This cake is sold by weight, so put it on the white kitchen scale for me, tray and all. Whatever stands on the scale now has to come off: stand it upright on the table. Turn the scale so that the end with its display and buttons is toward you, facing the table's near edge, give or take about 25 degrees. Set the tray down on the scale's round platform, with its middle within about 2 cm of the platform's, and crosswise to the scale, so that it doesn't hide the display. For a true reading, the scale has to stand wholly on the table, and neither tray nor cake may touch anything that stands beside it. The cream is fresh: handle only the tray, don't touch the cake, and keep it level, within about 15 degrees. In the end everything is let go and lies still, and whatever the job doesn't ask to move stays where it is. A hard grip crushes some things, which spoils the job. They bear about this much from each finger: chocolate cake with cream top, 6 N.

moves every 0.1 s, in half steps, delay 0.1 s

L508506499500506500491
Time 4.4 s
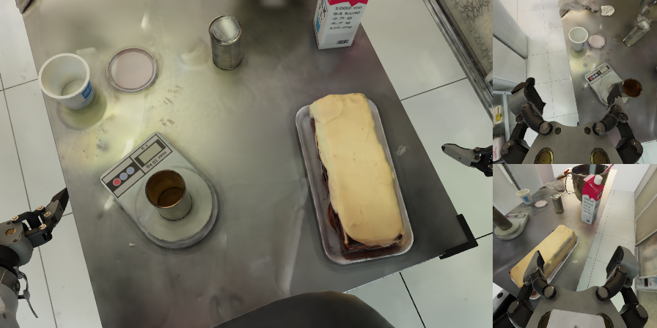C572 R587676320436530571574500567121e599691214 L421663293491556582599497514120e410676179

L516512501502510500491
L533526500502520498494e488490463
L549538499502530498500e488488453
L554548495500534502500
L556552496500536500500
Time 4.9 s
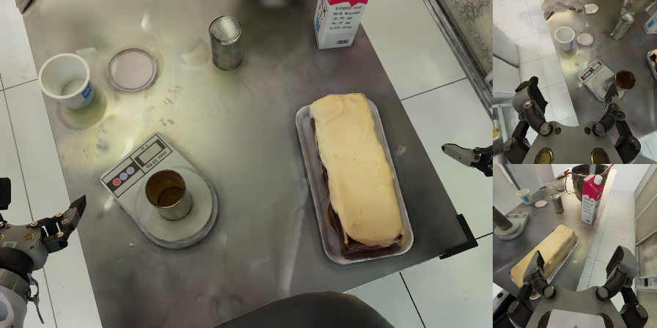C572 R587676320436530571574500567121e599691214 L429668294505554584600497495112e409675173

L558550496502536498500
L556552496500536498500
L558552496500536500500
L555550498502534500500
L556548496502534498500
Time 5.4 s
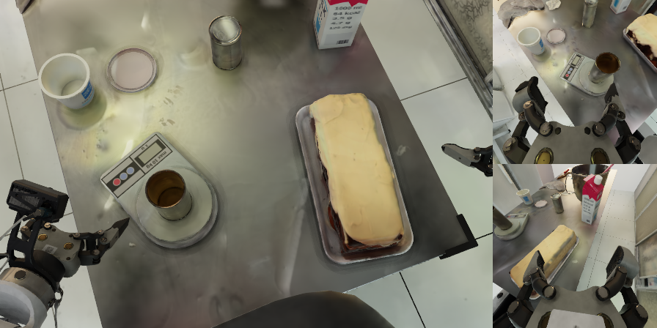C572 R587676320436530571574500567121e599691214 L445679293533551579593498463112e410676167

L549544497500530498500
L535532498498522500500
L529524499500518500500
L526518501502516498500
L522520500500514500500
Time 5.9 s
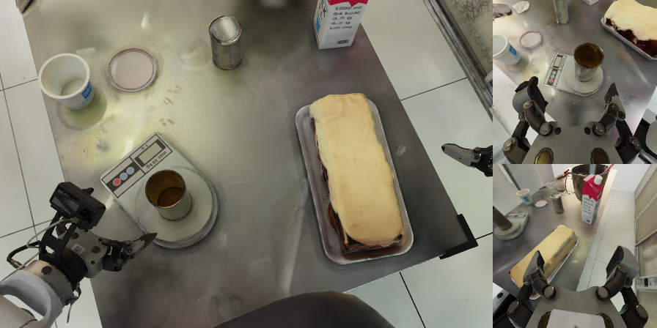C572 R587676320436530571574500567121e599691214 L456688291550550570582498443112e410676168

L518514501500512500500
L514510502502508500500
L512508502502506498500
L512508500500506498500
L510508500500506500500
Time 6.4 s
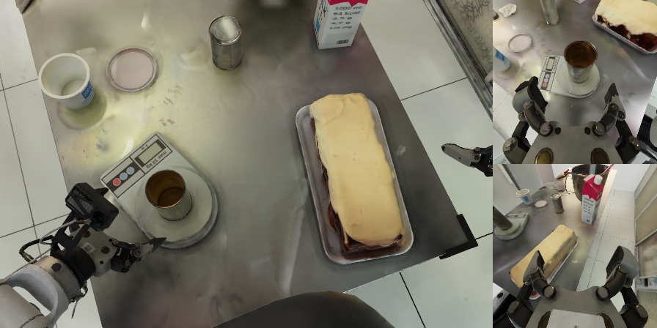C572 R587676320436530571574500567121e599691214 L460691291556550566577499436112e410676170

L512506500500506500500
L512506500500506500500
L508504501
hold
hold
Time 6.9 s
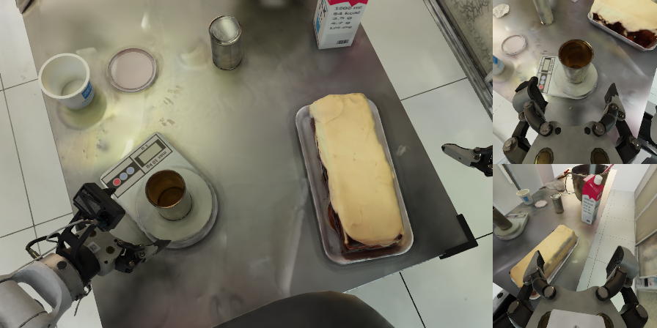C572 R587676320436530571574500567121e599691214 L462693291559550564574499433112e410676171

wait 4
L508506510
L517514519
L529524532
L533530541
L526518527
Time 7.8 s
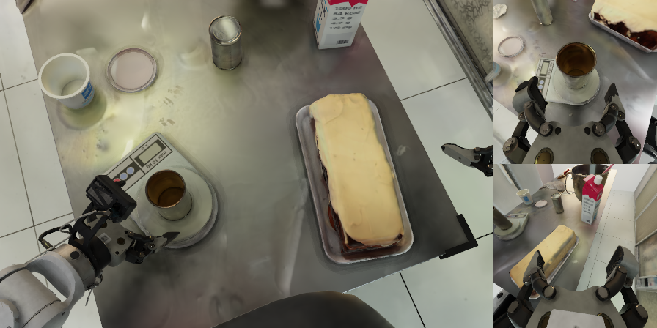C572 R587676320436530571574500567121e599691214 L466696295559550564574499433112e413679175

L520514522
L518516526
L515514517
L510508512
L508508512
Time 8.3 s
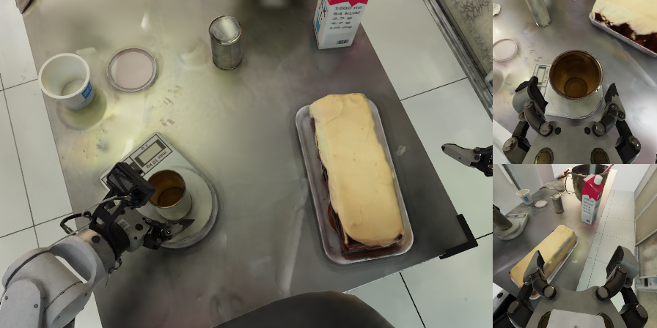C572 R587676320436530571574500567121e599691214 L471700301559550564574499433112e417682181

L507504507500500500460
L502502502500500500460
L500500500500500500460
L500500500500500500460
L500500500500500500460
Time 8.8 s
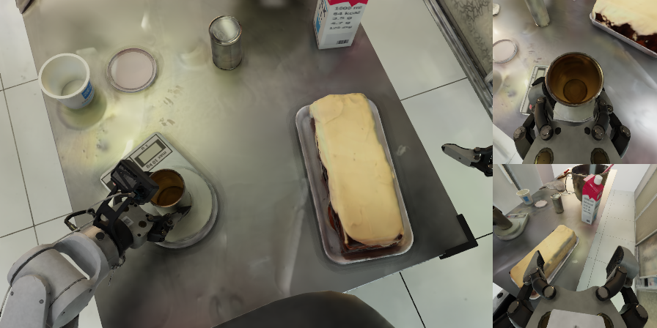C572 R587676320436530571574500567121e599691214 L472701302559550564574499432070e417682182

L500500500500500500460
L500500500500500500460
L500488500
L500476500
L500466502
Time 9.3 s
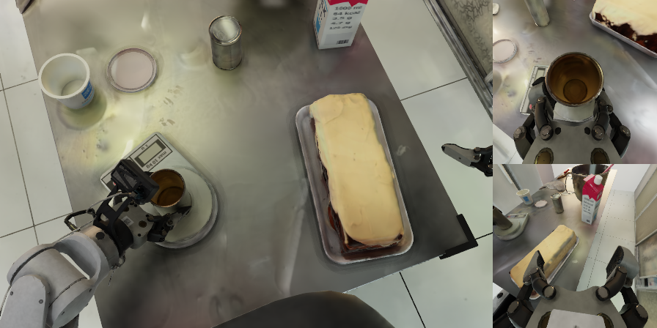C572 R587676320436530571574500567121e599691214 L472700302559550563574499432070e417682183

L496466501
L496478501
L496490501
L496498501
L496498501
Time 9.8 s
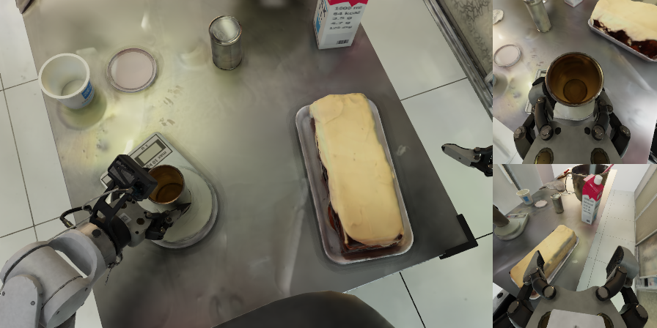C572 R587676320436530571574500567121e599691214 L472695302559550563574499432070e417681184

L496498501
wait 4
L503502515500496500490
L505502531500494500490
L513504551500490500490
L517506566500486500490
L521506563500488498490
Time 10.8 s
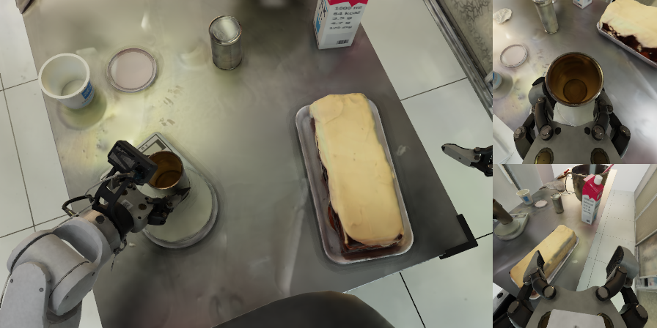C572 R587676320436530571574500567121e599691214 L472696310554550567578499438070e420682189

L519506564500486498490
L516506570502484500490
L522504571502486500490
L522508571500484500490
L520510573500482500490
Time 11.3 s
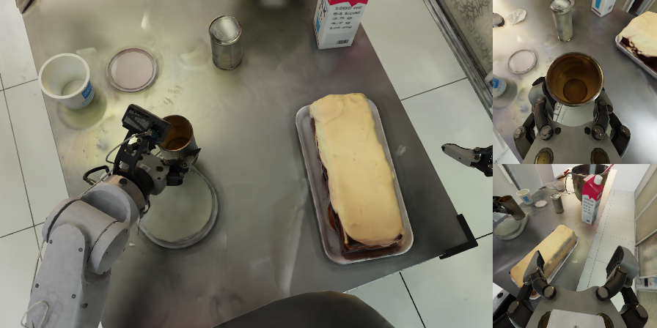C572 R587676320436530571574500567121e599691214 L474697328544550575587499450070e428683202

L522512571500484500490
L520518569500484500490
L520522569500484500490
L519524564500486500490
L516512537500492500490
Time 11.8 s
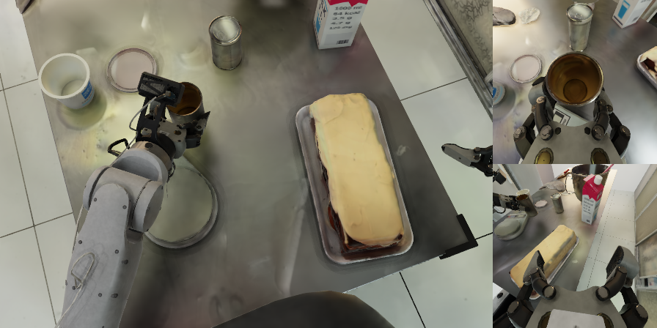C572 R587676320436530571574500567121e599691214 L477702346531550581594499465070e438681215

L513514529500496500490
L510518532502496500490
L512520533500496500490
L511516528500496500490
L510510522
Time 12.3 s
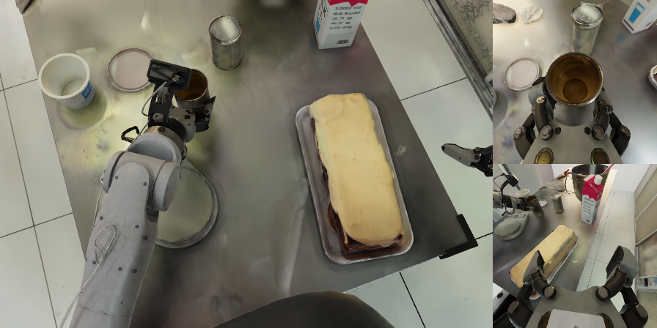C572 R587676320436530571574500567121e599691214 L478706355527550583595498470070e444678221

L509510516
L508510512
L506510509500500502490
L509510508
L508508510
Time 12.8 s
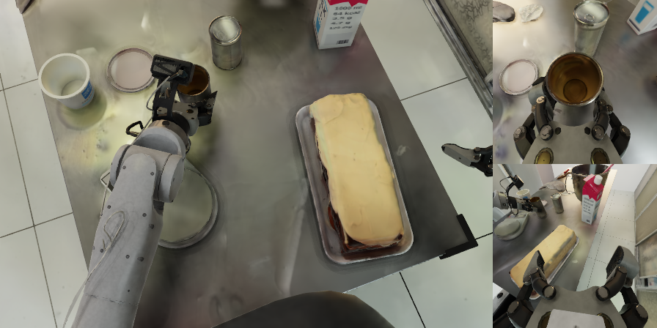C572 R587676320436530571574500567121e599691214 L479709358525550583596499471070e446676225

L507506507
L506504503
L508504501
L508504499502500500540
L508502499502500500540
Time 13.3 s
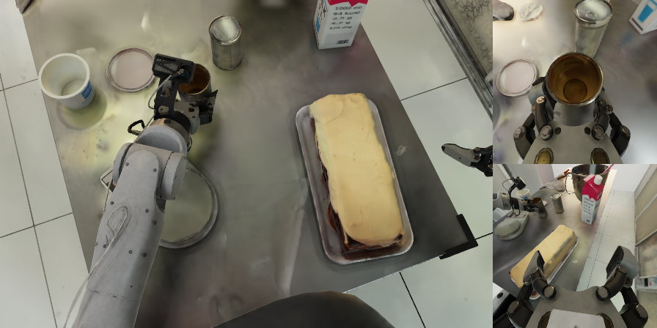C572 R587676320436530571574500567121e599691214 L479710359525550583596499472072e447675226

L506502499500502500540
L506500499500502500521
L506500499500500500507
L504500499
L506502499
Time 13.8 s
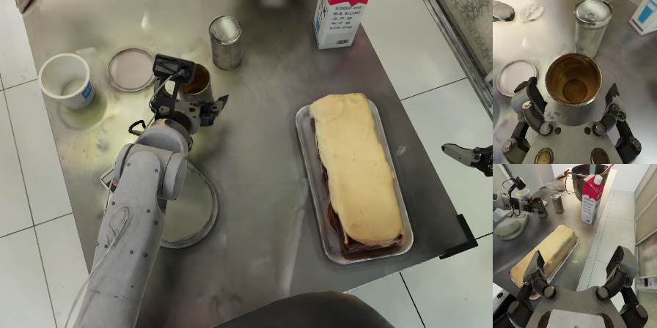C572 R587676320436530571574500567121e599691214 L479710359525549583596499472115e447675226

L502502498
hold
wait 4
R487502502503496496460 L499486496502504502500
R473502501505492493460 L498472489503508505500
R451502503510486488460e512494492 L493450484507510507500
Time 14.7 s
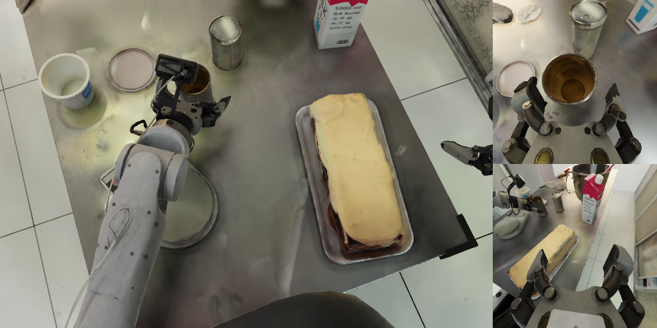C572 R586677320435530570573498568101e599691215 L480709359526549583595500470115e446676225

R436504505515482484475e516492493 L492438478508514510500
R443508502511484484487 L493444481507512507500
R440506504511484484495 L487454479508514510500
R430502506515480482500 L485456473510518512500
R438500503514482488500e511496506 L482464476508514510500
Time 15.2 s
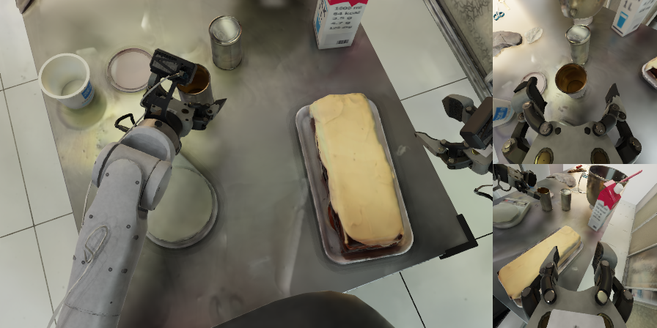C572 R573679322431533564562481576066e600691215 L479696353533546582590510458115e438677221

R438500505514484488500e535484498 L480478476508516510500
R433512502514480480500 L477488471510522514500
R439508499511482484500 L472494475510516512500
R441506502511482484500 L474492475510518512500
R432504504516480480500e534482526 L475492469512524514500
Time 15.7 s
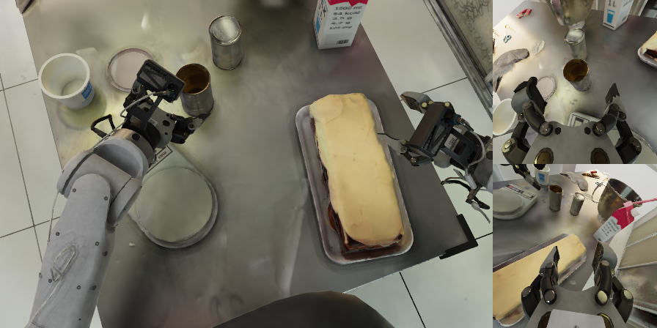C572 R559680324426535558547464581066e604689218 L475691346542543580581523446115e428676216

R439504501513482484500e534480524 L472492477510516512500
R439506501513482484500 L468494472510516514460
R432506504516480480500 L468494464511524516460
R440500504513484486500e524480539 L463496471510518514461
R442502506513484486500e533472542 L457496466510516512480
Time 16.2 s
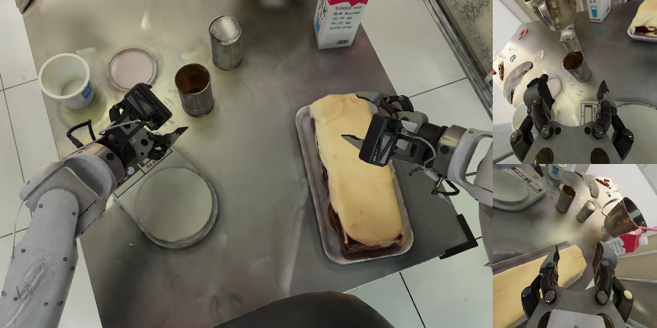C572 R544681326423539551527448581066e609686225 L468690338551542575565538434079e418674210

R434510505514480480500 L455496455514522515491
R442506504511482484500 L452502463510518514500
R442502506513482484500e523468555 L454502461508518514500
R436504507515482482500e527458564 L452498453512522514500
R445508502513484482500 L450498461510516514500
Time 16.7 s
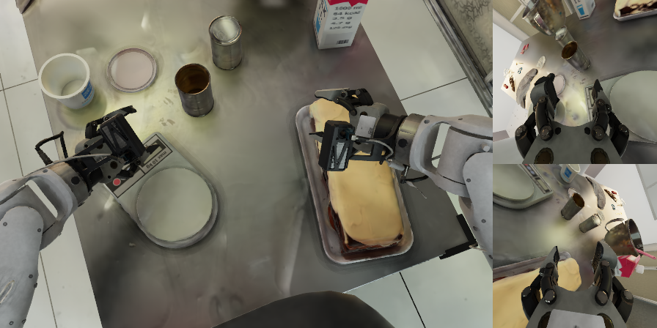C572 R530682328422544544507437577066e613680237 L459689327560541569547551428064e407669203

R444508506513484484500 L454500461510516514500e454456473
R433508508513482484500e494472566 L455498455512522514500e452448475
R436506507513484486500e499464565 L448500460509520516500
R443510510513486484500 L453500465508518514500
R435516511513484484500 L456498464510518512500
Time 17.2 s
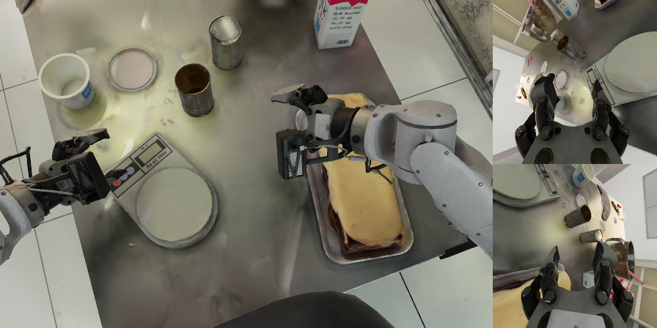C572 R515684330423551539487429569066e613674251 L448689316567542561527563427064e397659196

R425516511513484486500e461488560 L450498461510518514500
R450508505507490493500e486476544 L468500476505510509500
R456508508508490491500 L467498478506510509500
R445516513510488488500 L465498467510516510500e480466486
R425518509510486488500 L450498463510516514500e478460484
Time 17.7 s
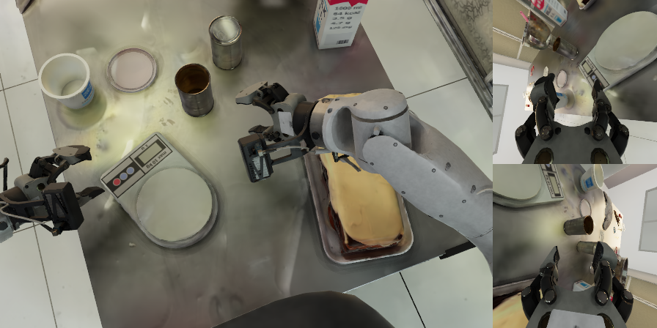C572 R502688333425556536472425560066e606671262 L440690307571544555511570429064e392653192

R448510505505490493500e476474542 L466500474505512509500
R448510505505490493500e478464545 L468496476506512509500
R447518515513488486500 L463498467510516512500
R429520512513486486500 L450496463510518514500
R446510505506490491500 L466498476505512509500
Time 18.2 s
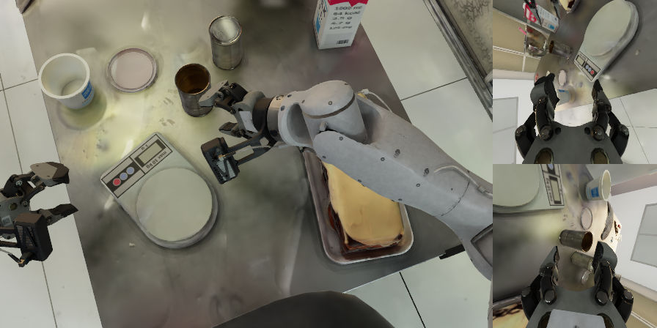C572 R487692336428561533459424550066e596667272 L431690298574547547493575435064e389646189

R448514505508490491500e465468536 L466496476506510509500
R441524512512486488500e458460541 L464498465510516510500
R437530511513484484500 L452498461510518512500
R460512509508492491500 L469498478505510507500
R469516505505492493500 L480496488503504505500
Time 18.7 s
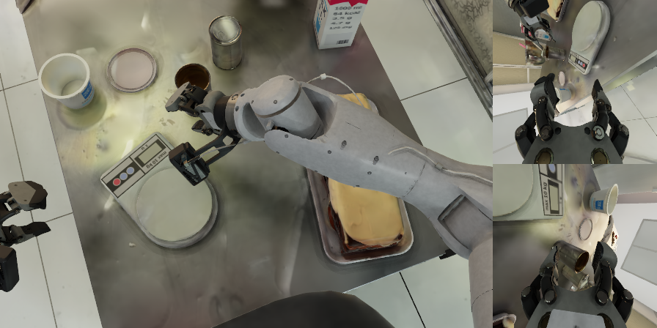C572 R473697338430565530447425539066e584661280 L423690289576551541479578442064e387643187

R472526507508490491500e472472521 L486498489503506505500
R471528505508490491500e470468521 L484498489503506505500
R477520506508492491500 L487496492
R481516507505494493500 L489496492502502502500
R485512503503496494500 L491498494
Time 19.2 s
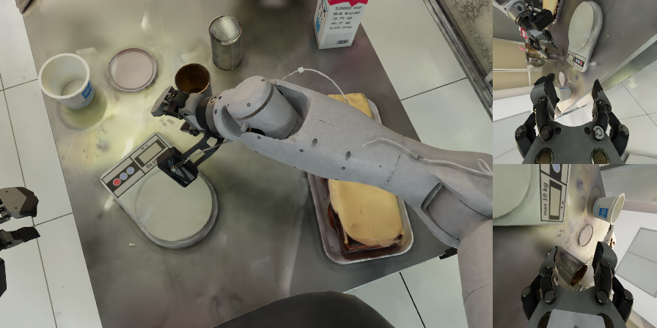C572 R467702340433568529439427531066e578657284 L419690287576552539474579444064e387641186

R489510504503496496500 L494498497
R489508502503496496500e488480510 L496498499502502500500
R489508502e490480510
R491506505505496497500
R493508505505496497500
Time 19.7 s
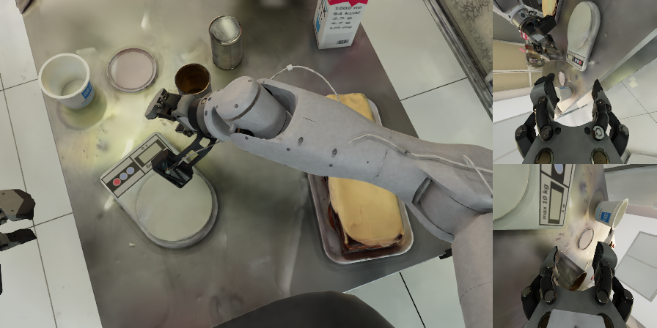C572 R464704341434570528436428528066e574654286 L418690286576553538472579445064e387641186

R493508503
R494504501
hold
hold
hold
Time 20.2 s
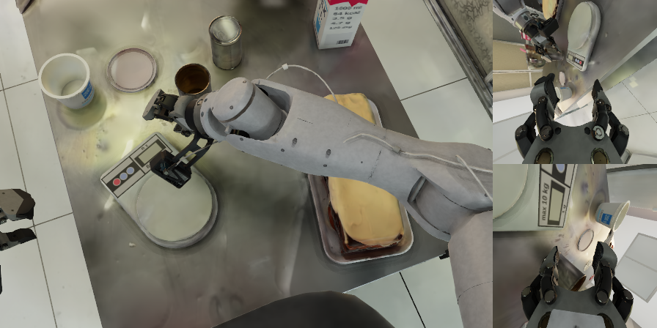C572 R463705341434570529435429526066e572654286 L418690286576553538472579446064e387641186

hold
R491508505
R484518507
R481532505
R481540505
R488544500
R496540497
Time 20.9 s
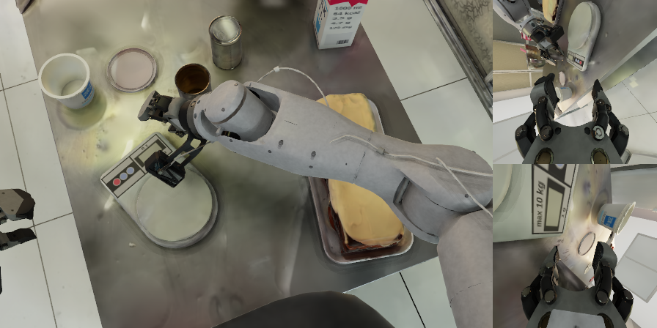C572 R459711343434569529435428525066e568655286 L418690286576553538472579446064e387641186

R501530496
R502520498
R497510495
R493506493500498498500
R477502482500492500500
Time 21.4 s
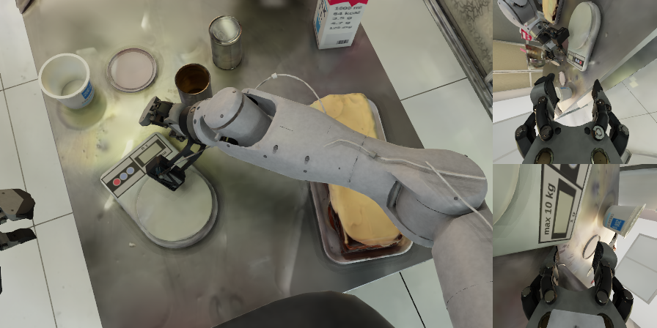C572 R459716342434570529435428525066e566656285 L418690286576553538472579446064e387641186

R464500475500486502500
R451498469501480504500
R442498461503476507500
R441498455503474507500 Le498490500
R446498452501474506500 Le496488499
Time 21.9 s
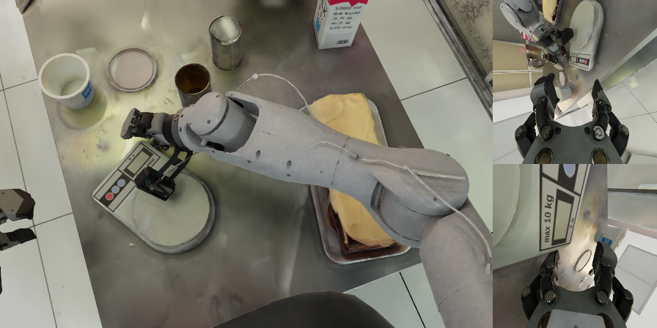C572 R448716336428567519434426514066e559655284 L419690286576552538472579446064e387641186

R448500448501474506500 L496500499
R451500445501474506500
R456500441499474506500
R460500440499474506500
R464500439499474506500
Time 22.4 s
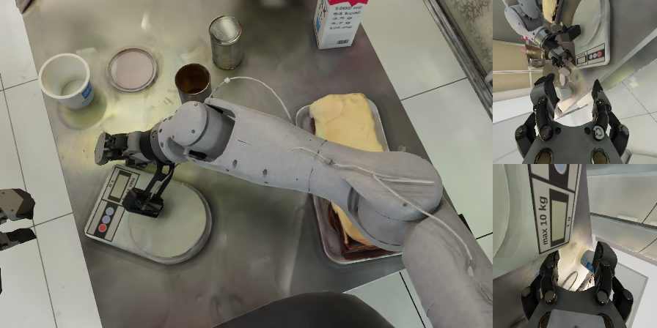C572 R435715324422562502438422499066e551654283 L418690286576553538472579446064e387640186

R467502435499474504500
R473502434499474504500
R475500433499474506500
R481500434499474506500
R484502432497474506500 L500500500500502502500
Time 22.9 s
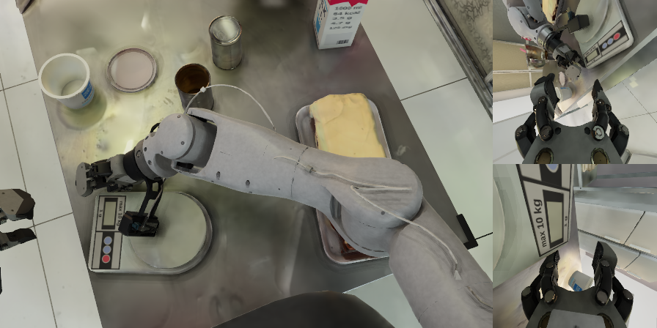C572 R427715309420558484444419485066e545654281 L418690286576553538472579446064e387640187

R489500449497480504500 L500500500503508507500
R492500466497486504500 L500500500506512509500
R500482490500494502500 L502500500508516510500
R507466505500502500500 L502502500510518512500
R524448500500510500500 L502502500508518512500
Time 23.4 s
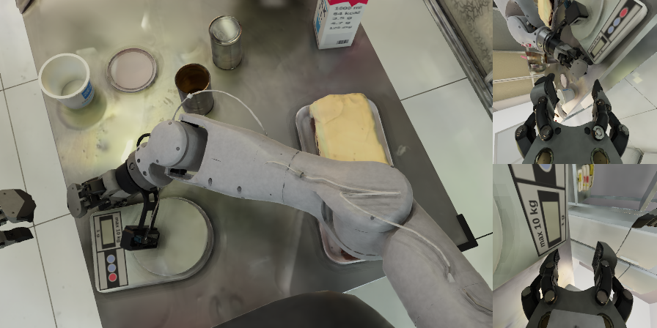C572 R425713300421555473449417479066e544654280 L418690286576556534462580453064e387639189

R538440491500516500500 L502500500508516512500
R533454488500510500500 L502500502505510507500e498486512
R537468476500510500500 L506502503505510505500e500486514
R545474461500516500500 L508508503505510507500
R554474447498518500500 L511508506505512509500
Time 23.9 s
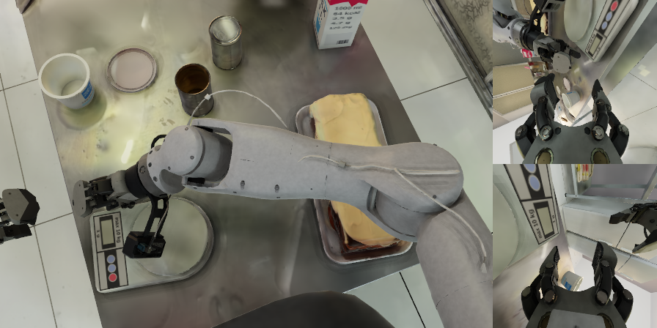C572 R433702297419556483446417485066e559652286 L418691286575560529452579463064e387637192

R537486466498510500500 L509506504503508507500
R535494464498510502500e547530488 L518510511503506505500
R544498459500518500500e556540482 L529522519503508505500
R554500438498520500500 L541526523503510505500
R536498460498510500500 L525518517501506504500
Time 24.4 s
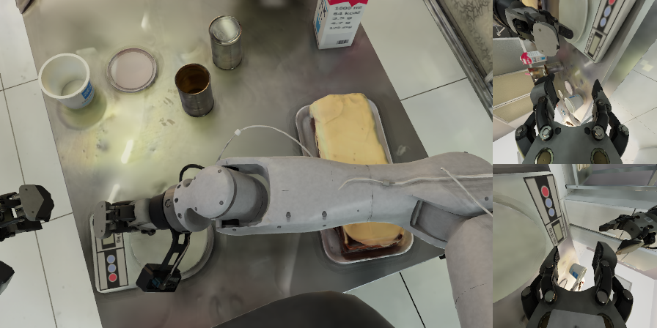C572 R444700287418557495444418493066e573658284 L423694289574562526445578469064e388638196

R536502460498510500500 L525518517503506505500
R544502459500518500500 L533524522503508505500e509498528
R554508437496518499500 L542528526503510505500e512500537
R536506458496512499500 L525518517501506504500
R533506463498510500500 L524516514503506505500
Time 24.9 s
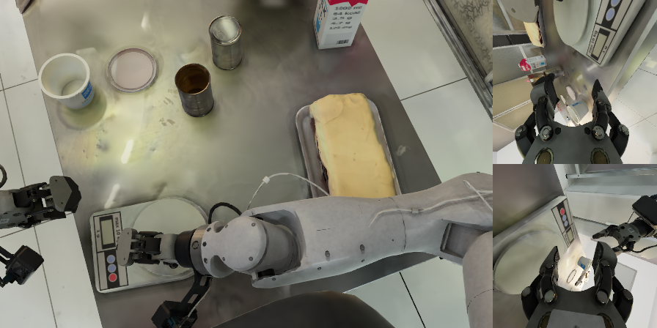C572 R455700277418557506443418501066e583665278 L430699294573564523441576475064e390640203

R534506468500514498500 L525520517503506505500
R536510458498512498500 L531520518501506504500
R529508464498510500500 L524516514501504504500
R525508472498508500500 L518512513
R516506480 L511510508502504502500
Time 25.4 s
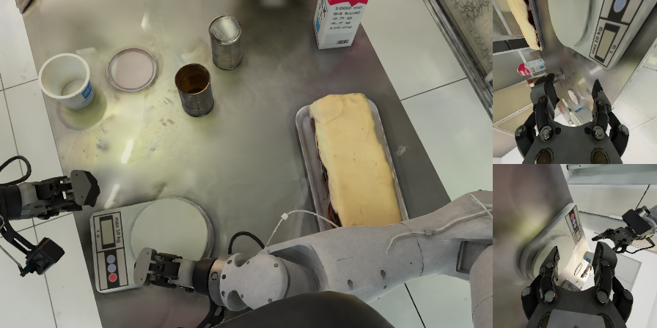C572 R462701269420557515443418507066e588670273 L435703298572566522437575478064e392641207

R513506486498504500500 L509508506
R514504490 L509508506
R512506488498504500500 L511508506
R512506490500506500500 L509508506502502502500
R510504488 L508508503e502492511
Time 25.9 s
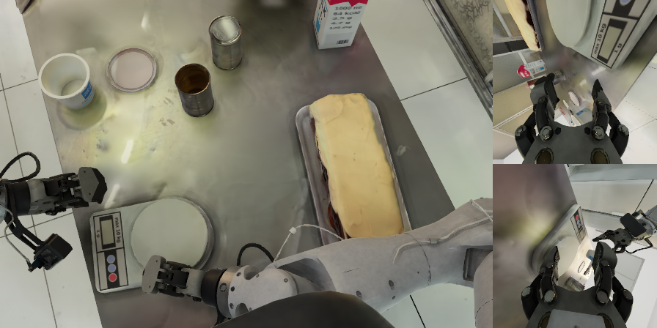C572 R466702267420558518443418510066e590672271 L438705299571567522436575480064e394642209

R510504488498502500500e504500499 L509508504e502492511
R510504492500504498500 L508506503500504502500
R507502493 L508502503
R503500492 L504502501
R501502496
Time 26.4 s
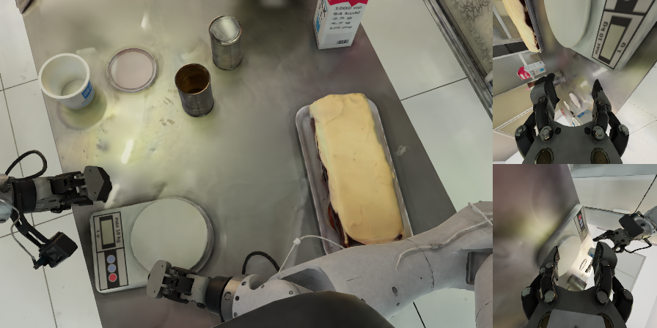C572 R467703265421558520443419511066e590673270 L439706300571567521436574482064e394641211

hold
hold
R494512499498498498500 L515504505500506502500
R486522500 L531506508500512500500
R481536503499496496500 L543512512500516500500
R479542502499496494500 L540520513500516500500
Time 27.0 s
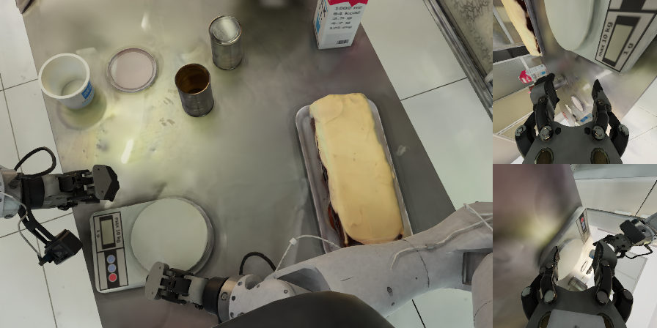C572 R466706264422559519442420511066e589673270 L443707301572567517434574485064e396642214

R487542506 L525532509500510500500
R494538501 L509544504
R500530500 L498548498
R500522498 L500542498
R500510500 L500528500
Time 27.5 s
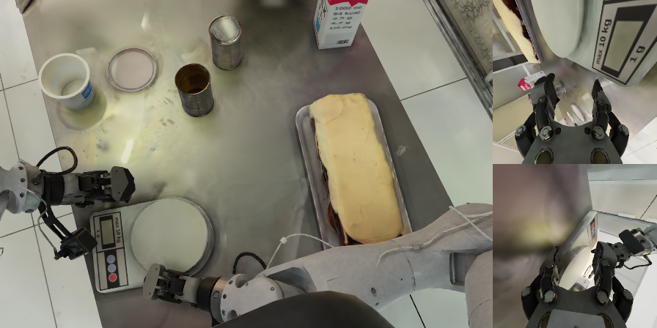C572 R464715265423561518440421510066e586675270 L447716302573567513434574490064e402645220

R500506500 L502520498
R499502504 L503508496
R499502506 L501504494e494490499
R507500518500496500500 L492502490500490500500e478486478
R515500527500494500500 L480500486500480502500
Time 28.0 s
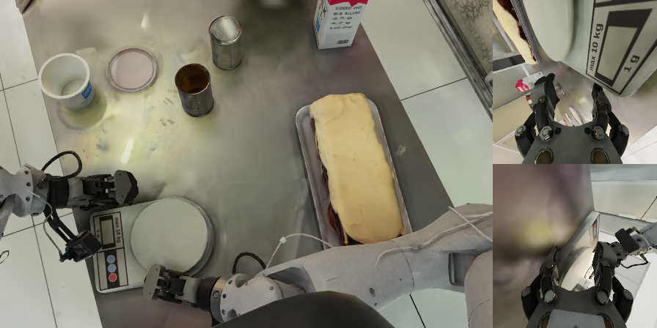C572 R464716265423561516440421510066e587674270 L447719302573567514434574488064e402646219

R525500543502492500500 L469500478500476500500
R530500548502490498500 L468500476500476498500
R531502556503492496500 L467500470501482494500
R526500558502492498500 L470498464502492490500
R522500559502492498500 L473498459502498486500
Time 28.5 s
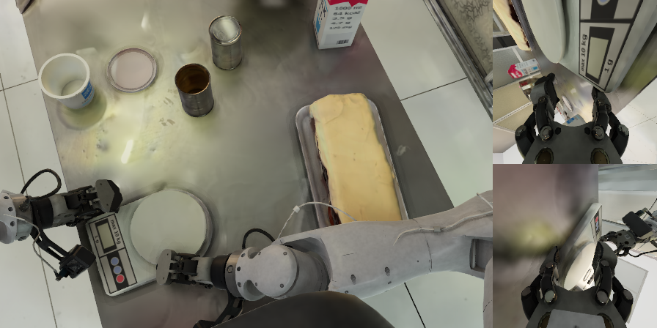C572 R468716272422562507439421505066e594667274 L440718297570565527438576478064e394644207

R521500563504492499500 L476498455505500483500
R518498560 L481500450505500483500
R516498560 L483500448505498483500
R514498555 L491498446505500483500
R514498557502504498500 L498500441505500483500
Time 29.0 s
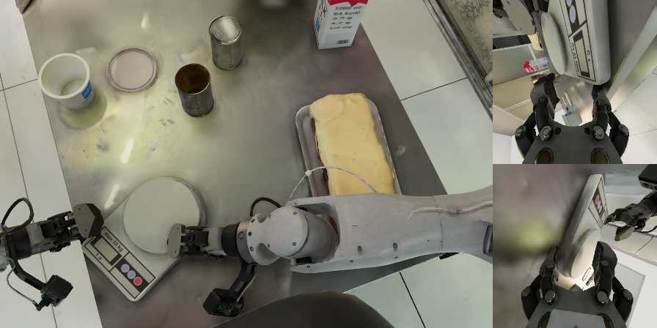C572 R472716283421562503438421501065e598661276 L435717286579553531450585482064e390645197

R516496548 L513500439505500483500
R518494538502504498500 L523502437503498482500
R519480520498510502500e523500488 L537500440502492486500
R519468507495514503500e527502483 L547500441502488488500
R517458495489522506500 L557502443501480494500
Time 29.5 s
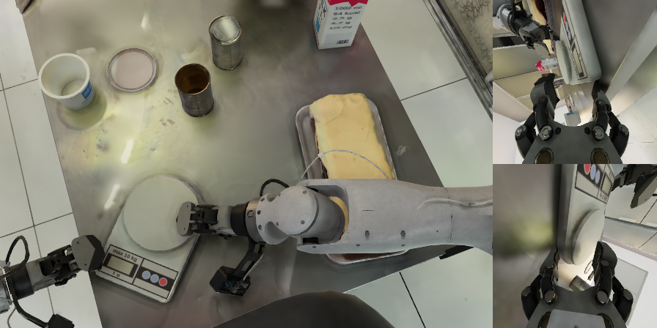C572 R477714292422562507438422504065e601659275 L440716273584540538463592485064e388644185

R518454493484528507500 L562504448498472498500
R517452495482530509500 L568502451498468498500
R520456502482532507500 L567502457498466498500
R525460517484532507500 L570502462496466497500
R529464530484532507500 L571500466498466498500
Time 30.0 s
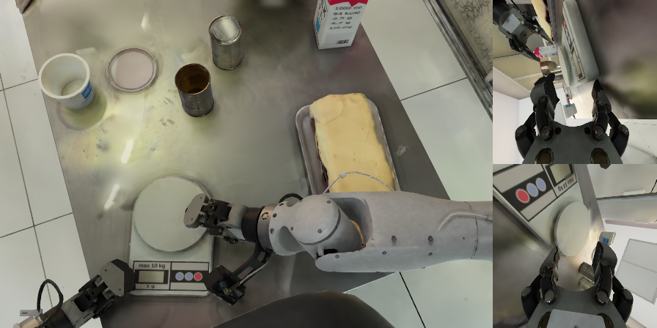C572 R482704291422560519447421531066e607660271 L454716266569538561470592477064e386639171

R533470542484532507500 L570498472499468496500
R531472540486530508500 L561500476497472495500
R523482529491520505500 L545500486498484498500
R518484522491516503500 L526498488498494498500
R517484521491516503500 L509498494500496500500
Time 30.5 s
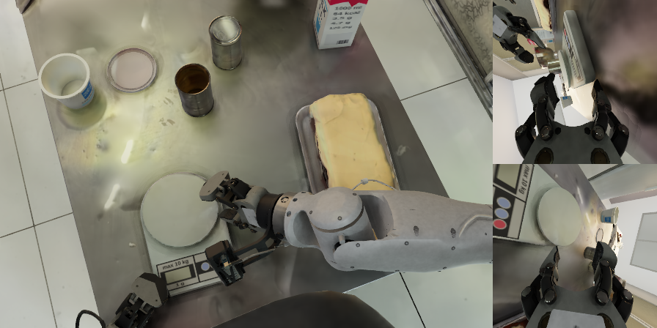C572 R489698298425559530461424551066e612659268 L466716262554538576477593470064e387640168

R515484521493514505500e508506489 L505498495
R513488517495512503500e506506489 L505498495500498500500
R512492512496510501500 L503498494498496500500
R505494507498506502500 L503498496
R505494507498504502500
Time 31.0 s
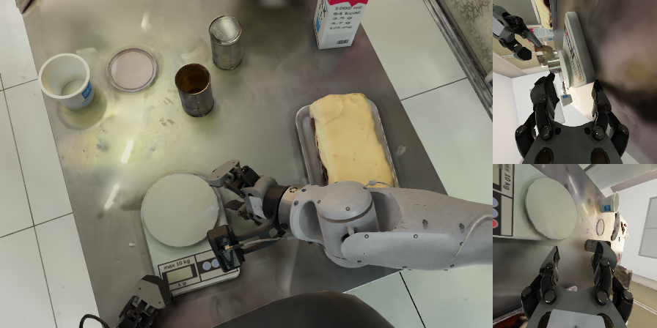C572 R493696302427559535468426559066e613659267 L467715261551538577478593469064e388641167

R507494507498506502500 L498500498
R508492512498508502500
R508494510496506501500 L496500497
R507494507498506502500
R505496507
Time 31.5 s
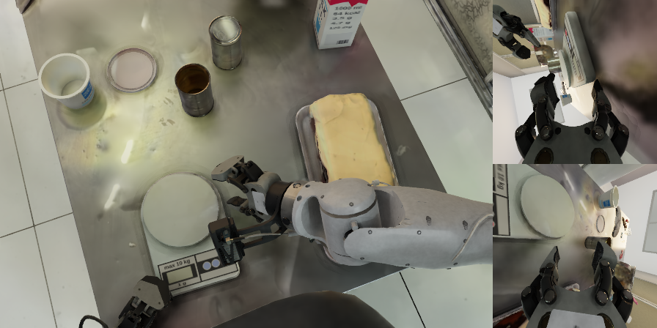C572 R494695303428559537472427563066e614659266 L467715261551538577478592469064e388640167

hold
hold
hold
R511494506498504502540 L498490500500502500500
R520492512493510503540 L498482500498504500500
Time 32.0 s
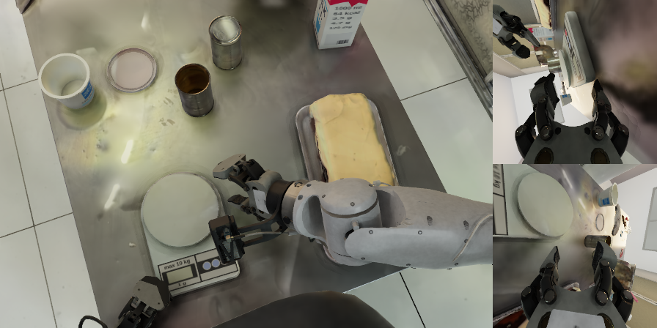C572 R495695304428559538474427563071e614658266 L467715261551538577478592469064e387640167

R542486528489520504540 L496466501496506501500
R556482536487528506525 L495452503493506503500
R542486528493520503513 L495462505
R540488525491518503500 L503466509497504504460
R551484531487524506500 L508468510493508505460
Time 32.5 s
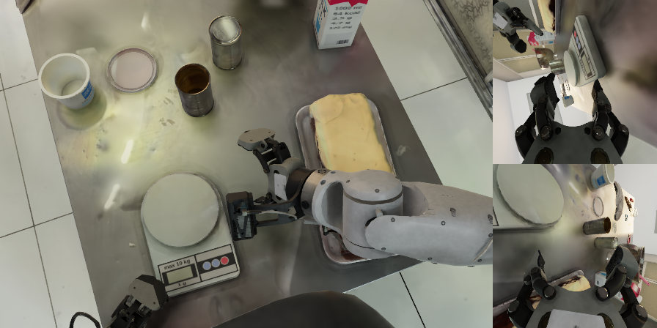C572 R504692309433560544488433573120e620654263 L466708260554543572476590464058e386634165

R547484531491522503500 L508466512498506502460
R548486529491522503500 L517474517498506502466
R553484532487526506500 L529482519493508503478
R548486529491522505500 L529480521498506502493
R550492527491520503500e520484479 L531482522498506502500
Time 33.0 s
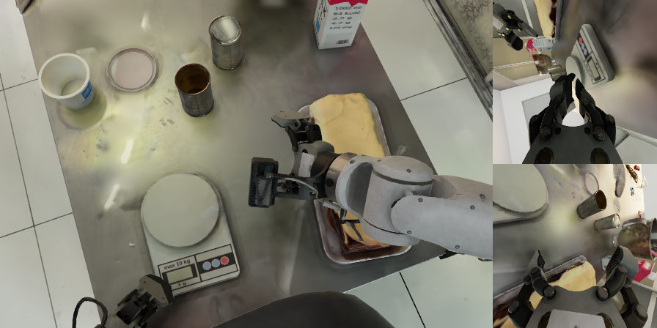C572 R516688315440562551507441580120e625648260 L471703262557549566471587460000e386633166

R560498527487524504500e525480476 L534486524493506503500
R556498528489522504500 L532482524498506502500
R560502527489522504500 L534484526498506502500
R566502530487526504500 L540492527493508503500
R564504530489524502500 L537490529496508501500
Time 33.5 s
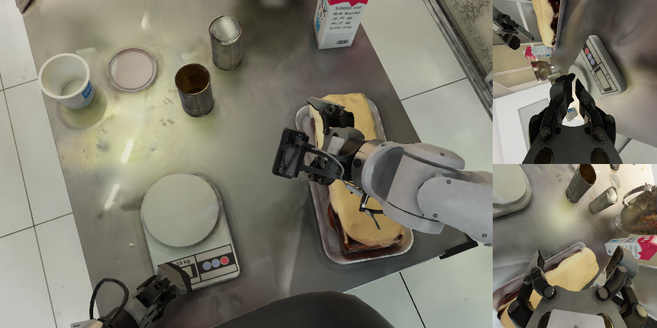C572 R528687320447565555526451583120e630642255 L479701266559554560467584457000e386638173

R564502530491522503500 L539492529498506502500
R570504531489526504500 L543496532495506503500
R564502530489524502500 L541494530496506501500
R562502527489522504500 L539494531496506501500
R568502530487526506500 L543496532493506503500
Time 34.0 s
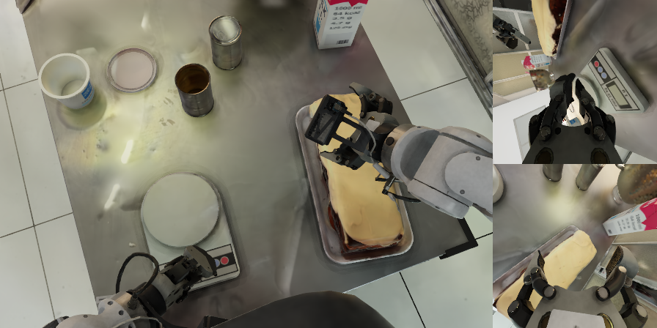C572 R543688325456569558544461581120e634634251 L489701272562558553463581454000e389646186

R566502530489524502500 L541494532496506501500
R564500530489524502500 L541494532498506502500e526532549
R568500530489526504500 L543498532495506503500e529532554
R563498532491524505500 L544494528496506501500
R564498530489524504500 L541496530496506501500
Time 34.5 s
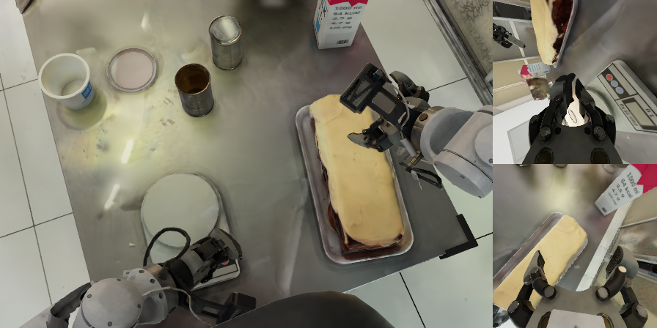C572 R558689331465574558562472573120e636628247 L500701278563563545459577451000e395653199

R567498532489526504500 L543496532493506503500
R563498532491522503500 L539496529495506503500
R562502529489524504500 L541494532496506501500
R566506528487528506500 L547498533493508503500
R556504526491522505500 L541496530495506503500
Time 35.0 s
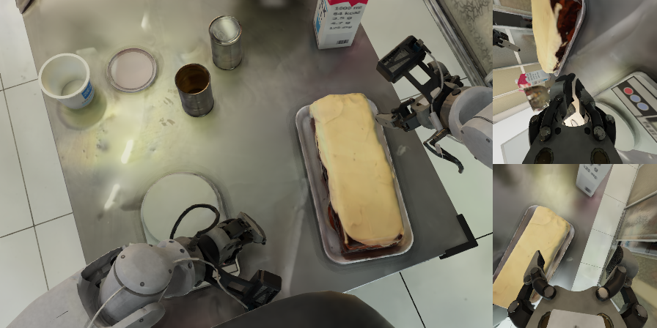C572 R572690337474579556577482561120e637625246 L510702284564567538454573449000e402656212

R551518523489522504500 L541496530496506501500e532482559
R551532521487526506500 L543498530493506503500e533474563
R542530518489522506500 L538498527495506503500
R534532512491518505500 L533498522495506503500
R529530509491516503500 L527502519495504503500
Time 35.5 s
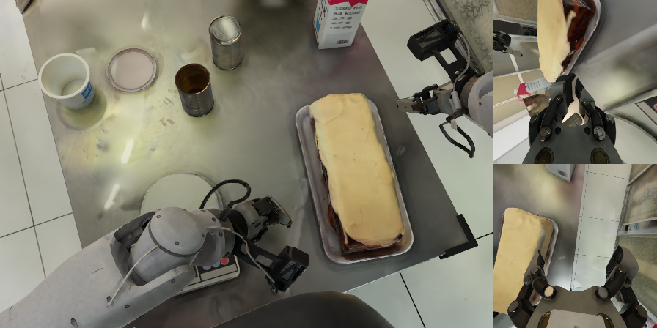C572 R583694341482583553588491546120e636627247 L520701289565569530450569448000e410653225

R523528506491512503500 L527498517498504502500e522472536
R519522505493510503500 L522500514498504502500e516468533
R517518505496510501500 L514500513
R511516504496508501500 L510500510498502502500
R508512503498504502500 L509500508
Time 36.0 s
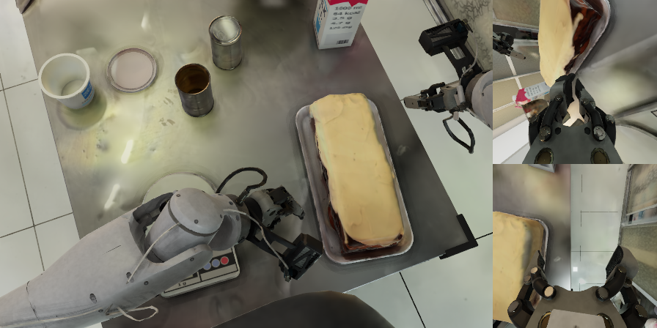C572 R588699343485585550593494537120e636630249 L525702292565571526448567447000e415649231

R509512504498504502500 L509500508e507476518
R510512502498506502500 L511500506500502502500e507472519
R508512501496506501500 L507500507
R508510501 L507498507498502502500
R506506503498504502500 L505500505
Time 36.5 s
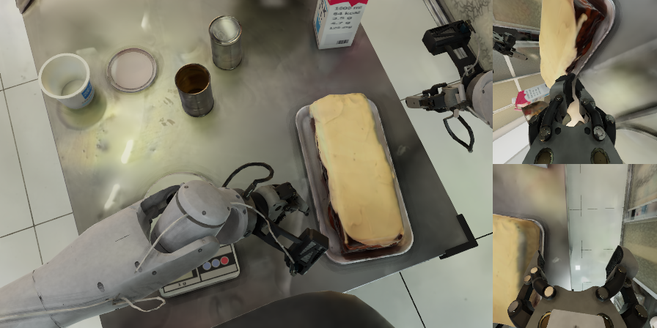C572 R590702343486587548594496533120e635631249 L527702294565572525447566447000e417646235

R504502503 L503500505
Le501488506
Le499488504
hold
hold
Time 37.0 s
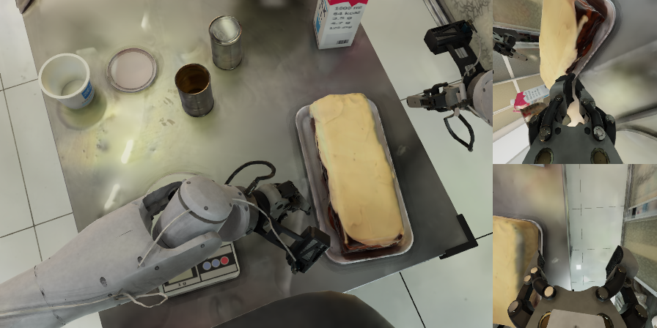C572 R590702344487587548595497532120e635632250 L528702294565572523447566446000e418645236

hold
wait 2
R496518499 L504518503
R492536499500500498500 L508536501
R489560494501498496500 L513562498
R485570493 L517572497
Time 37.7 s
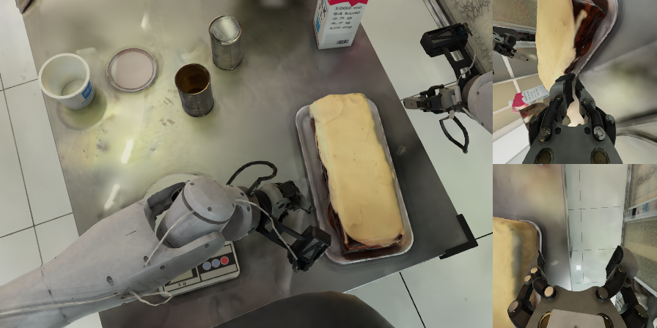C572 R589706344487586549595496532120e634634250 L529706295565572525447566447000e419646236

R487558492498500498500 L511558496
R489554492 L509552495
R491556496 L508556499
R491550494 L509550495
R491534494 L509534495
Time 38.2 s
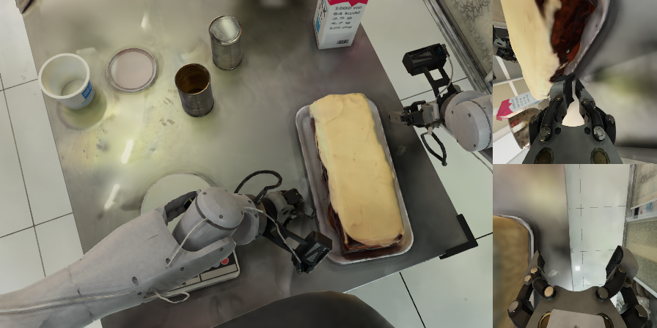C572 R587720343488586549595495532120e632640252 L532720295565572524447566447000e424651236

R486518498 L514516499
R482512497 L517512497
R473506503500492498500 L514504492500498498500
R463502512500486500500 L509502485
R458500519502482502500 L508500479498496498500
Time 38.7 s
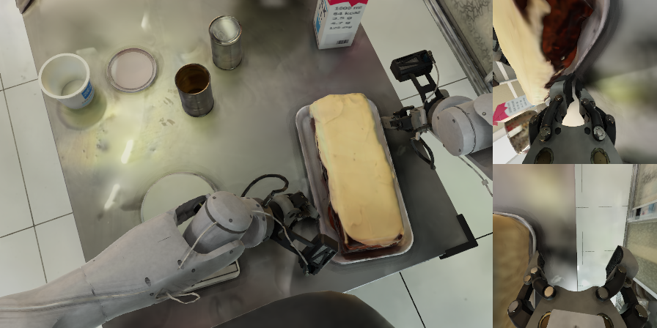C572 R583724343488587548593494535120e630644254 L535723295565572525447566447000e427654237

R454500520502482502500 L506500479496494497500
R444500516502480502500 L509500475497494495500
R436500517502476502500 L512500470497494495500
R432500514500474502500 L516500468497494495500
R429500512500474502500 L518498469497494495500
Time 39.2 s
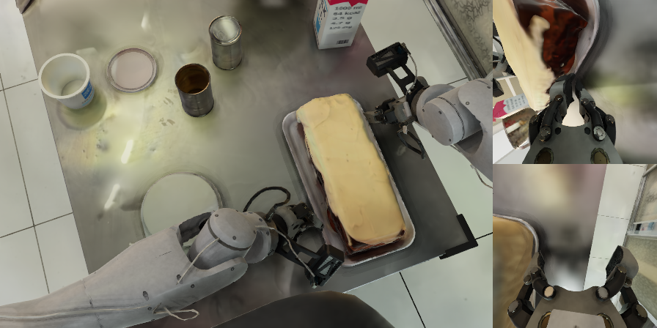C572 R573723349480586547586493551120e626649258 L536723290565571528452566443000e426657234

R425500509501474504500e468534521 L520498469497492495500
R424500507501472504500e466534520 L519498471495492493500
R425502501499474504500 L521496473493490493500
R425502499500474502500 L522496478491486492500
R426500495500472502500 L526496478490484490500
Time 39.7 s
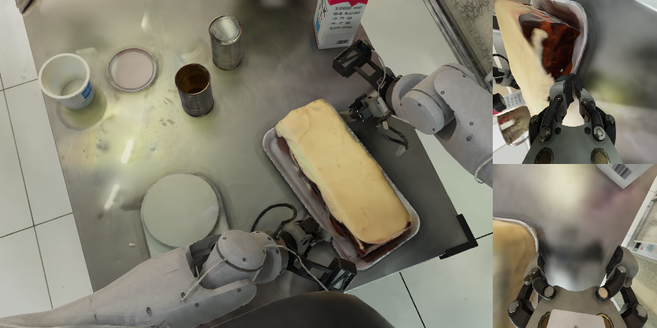C572 R559723351469586541573493568120e618656264 L540723284565570531459566436000e426662231

R428502493499472504500 L531494477490484488500
R431502490497474504500 L530494481490484490500
R431502488497474504500 L531492483490484490500
R431502486499472504500 L535492488490484488500
R434502484499472504500 L534494490488484488500
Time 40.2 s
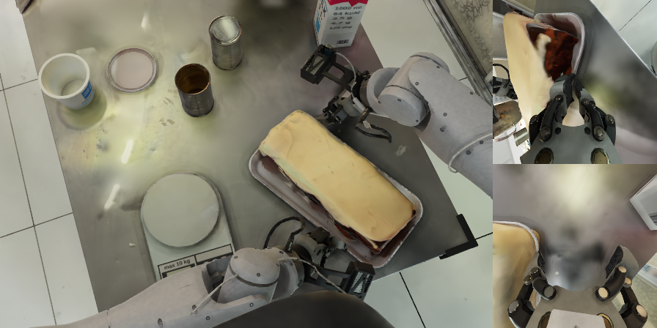C572 R544723350459585532555495583120e611659269 L547723280565568534474562426000e430669227

R436502482497472504500 L536494494488484488500
R438502481498474502500e465518514 L535494498490482490500
R441502477500474502500e468518510 L536496502490482490500
R437500475499472504500 L538496503490484488500
R444502474500472502500 L535496508490484490500
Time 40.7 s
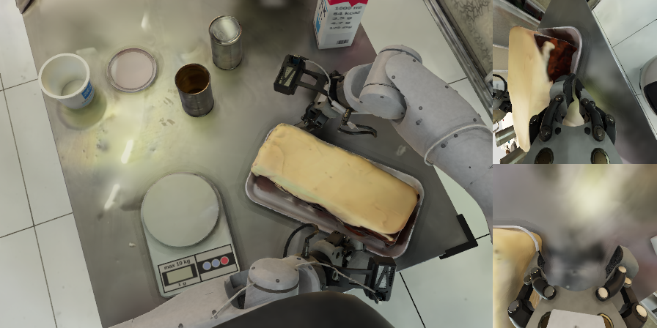C572 R531723347451585521535496594120e604661272 L556722279566565537491556418000e438674224

R448500474500474502500 L531498510490484490500
R465502480500484502500 L521496508495488493500
R471502483500486502500 L517498509495490495500
R471502481500484502500 L517498509495492495500
R471504479500486502500 L516496511495492495500
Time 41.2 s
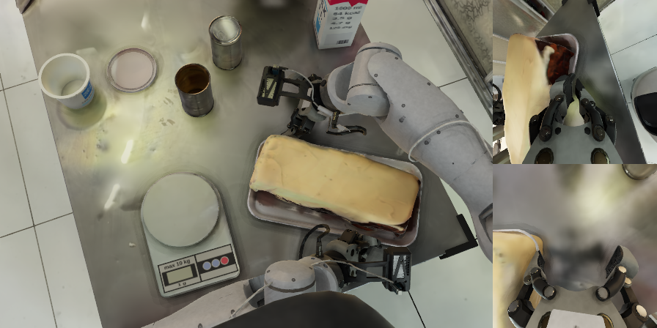C572 R523723344448584513519496598120e599662275 L562721280566564540503550414000e445677223

R477504482500488500500 L512498510497492495500
R481502482498490500500 L510498510499494496500
R482502485498490500500 L506498509498496498500
R489502494500494500500 L502496502
R493502503 L498496498
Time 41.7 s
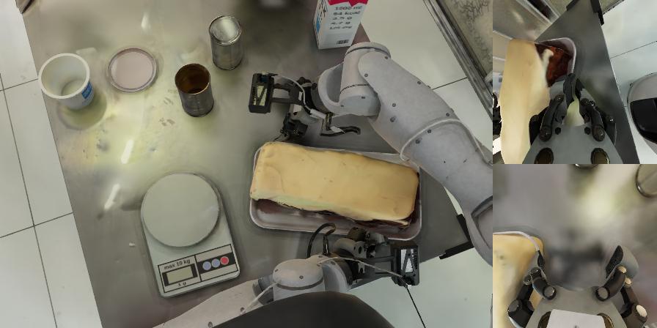C572 R519723342447584509511496599120e597662276 L566721281566563540508548413000e448678223

R495500503 L499496496
R499498506 L499498494
R501498508 L498498489
R501498506 L497498491
L499502496
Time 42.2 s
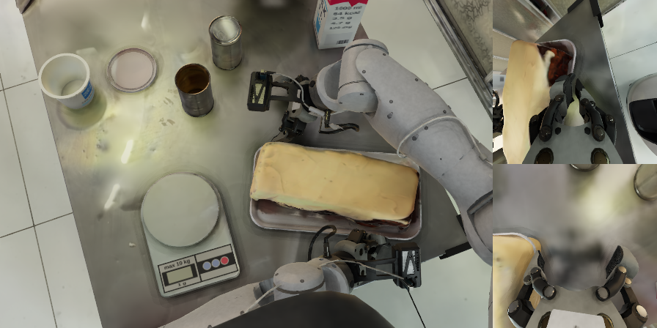C572 R518723343447584509510496599120e595662276 L566720280566563541509548413000e448678222

hold
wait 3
R499496504498502502500 L499498494
R501492508 L497494491
R511470516497512504500 L490484488497500504500
R520448522495520505500 L480474484
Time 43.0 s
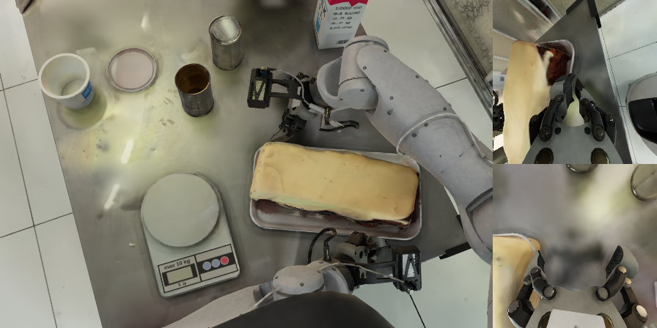C572 R518722344446584508512498599120e596661277 L565719279565564541508548412000e447679222

R535436518495524505460 L475464491497500504500
R543436510495526505460 L470466497497502506500
R542446503495522505460 L473468501
R548456492495524505460 L473470501499500504500
R556458484493528507460 L470472499497500508500
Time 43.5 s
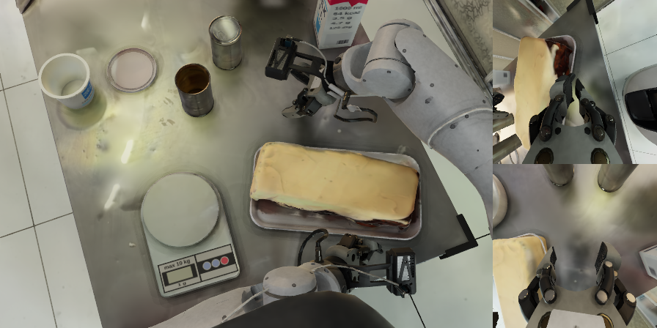C572 R526708345444581515533505594071e604658274 L559713276563568539506546411000e443677222

R554466481495522505460 L473472501497500506500
R556468480495524503470 L471476503497500504517
R557464476493526505483 L465482502497502506517
R554466479493524505494 L469484505497502506514
R558470480493524505500 L468484507497500506500
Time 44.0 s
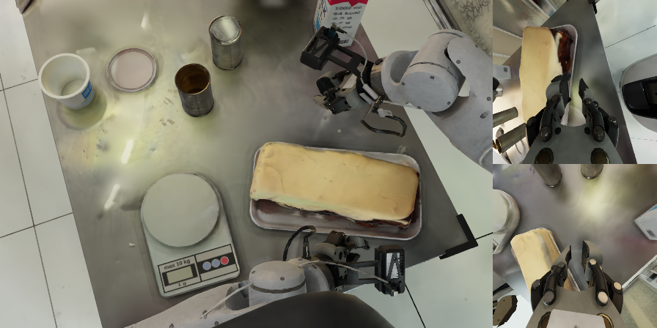C572 R537698340444579523553513584019e618652266 L551708276559572536502543410014e439675223

R563472477493526505500 L466484506497500508500
R561476478495524503500 L469486505497500508500
R563488477495524503500 L471486505497502506500
R570496474493524503500e548442446 L469486505497502506500
R578502471492524501500e546422445 L466486506497500506500
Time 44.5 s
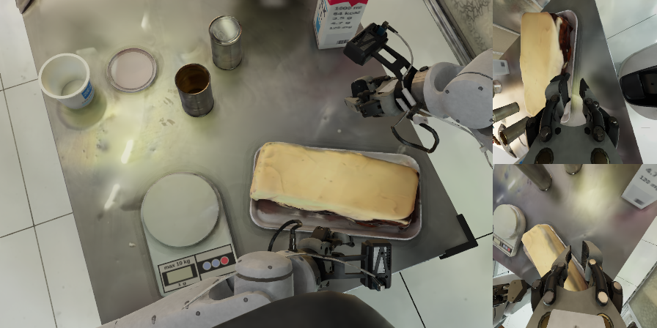C572 R550692334444577531568521570019e630641256 L543706276555577532499539408016e435673225

R576504471491524503500 L469486505497500506500
R581508470492526501500 L469486505499500508500
R583510468492526501500 L468486507499502508500
R557510478494514499500 L479490504
R557508478494514499500 L477490506497500504500
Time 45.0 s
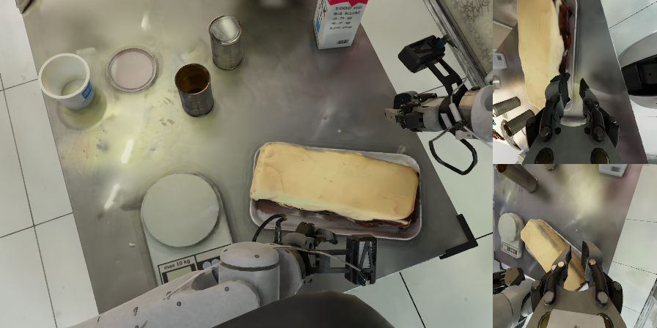C572 R565691328448577537580529552019e637619244 L536704277550581530496537407016e431670226

R561504474493522503500e493418468 L473488501497500506500
R579506469494526501500e490412464 L469484505497500506500
R553506477494514499500 L481490503e479474513
R551506477494514501500 L479490506499500504500e477468516
R559502478495520505500 L471490503499502506500
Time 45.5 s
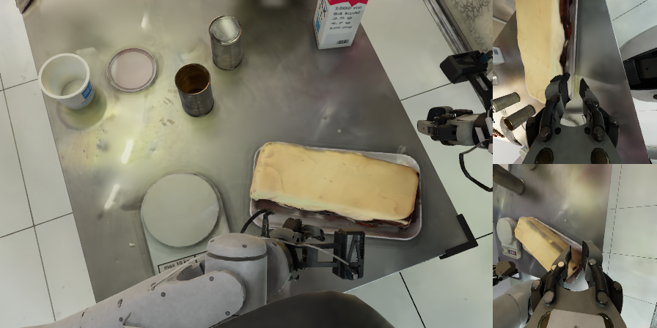C572 R578692322451577542586534538019e636604237 L530702277548584527495534406016e427666228

R574504473493524503500 L469488503497502508500
R548502480496516501500 L479492502
R536506480494518501500 L478492508499500504500e479466513
R531508477493522505500 L472496509497500506500e475458516
R535510476493522505500 L470496511499502508500
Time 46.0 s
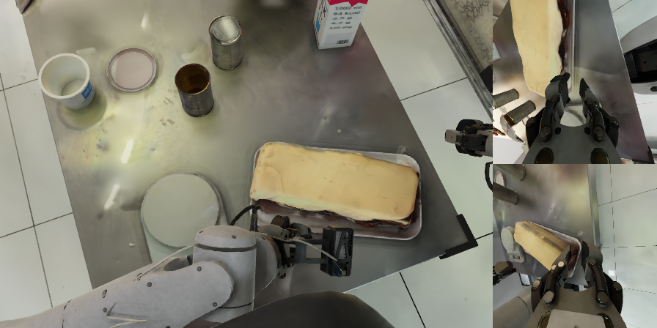C572 R589693318456577546590539520019e635597232 L524700277544587524492531405016e423660230

R523506484495514503500 L481498507
R509510485496514501500 L482500507497500506500
R500512486495516503500 L482502509497500506500e490468512
R497514483495514503500 L483502513499500504500e487464514
R500510488498510502500 L482504511499502506500
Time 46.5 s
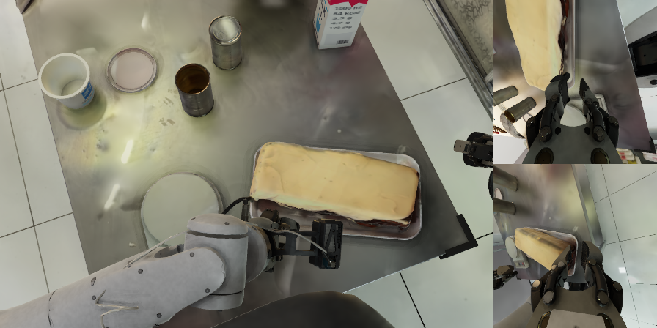C572 R592695314461578549590543505019e634594229 L519701279540589522490529405016e420654232

R498508487498508502500 L484504507
R499506492498508502500 L491500505
R499506492498508502500 L491502505498500502500
R499508492498508502500 L491502505e494474509
R498508489498508502500 L489502506497500504500e492472511
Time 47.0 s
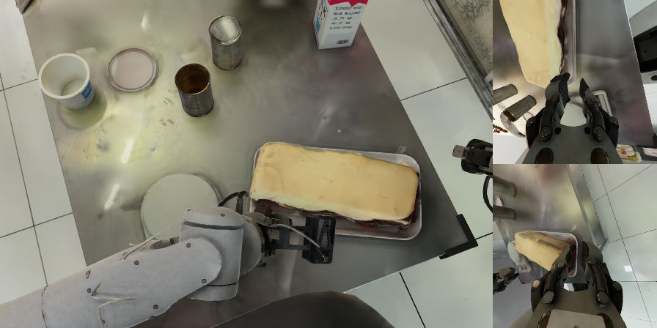C572 R592697312463578551590544497019e634594228 L516701281538590521489527404016e419651233

R499506494 L489500506
R499502496 L495500503
hold
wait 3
R492518501499500504500 L503518505
R484538501499500508500 L506538513
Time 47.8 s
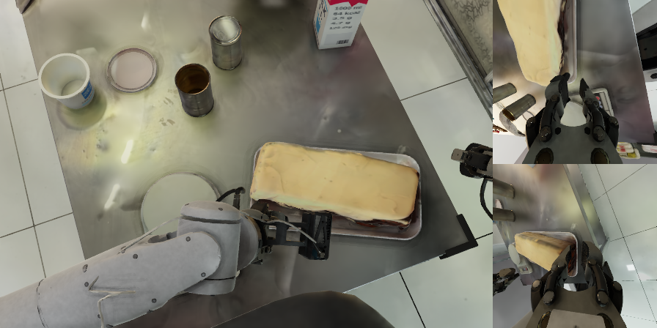C572 R591698311464578551589545494019e634595229 L515702282537591520488526404016e418648234

R473558501500500510500 L507558518
R471562501500500510500 L507562518
R478544498499500508500 L505544509
R484536501 L503534507
R485534505 L502532511
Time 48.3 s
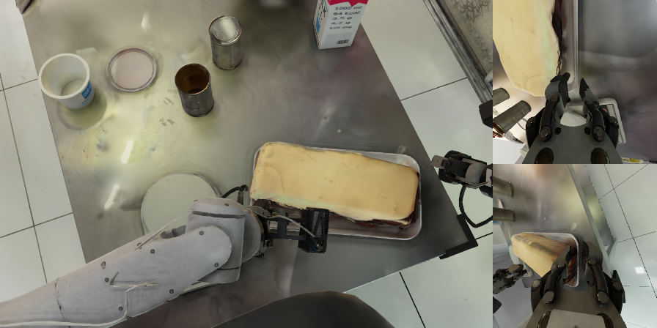C572 R586709312459575552586551494019e637603234 L516714286537591520488526404016e421652234

R486530501 L501528506
R490526500 L501522504
R493524503 L504520503
R496522501 L502522502
R498514500 L502512500
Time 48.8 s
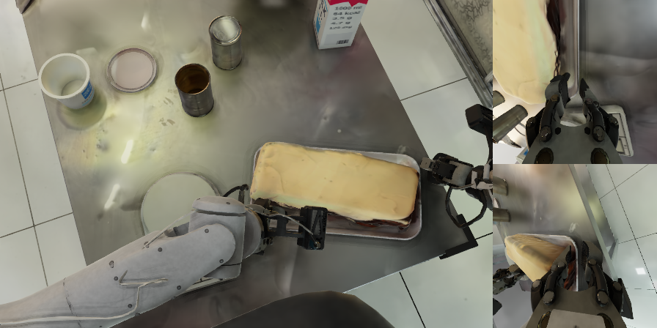C572 R583715313459575552586551494019e637609238 L516720287537591520488526404016e423655234

R500512500 L500510500
R498514502 L502510500
R498514502 L500514500
R498514502 L502512500
R500512502 L502512502
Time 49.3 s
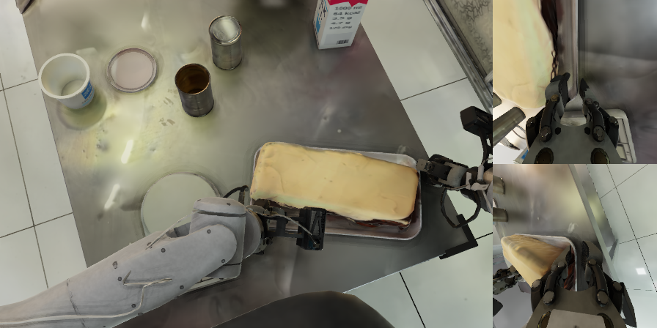C572 R583718313458575552586551494019e638611239 L516722288537591520488526404016e423656233

R498512502 L502510500
R500508500 L500506500
R500506500
hold
hold
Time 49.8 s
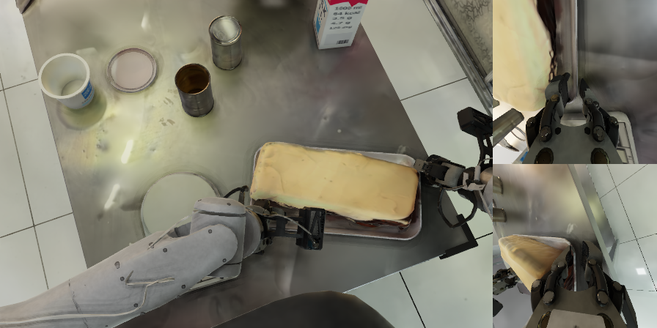C572 R582719313458575552586551494019e638613240 L516724288537591520488526404016e424656233

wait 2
R498504500500500500482 L502502500500500500483
R494506501500500500482 L502502502500500500483
R500506500498500498490 L500502500500500500489
R503504496498500498490 L500502500500500500489
R502496498498500500490 L502496502500500500489
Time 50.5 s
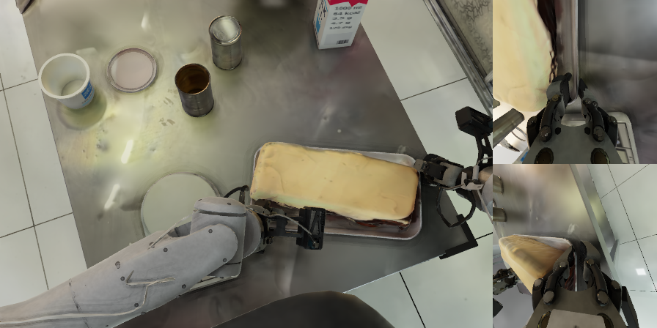C572 R581719314458575552586551495011e638613240 L516724288537591520488526404011e424656233

R502492500 L501490504
R502482502 L501480506
R499472506 L499470508
R500466510 L500466510
R500466512 L500466510
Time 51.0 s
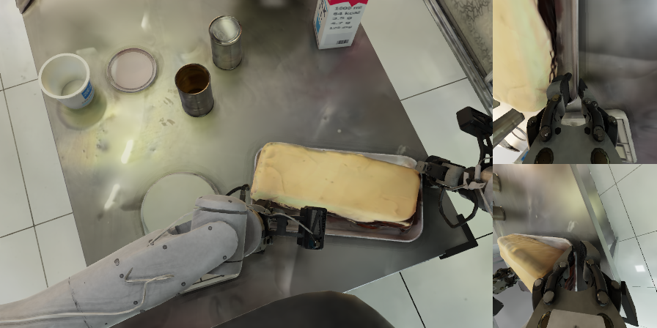C572 R582717313459576549586551494011e638611239 L516722288536591519488525404011e424655234

R500476510 L501476508
R498484510 L501482508
R498488510 L501488508
R498488510 L501488508
R498488510 L501488508
R498488510 L501488508
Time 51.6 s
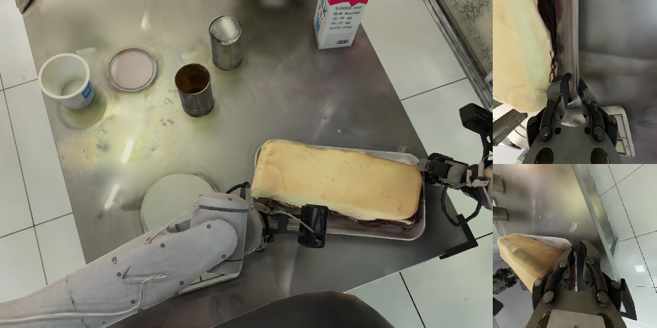C572 R582715313459576550586551494011e638610238 L516720288536591519488525404011e424654234

R499492506 L501490506
R499496504 L502494502
L500496502
hold
hold
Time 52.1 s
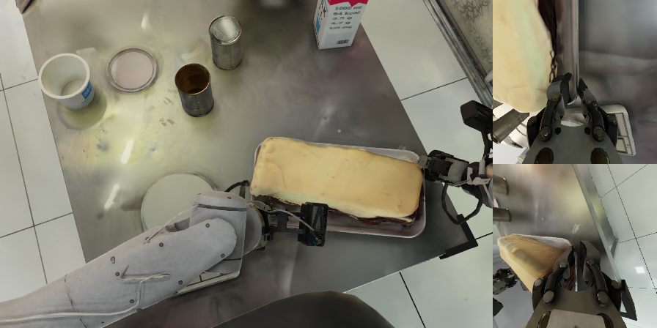C572 R582714314458576551586551494011e637609238 L516718289536591520488526404011e423654235

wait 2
R500492500 L502490500
R500482500 L502482500
R498466500 L498468500
R492458501 L494458497
R473464503502496500491 L477464494502496500490
R457474504502492500491 L463474489502492500490
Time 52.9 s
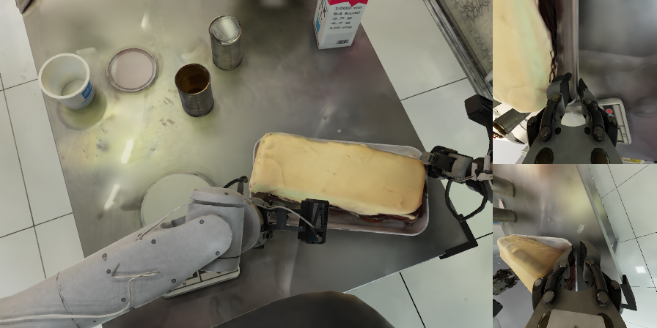C572 R580708314458575551586551495011e637606236 L515712288537591520489526404011e421651235

R439486501500490500491 L448488483500490500490
R426492503500488500491 L440494483500490500490
R449498501500492500491 L459500489500494500490
R449502501500492500491 L459504489500492502490
R437504501498490500491 L452504483500490502490
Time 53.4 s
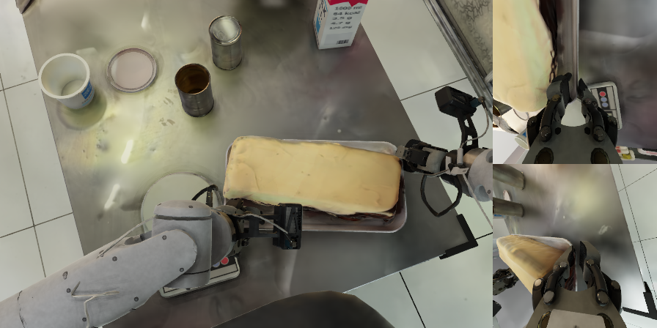C572 R568705315455575548586551501011e638611239 L505709285536591523495526404011e412650228

R429502500498490502491 L444506484500490502490
R427502499500490502491 L444506484498490500490e465508457
R421504498500488502491 L442508482498490500490e464508453
R421504500500488502491 L442506482500490502490
R421502500499488504491 L442506484500490502490
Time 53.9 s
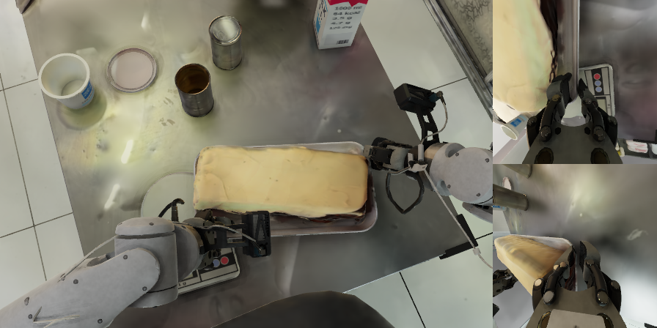C572 R552706316452576545586550508010e637624245 L492709281533591525504526403010e403650219

R418500502499488504491 L442504484500490500490
R420500502499490504491 L444506484500490500490
R418500502500490502491 L444504482502490500490
R416498501500488502491 L444504482500490500490
R418498502499488504491 L444504482500490500490
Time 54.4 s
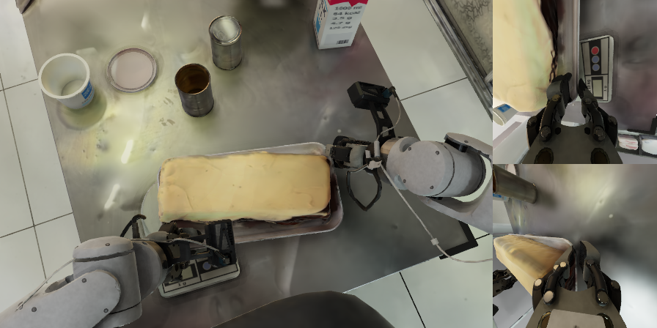C572 R535707317449576540586550515010e632641253 L478710277531591528512526404011e395648207

R421500500499488504491e456570531 L444504482500490500490
R419500500498488502491e450568532 L443506480500490500490
R421500500498490502492 L444506482500490502490
R423500500500490502492 L446506482500490502490
R429500500500490502492 L450506483500490500490
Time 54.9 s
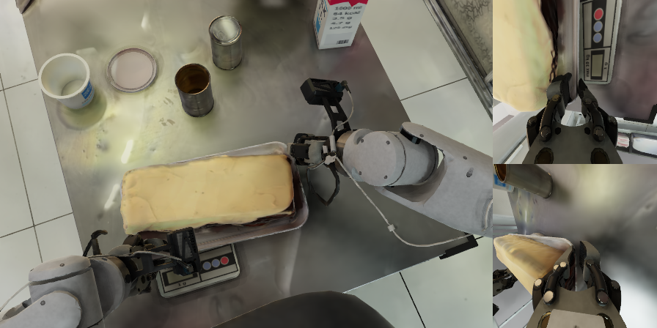C572 R518707318445576535584550522010e621655260 L464711273529591531520526406011e389644196

R437500499500492502492 L456506484500492500490
R451500499500494502492 L465506490500494502490e495498469
R462502497500494502492 L475508491498496502490e498502477
R470504497 L479510492498496500490
R472504497500496500492 L481512491
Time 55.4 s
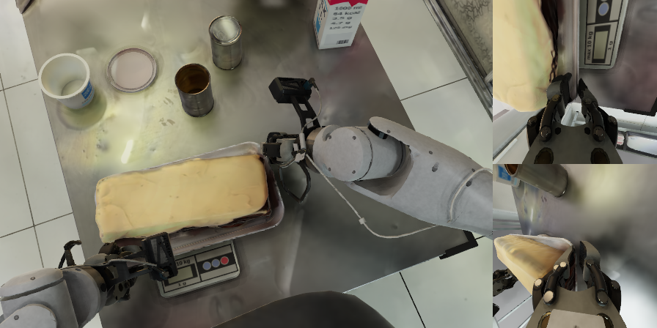C572 R507708318443575532582551527010e613660266 L455711271527591533525526407011e387641188

R476504498 L485510493500496500490
R482502499500496500491 L489510494
R488500498 L493508495
R491504496 L492510497
R491508496 L492512497
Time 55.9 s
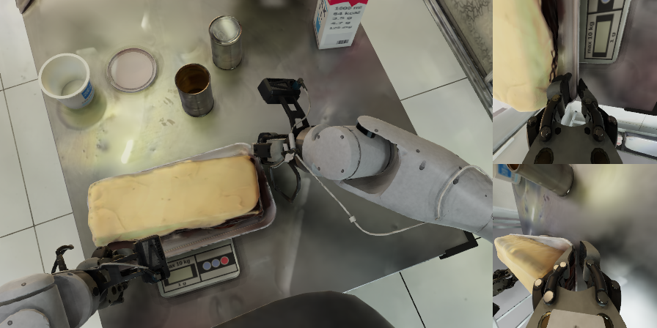C572 R503709319442575531581551528010e610662268 L453713270526590534527526407010e387640185

R491510496 L495514495
R493510495 L497514495
R495512493 L497516495
R495512491 L497514495
R498512489 L497514493
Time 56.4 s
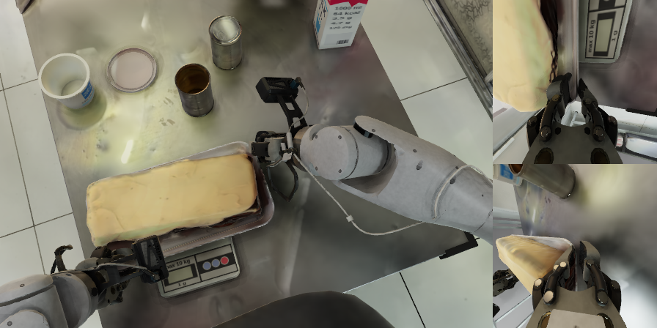C572 R502709319442575532581551529010e609662268 L452713270527590534527527408011e387641185

R498512489 L497514493
R498512489 L497512493
R498512489 L497512493
R498512489 L497512493
R498512489 L497512493
R498514489 L497510495
R498514489 L497508495
R498514489 L497508495
R498514489 L497508495
R498514489 L497508495
R498514489 L497508495
R498514489 L497508495
R498514489 L497508495
R498514487 L497508495
R498514487 L497508495
R499506494 L498504498
R500498498 L498502500
R502496498496498499514 L500500498498498502514
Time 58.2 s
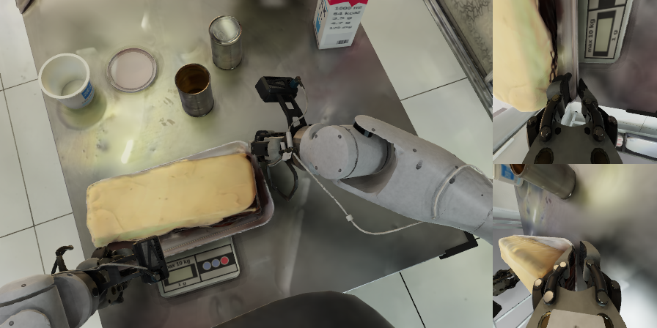C572 R502709320442575532581551529010e609662268 L452714270526590534527527408011e387641185

R504496499498498500505 L501498496
R506488499 L501488492501500496500
R508486491 L504478491501502492493
R512474492 L498470489500502488491
R516468493 L496464489501500484494
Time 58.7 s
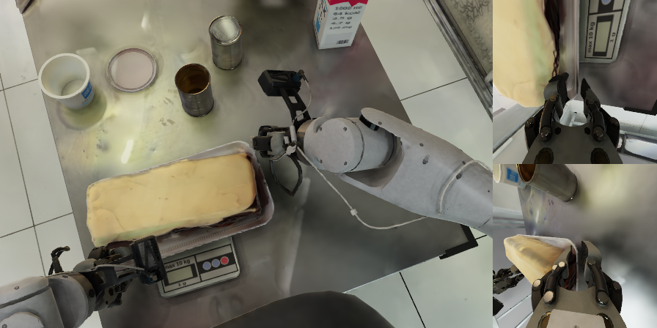C572 R503705320441575531581551529015e610660268 L453711270529589535528526408018e386639182

R533464500 L473466479498500475500
R546464504 L457472468494500466500
R553470511 L432482470493496470500
R552478513 L426486471494498475500
R550482515 L426488471494498477500
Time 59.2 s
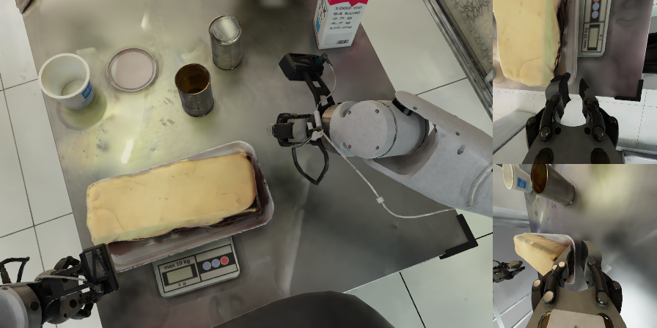C572 R512695323441574531580552530015e616654267 L445702264551580532532517407015e385630170

R547478512 L428490473494498479500
R541476511 L435492476495498483500
R531478508 L445492480496498487500
R526484505 L456494482498498489500
R518494501 L472496489499498492500
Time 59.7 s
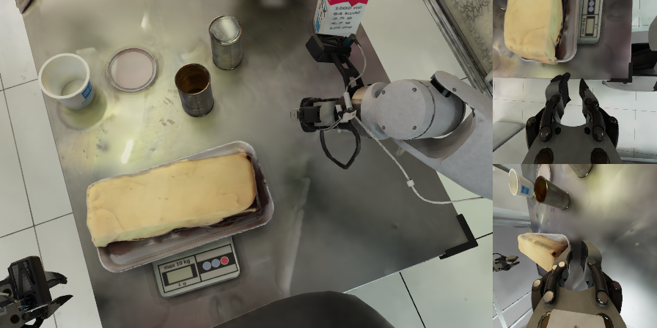C572 R521688326441574531580551530015e621648265 L431698259563571530534509407015e386624163

R513498498498500498540 L477498490497498493540
R509498495496500497540 L480498488497500495540
R507496495496500499540 L479498490499500496540
R505498495498500500525 L483498491499498496524
R507502495498500498513 L487498492498498498512
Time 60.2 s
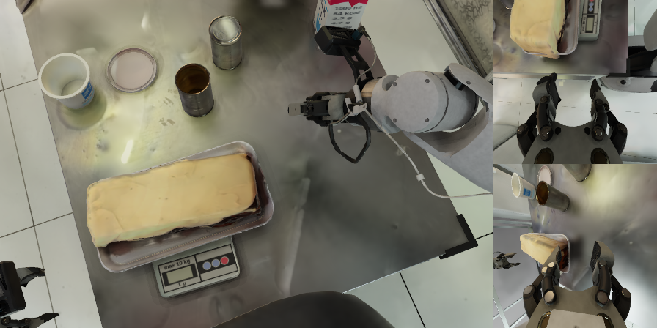C572 R524685327441574531581551529062e623647264 L425697257567568531535507407061e386623162

R503502494 L487500492
R503502494 L489500492498500498500
R503502494 L487498492
R503504494 L491500492498500498500
R503506494 L495500495
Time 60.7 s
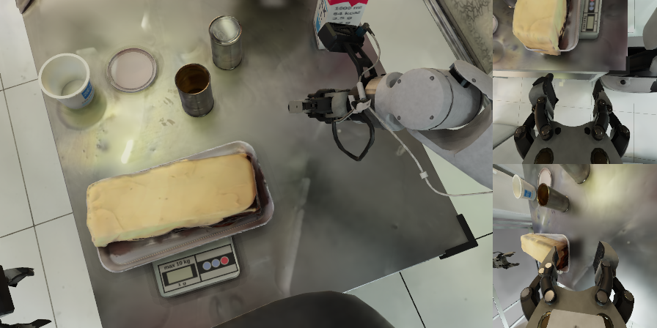C572 R525683328441575532581551529070e623646264 L423696256567567532536508407069e386623161

R501508492 L499500496
R501508492
R501510492 L499500496
R499510492 L501502496
R499508494
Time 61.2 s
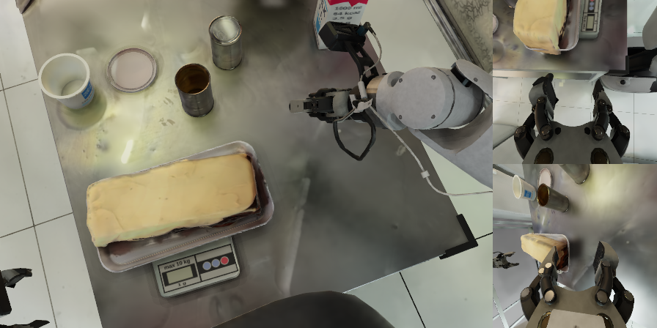C572 R525683328442575532581551529070e623646264 L422696256567567531536507407069e386622161

R499506496
R499504496
hold
hold
hold
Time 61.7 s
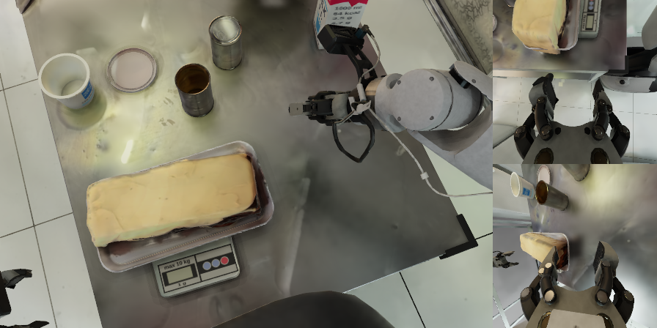C572 R525684327442575531581551529070e623646264 L422696255567567531536507407069e386622161

hold
hold
hold
hold
hold
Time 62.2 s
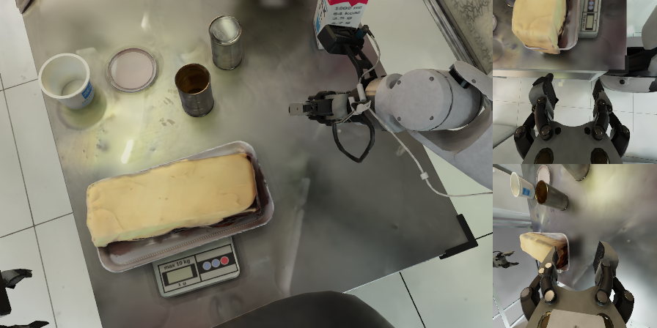C572 R525684327442575531581551529070e623646264 L422696255568567531536507407069e386622161

hold
hold
hold
hold
hold
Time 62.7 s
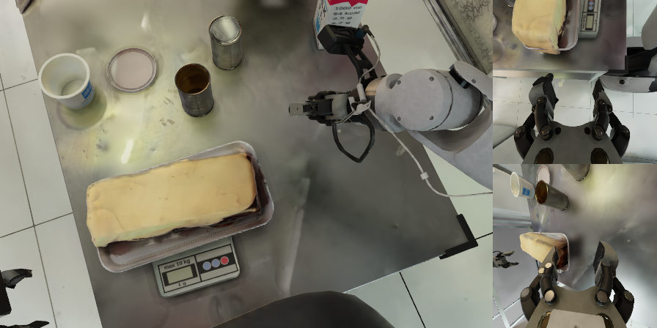C572 R525684327442575531581551529070e623646264 L422696255568567531536507407069e386622162

hold
hold
hold
hold
hold
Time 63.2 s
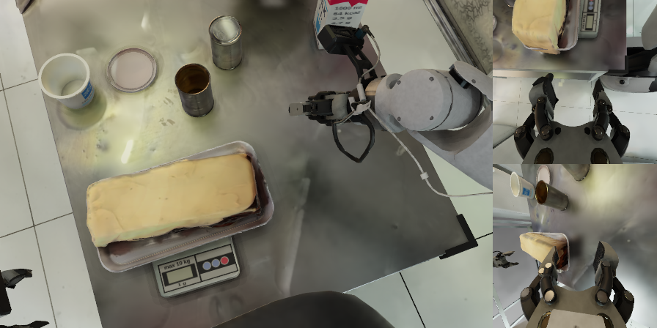C572 R525684327442575531581551529070e623646264 L422696255568567531536506407069e386622162

hold
hold
hold
hold
hold
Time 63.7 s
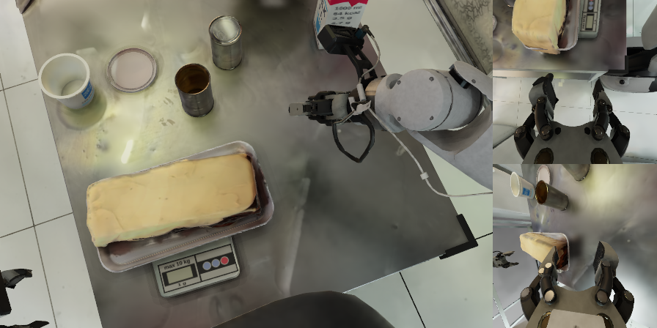C572 R525684327442575531581551529070e623646264 L422696255568567531536506407069e386622162

done
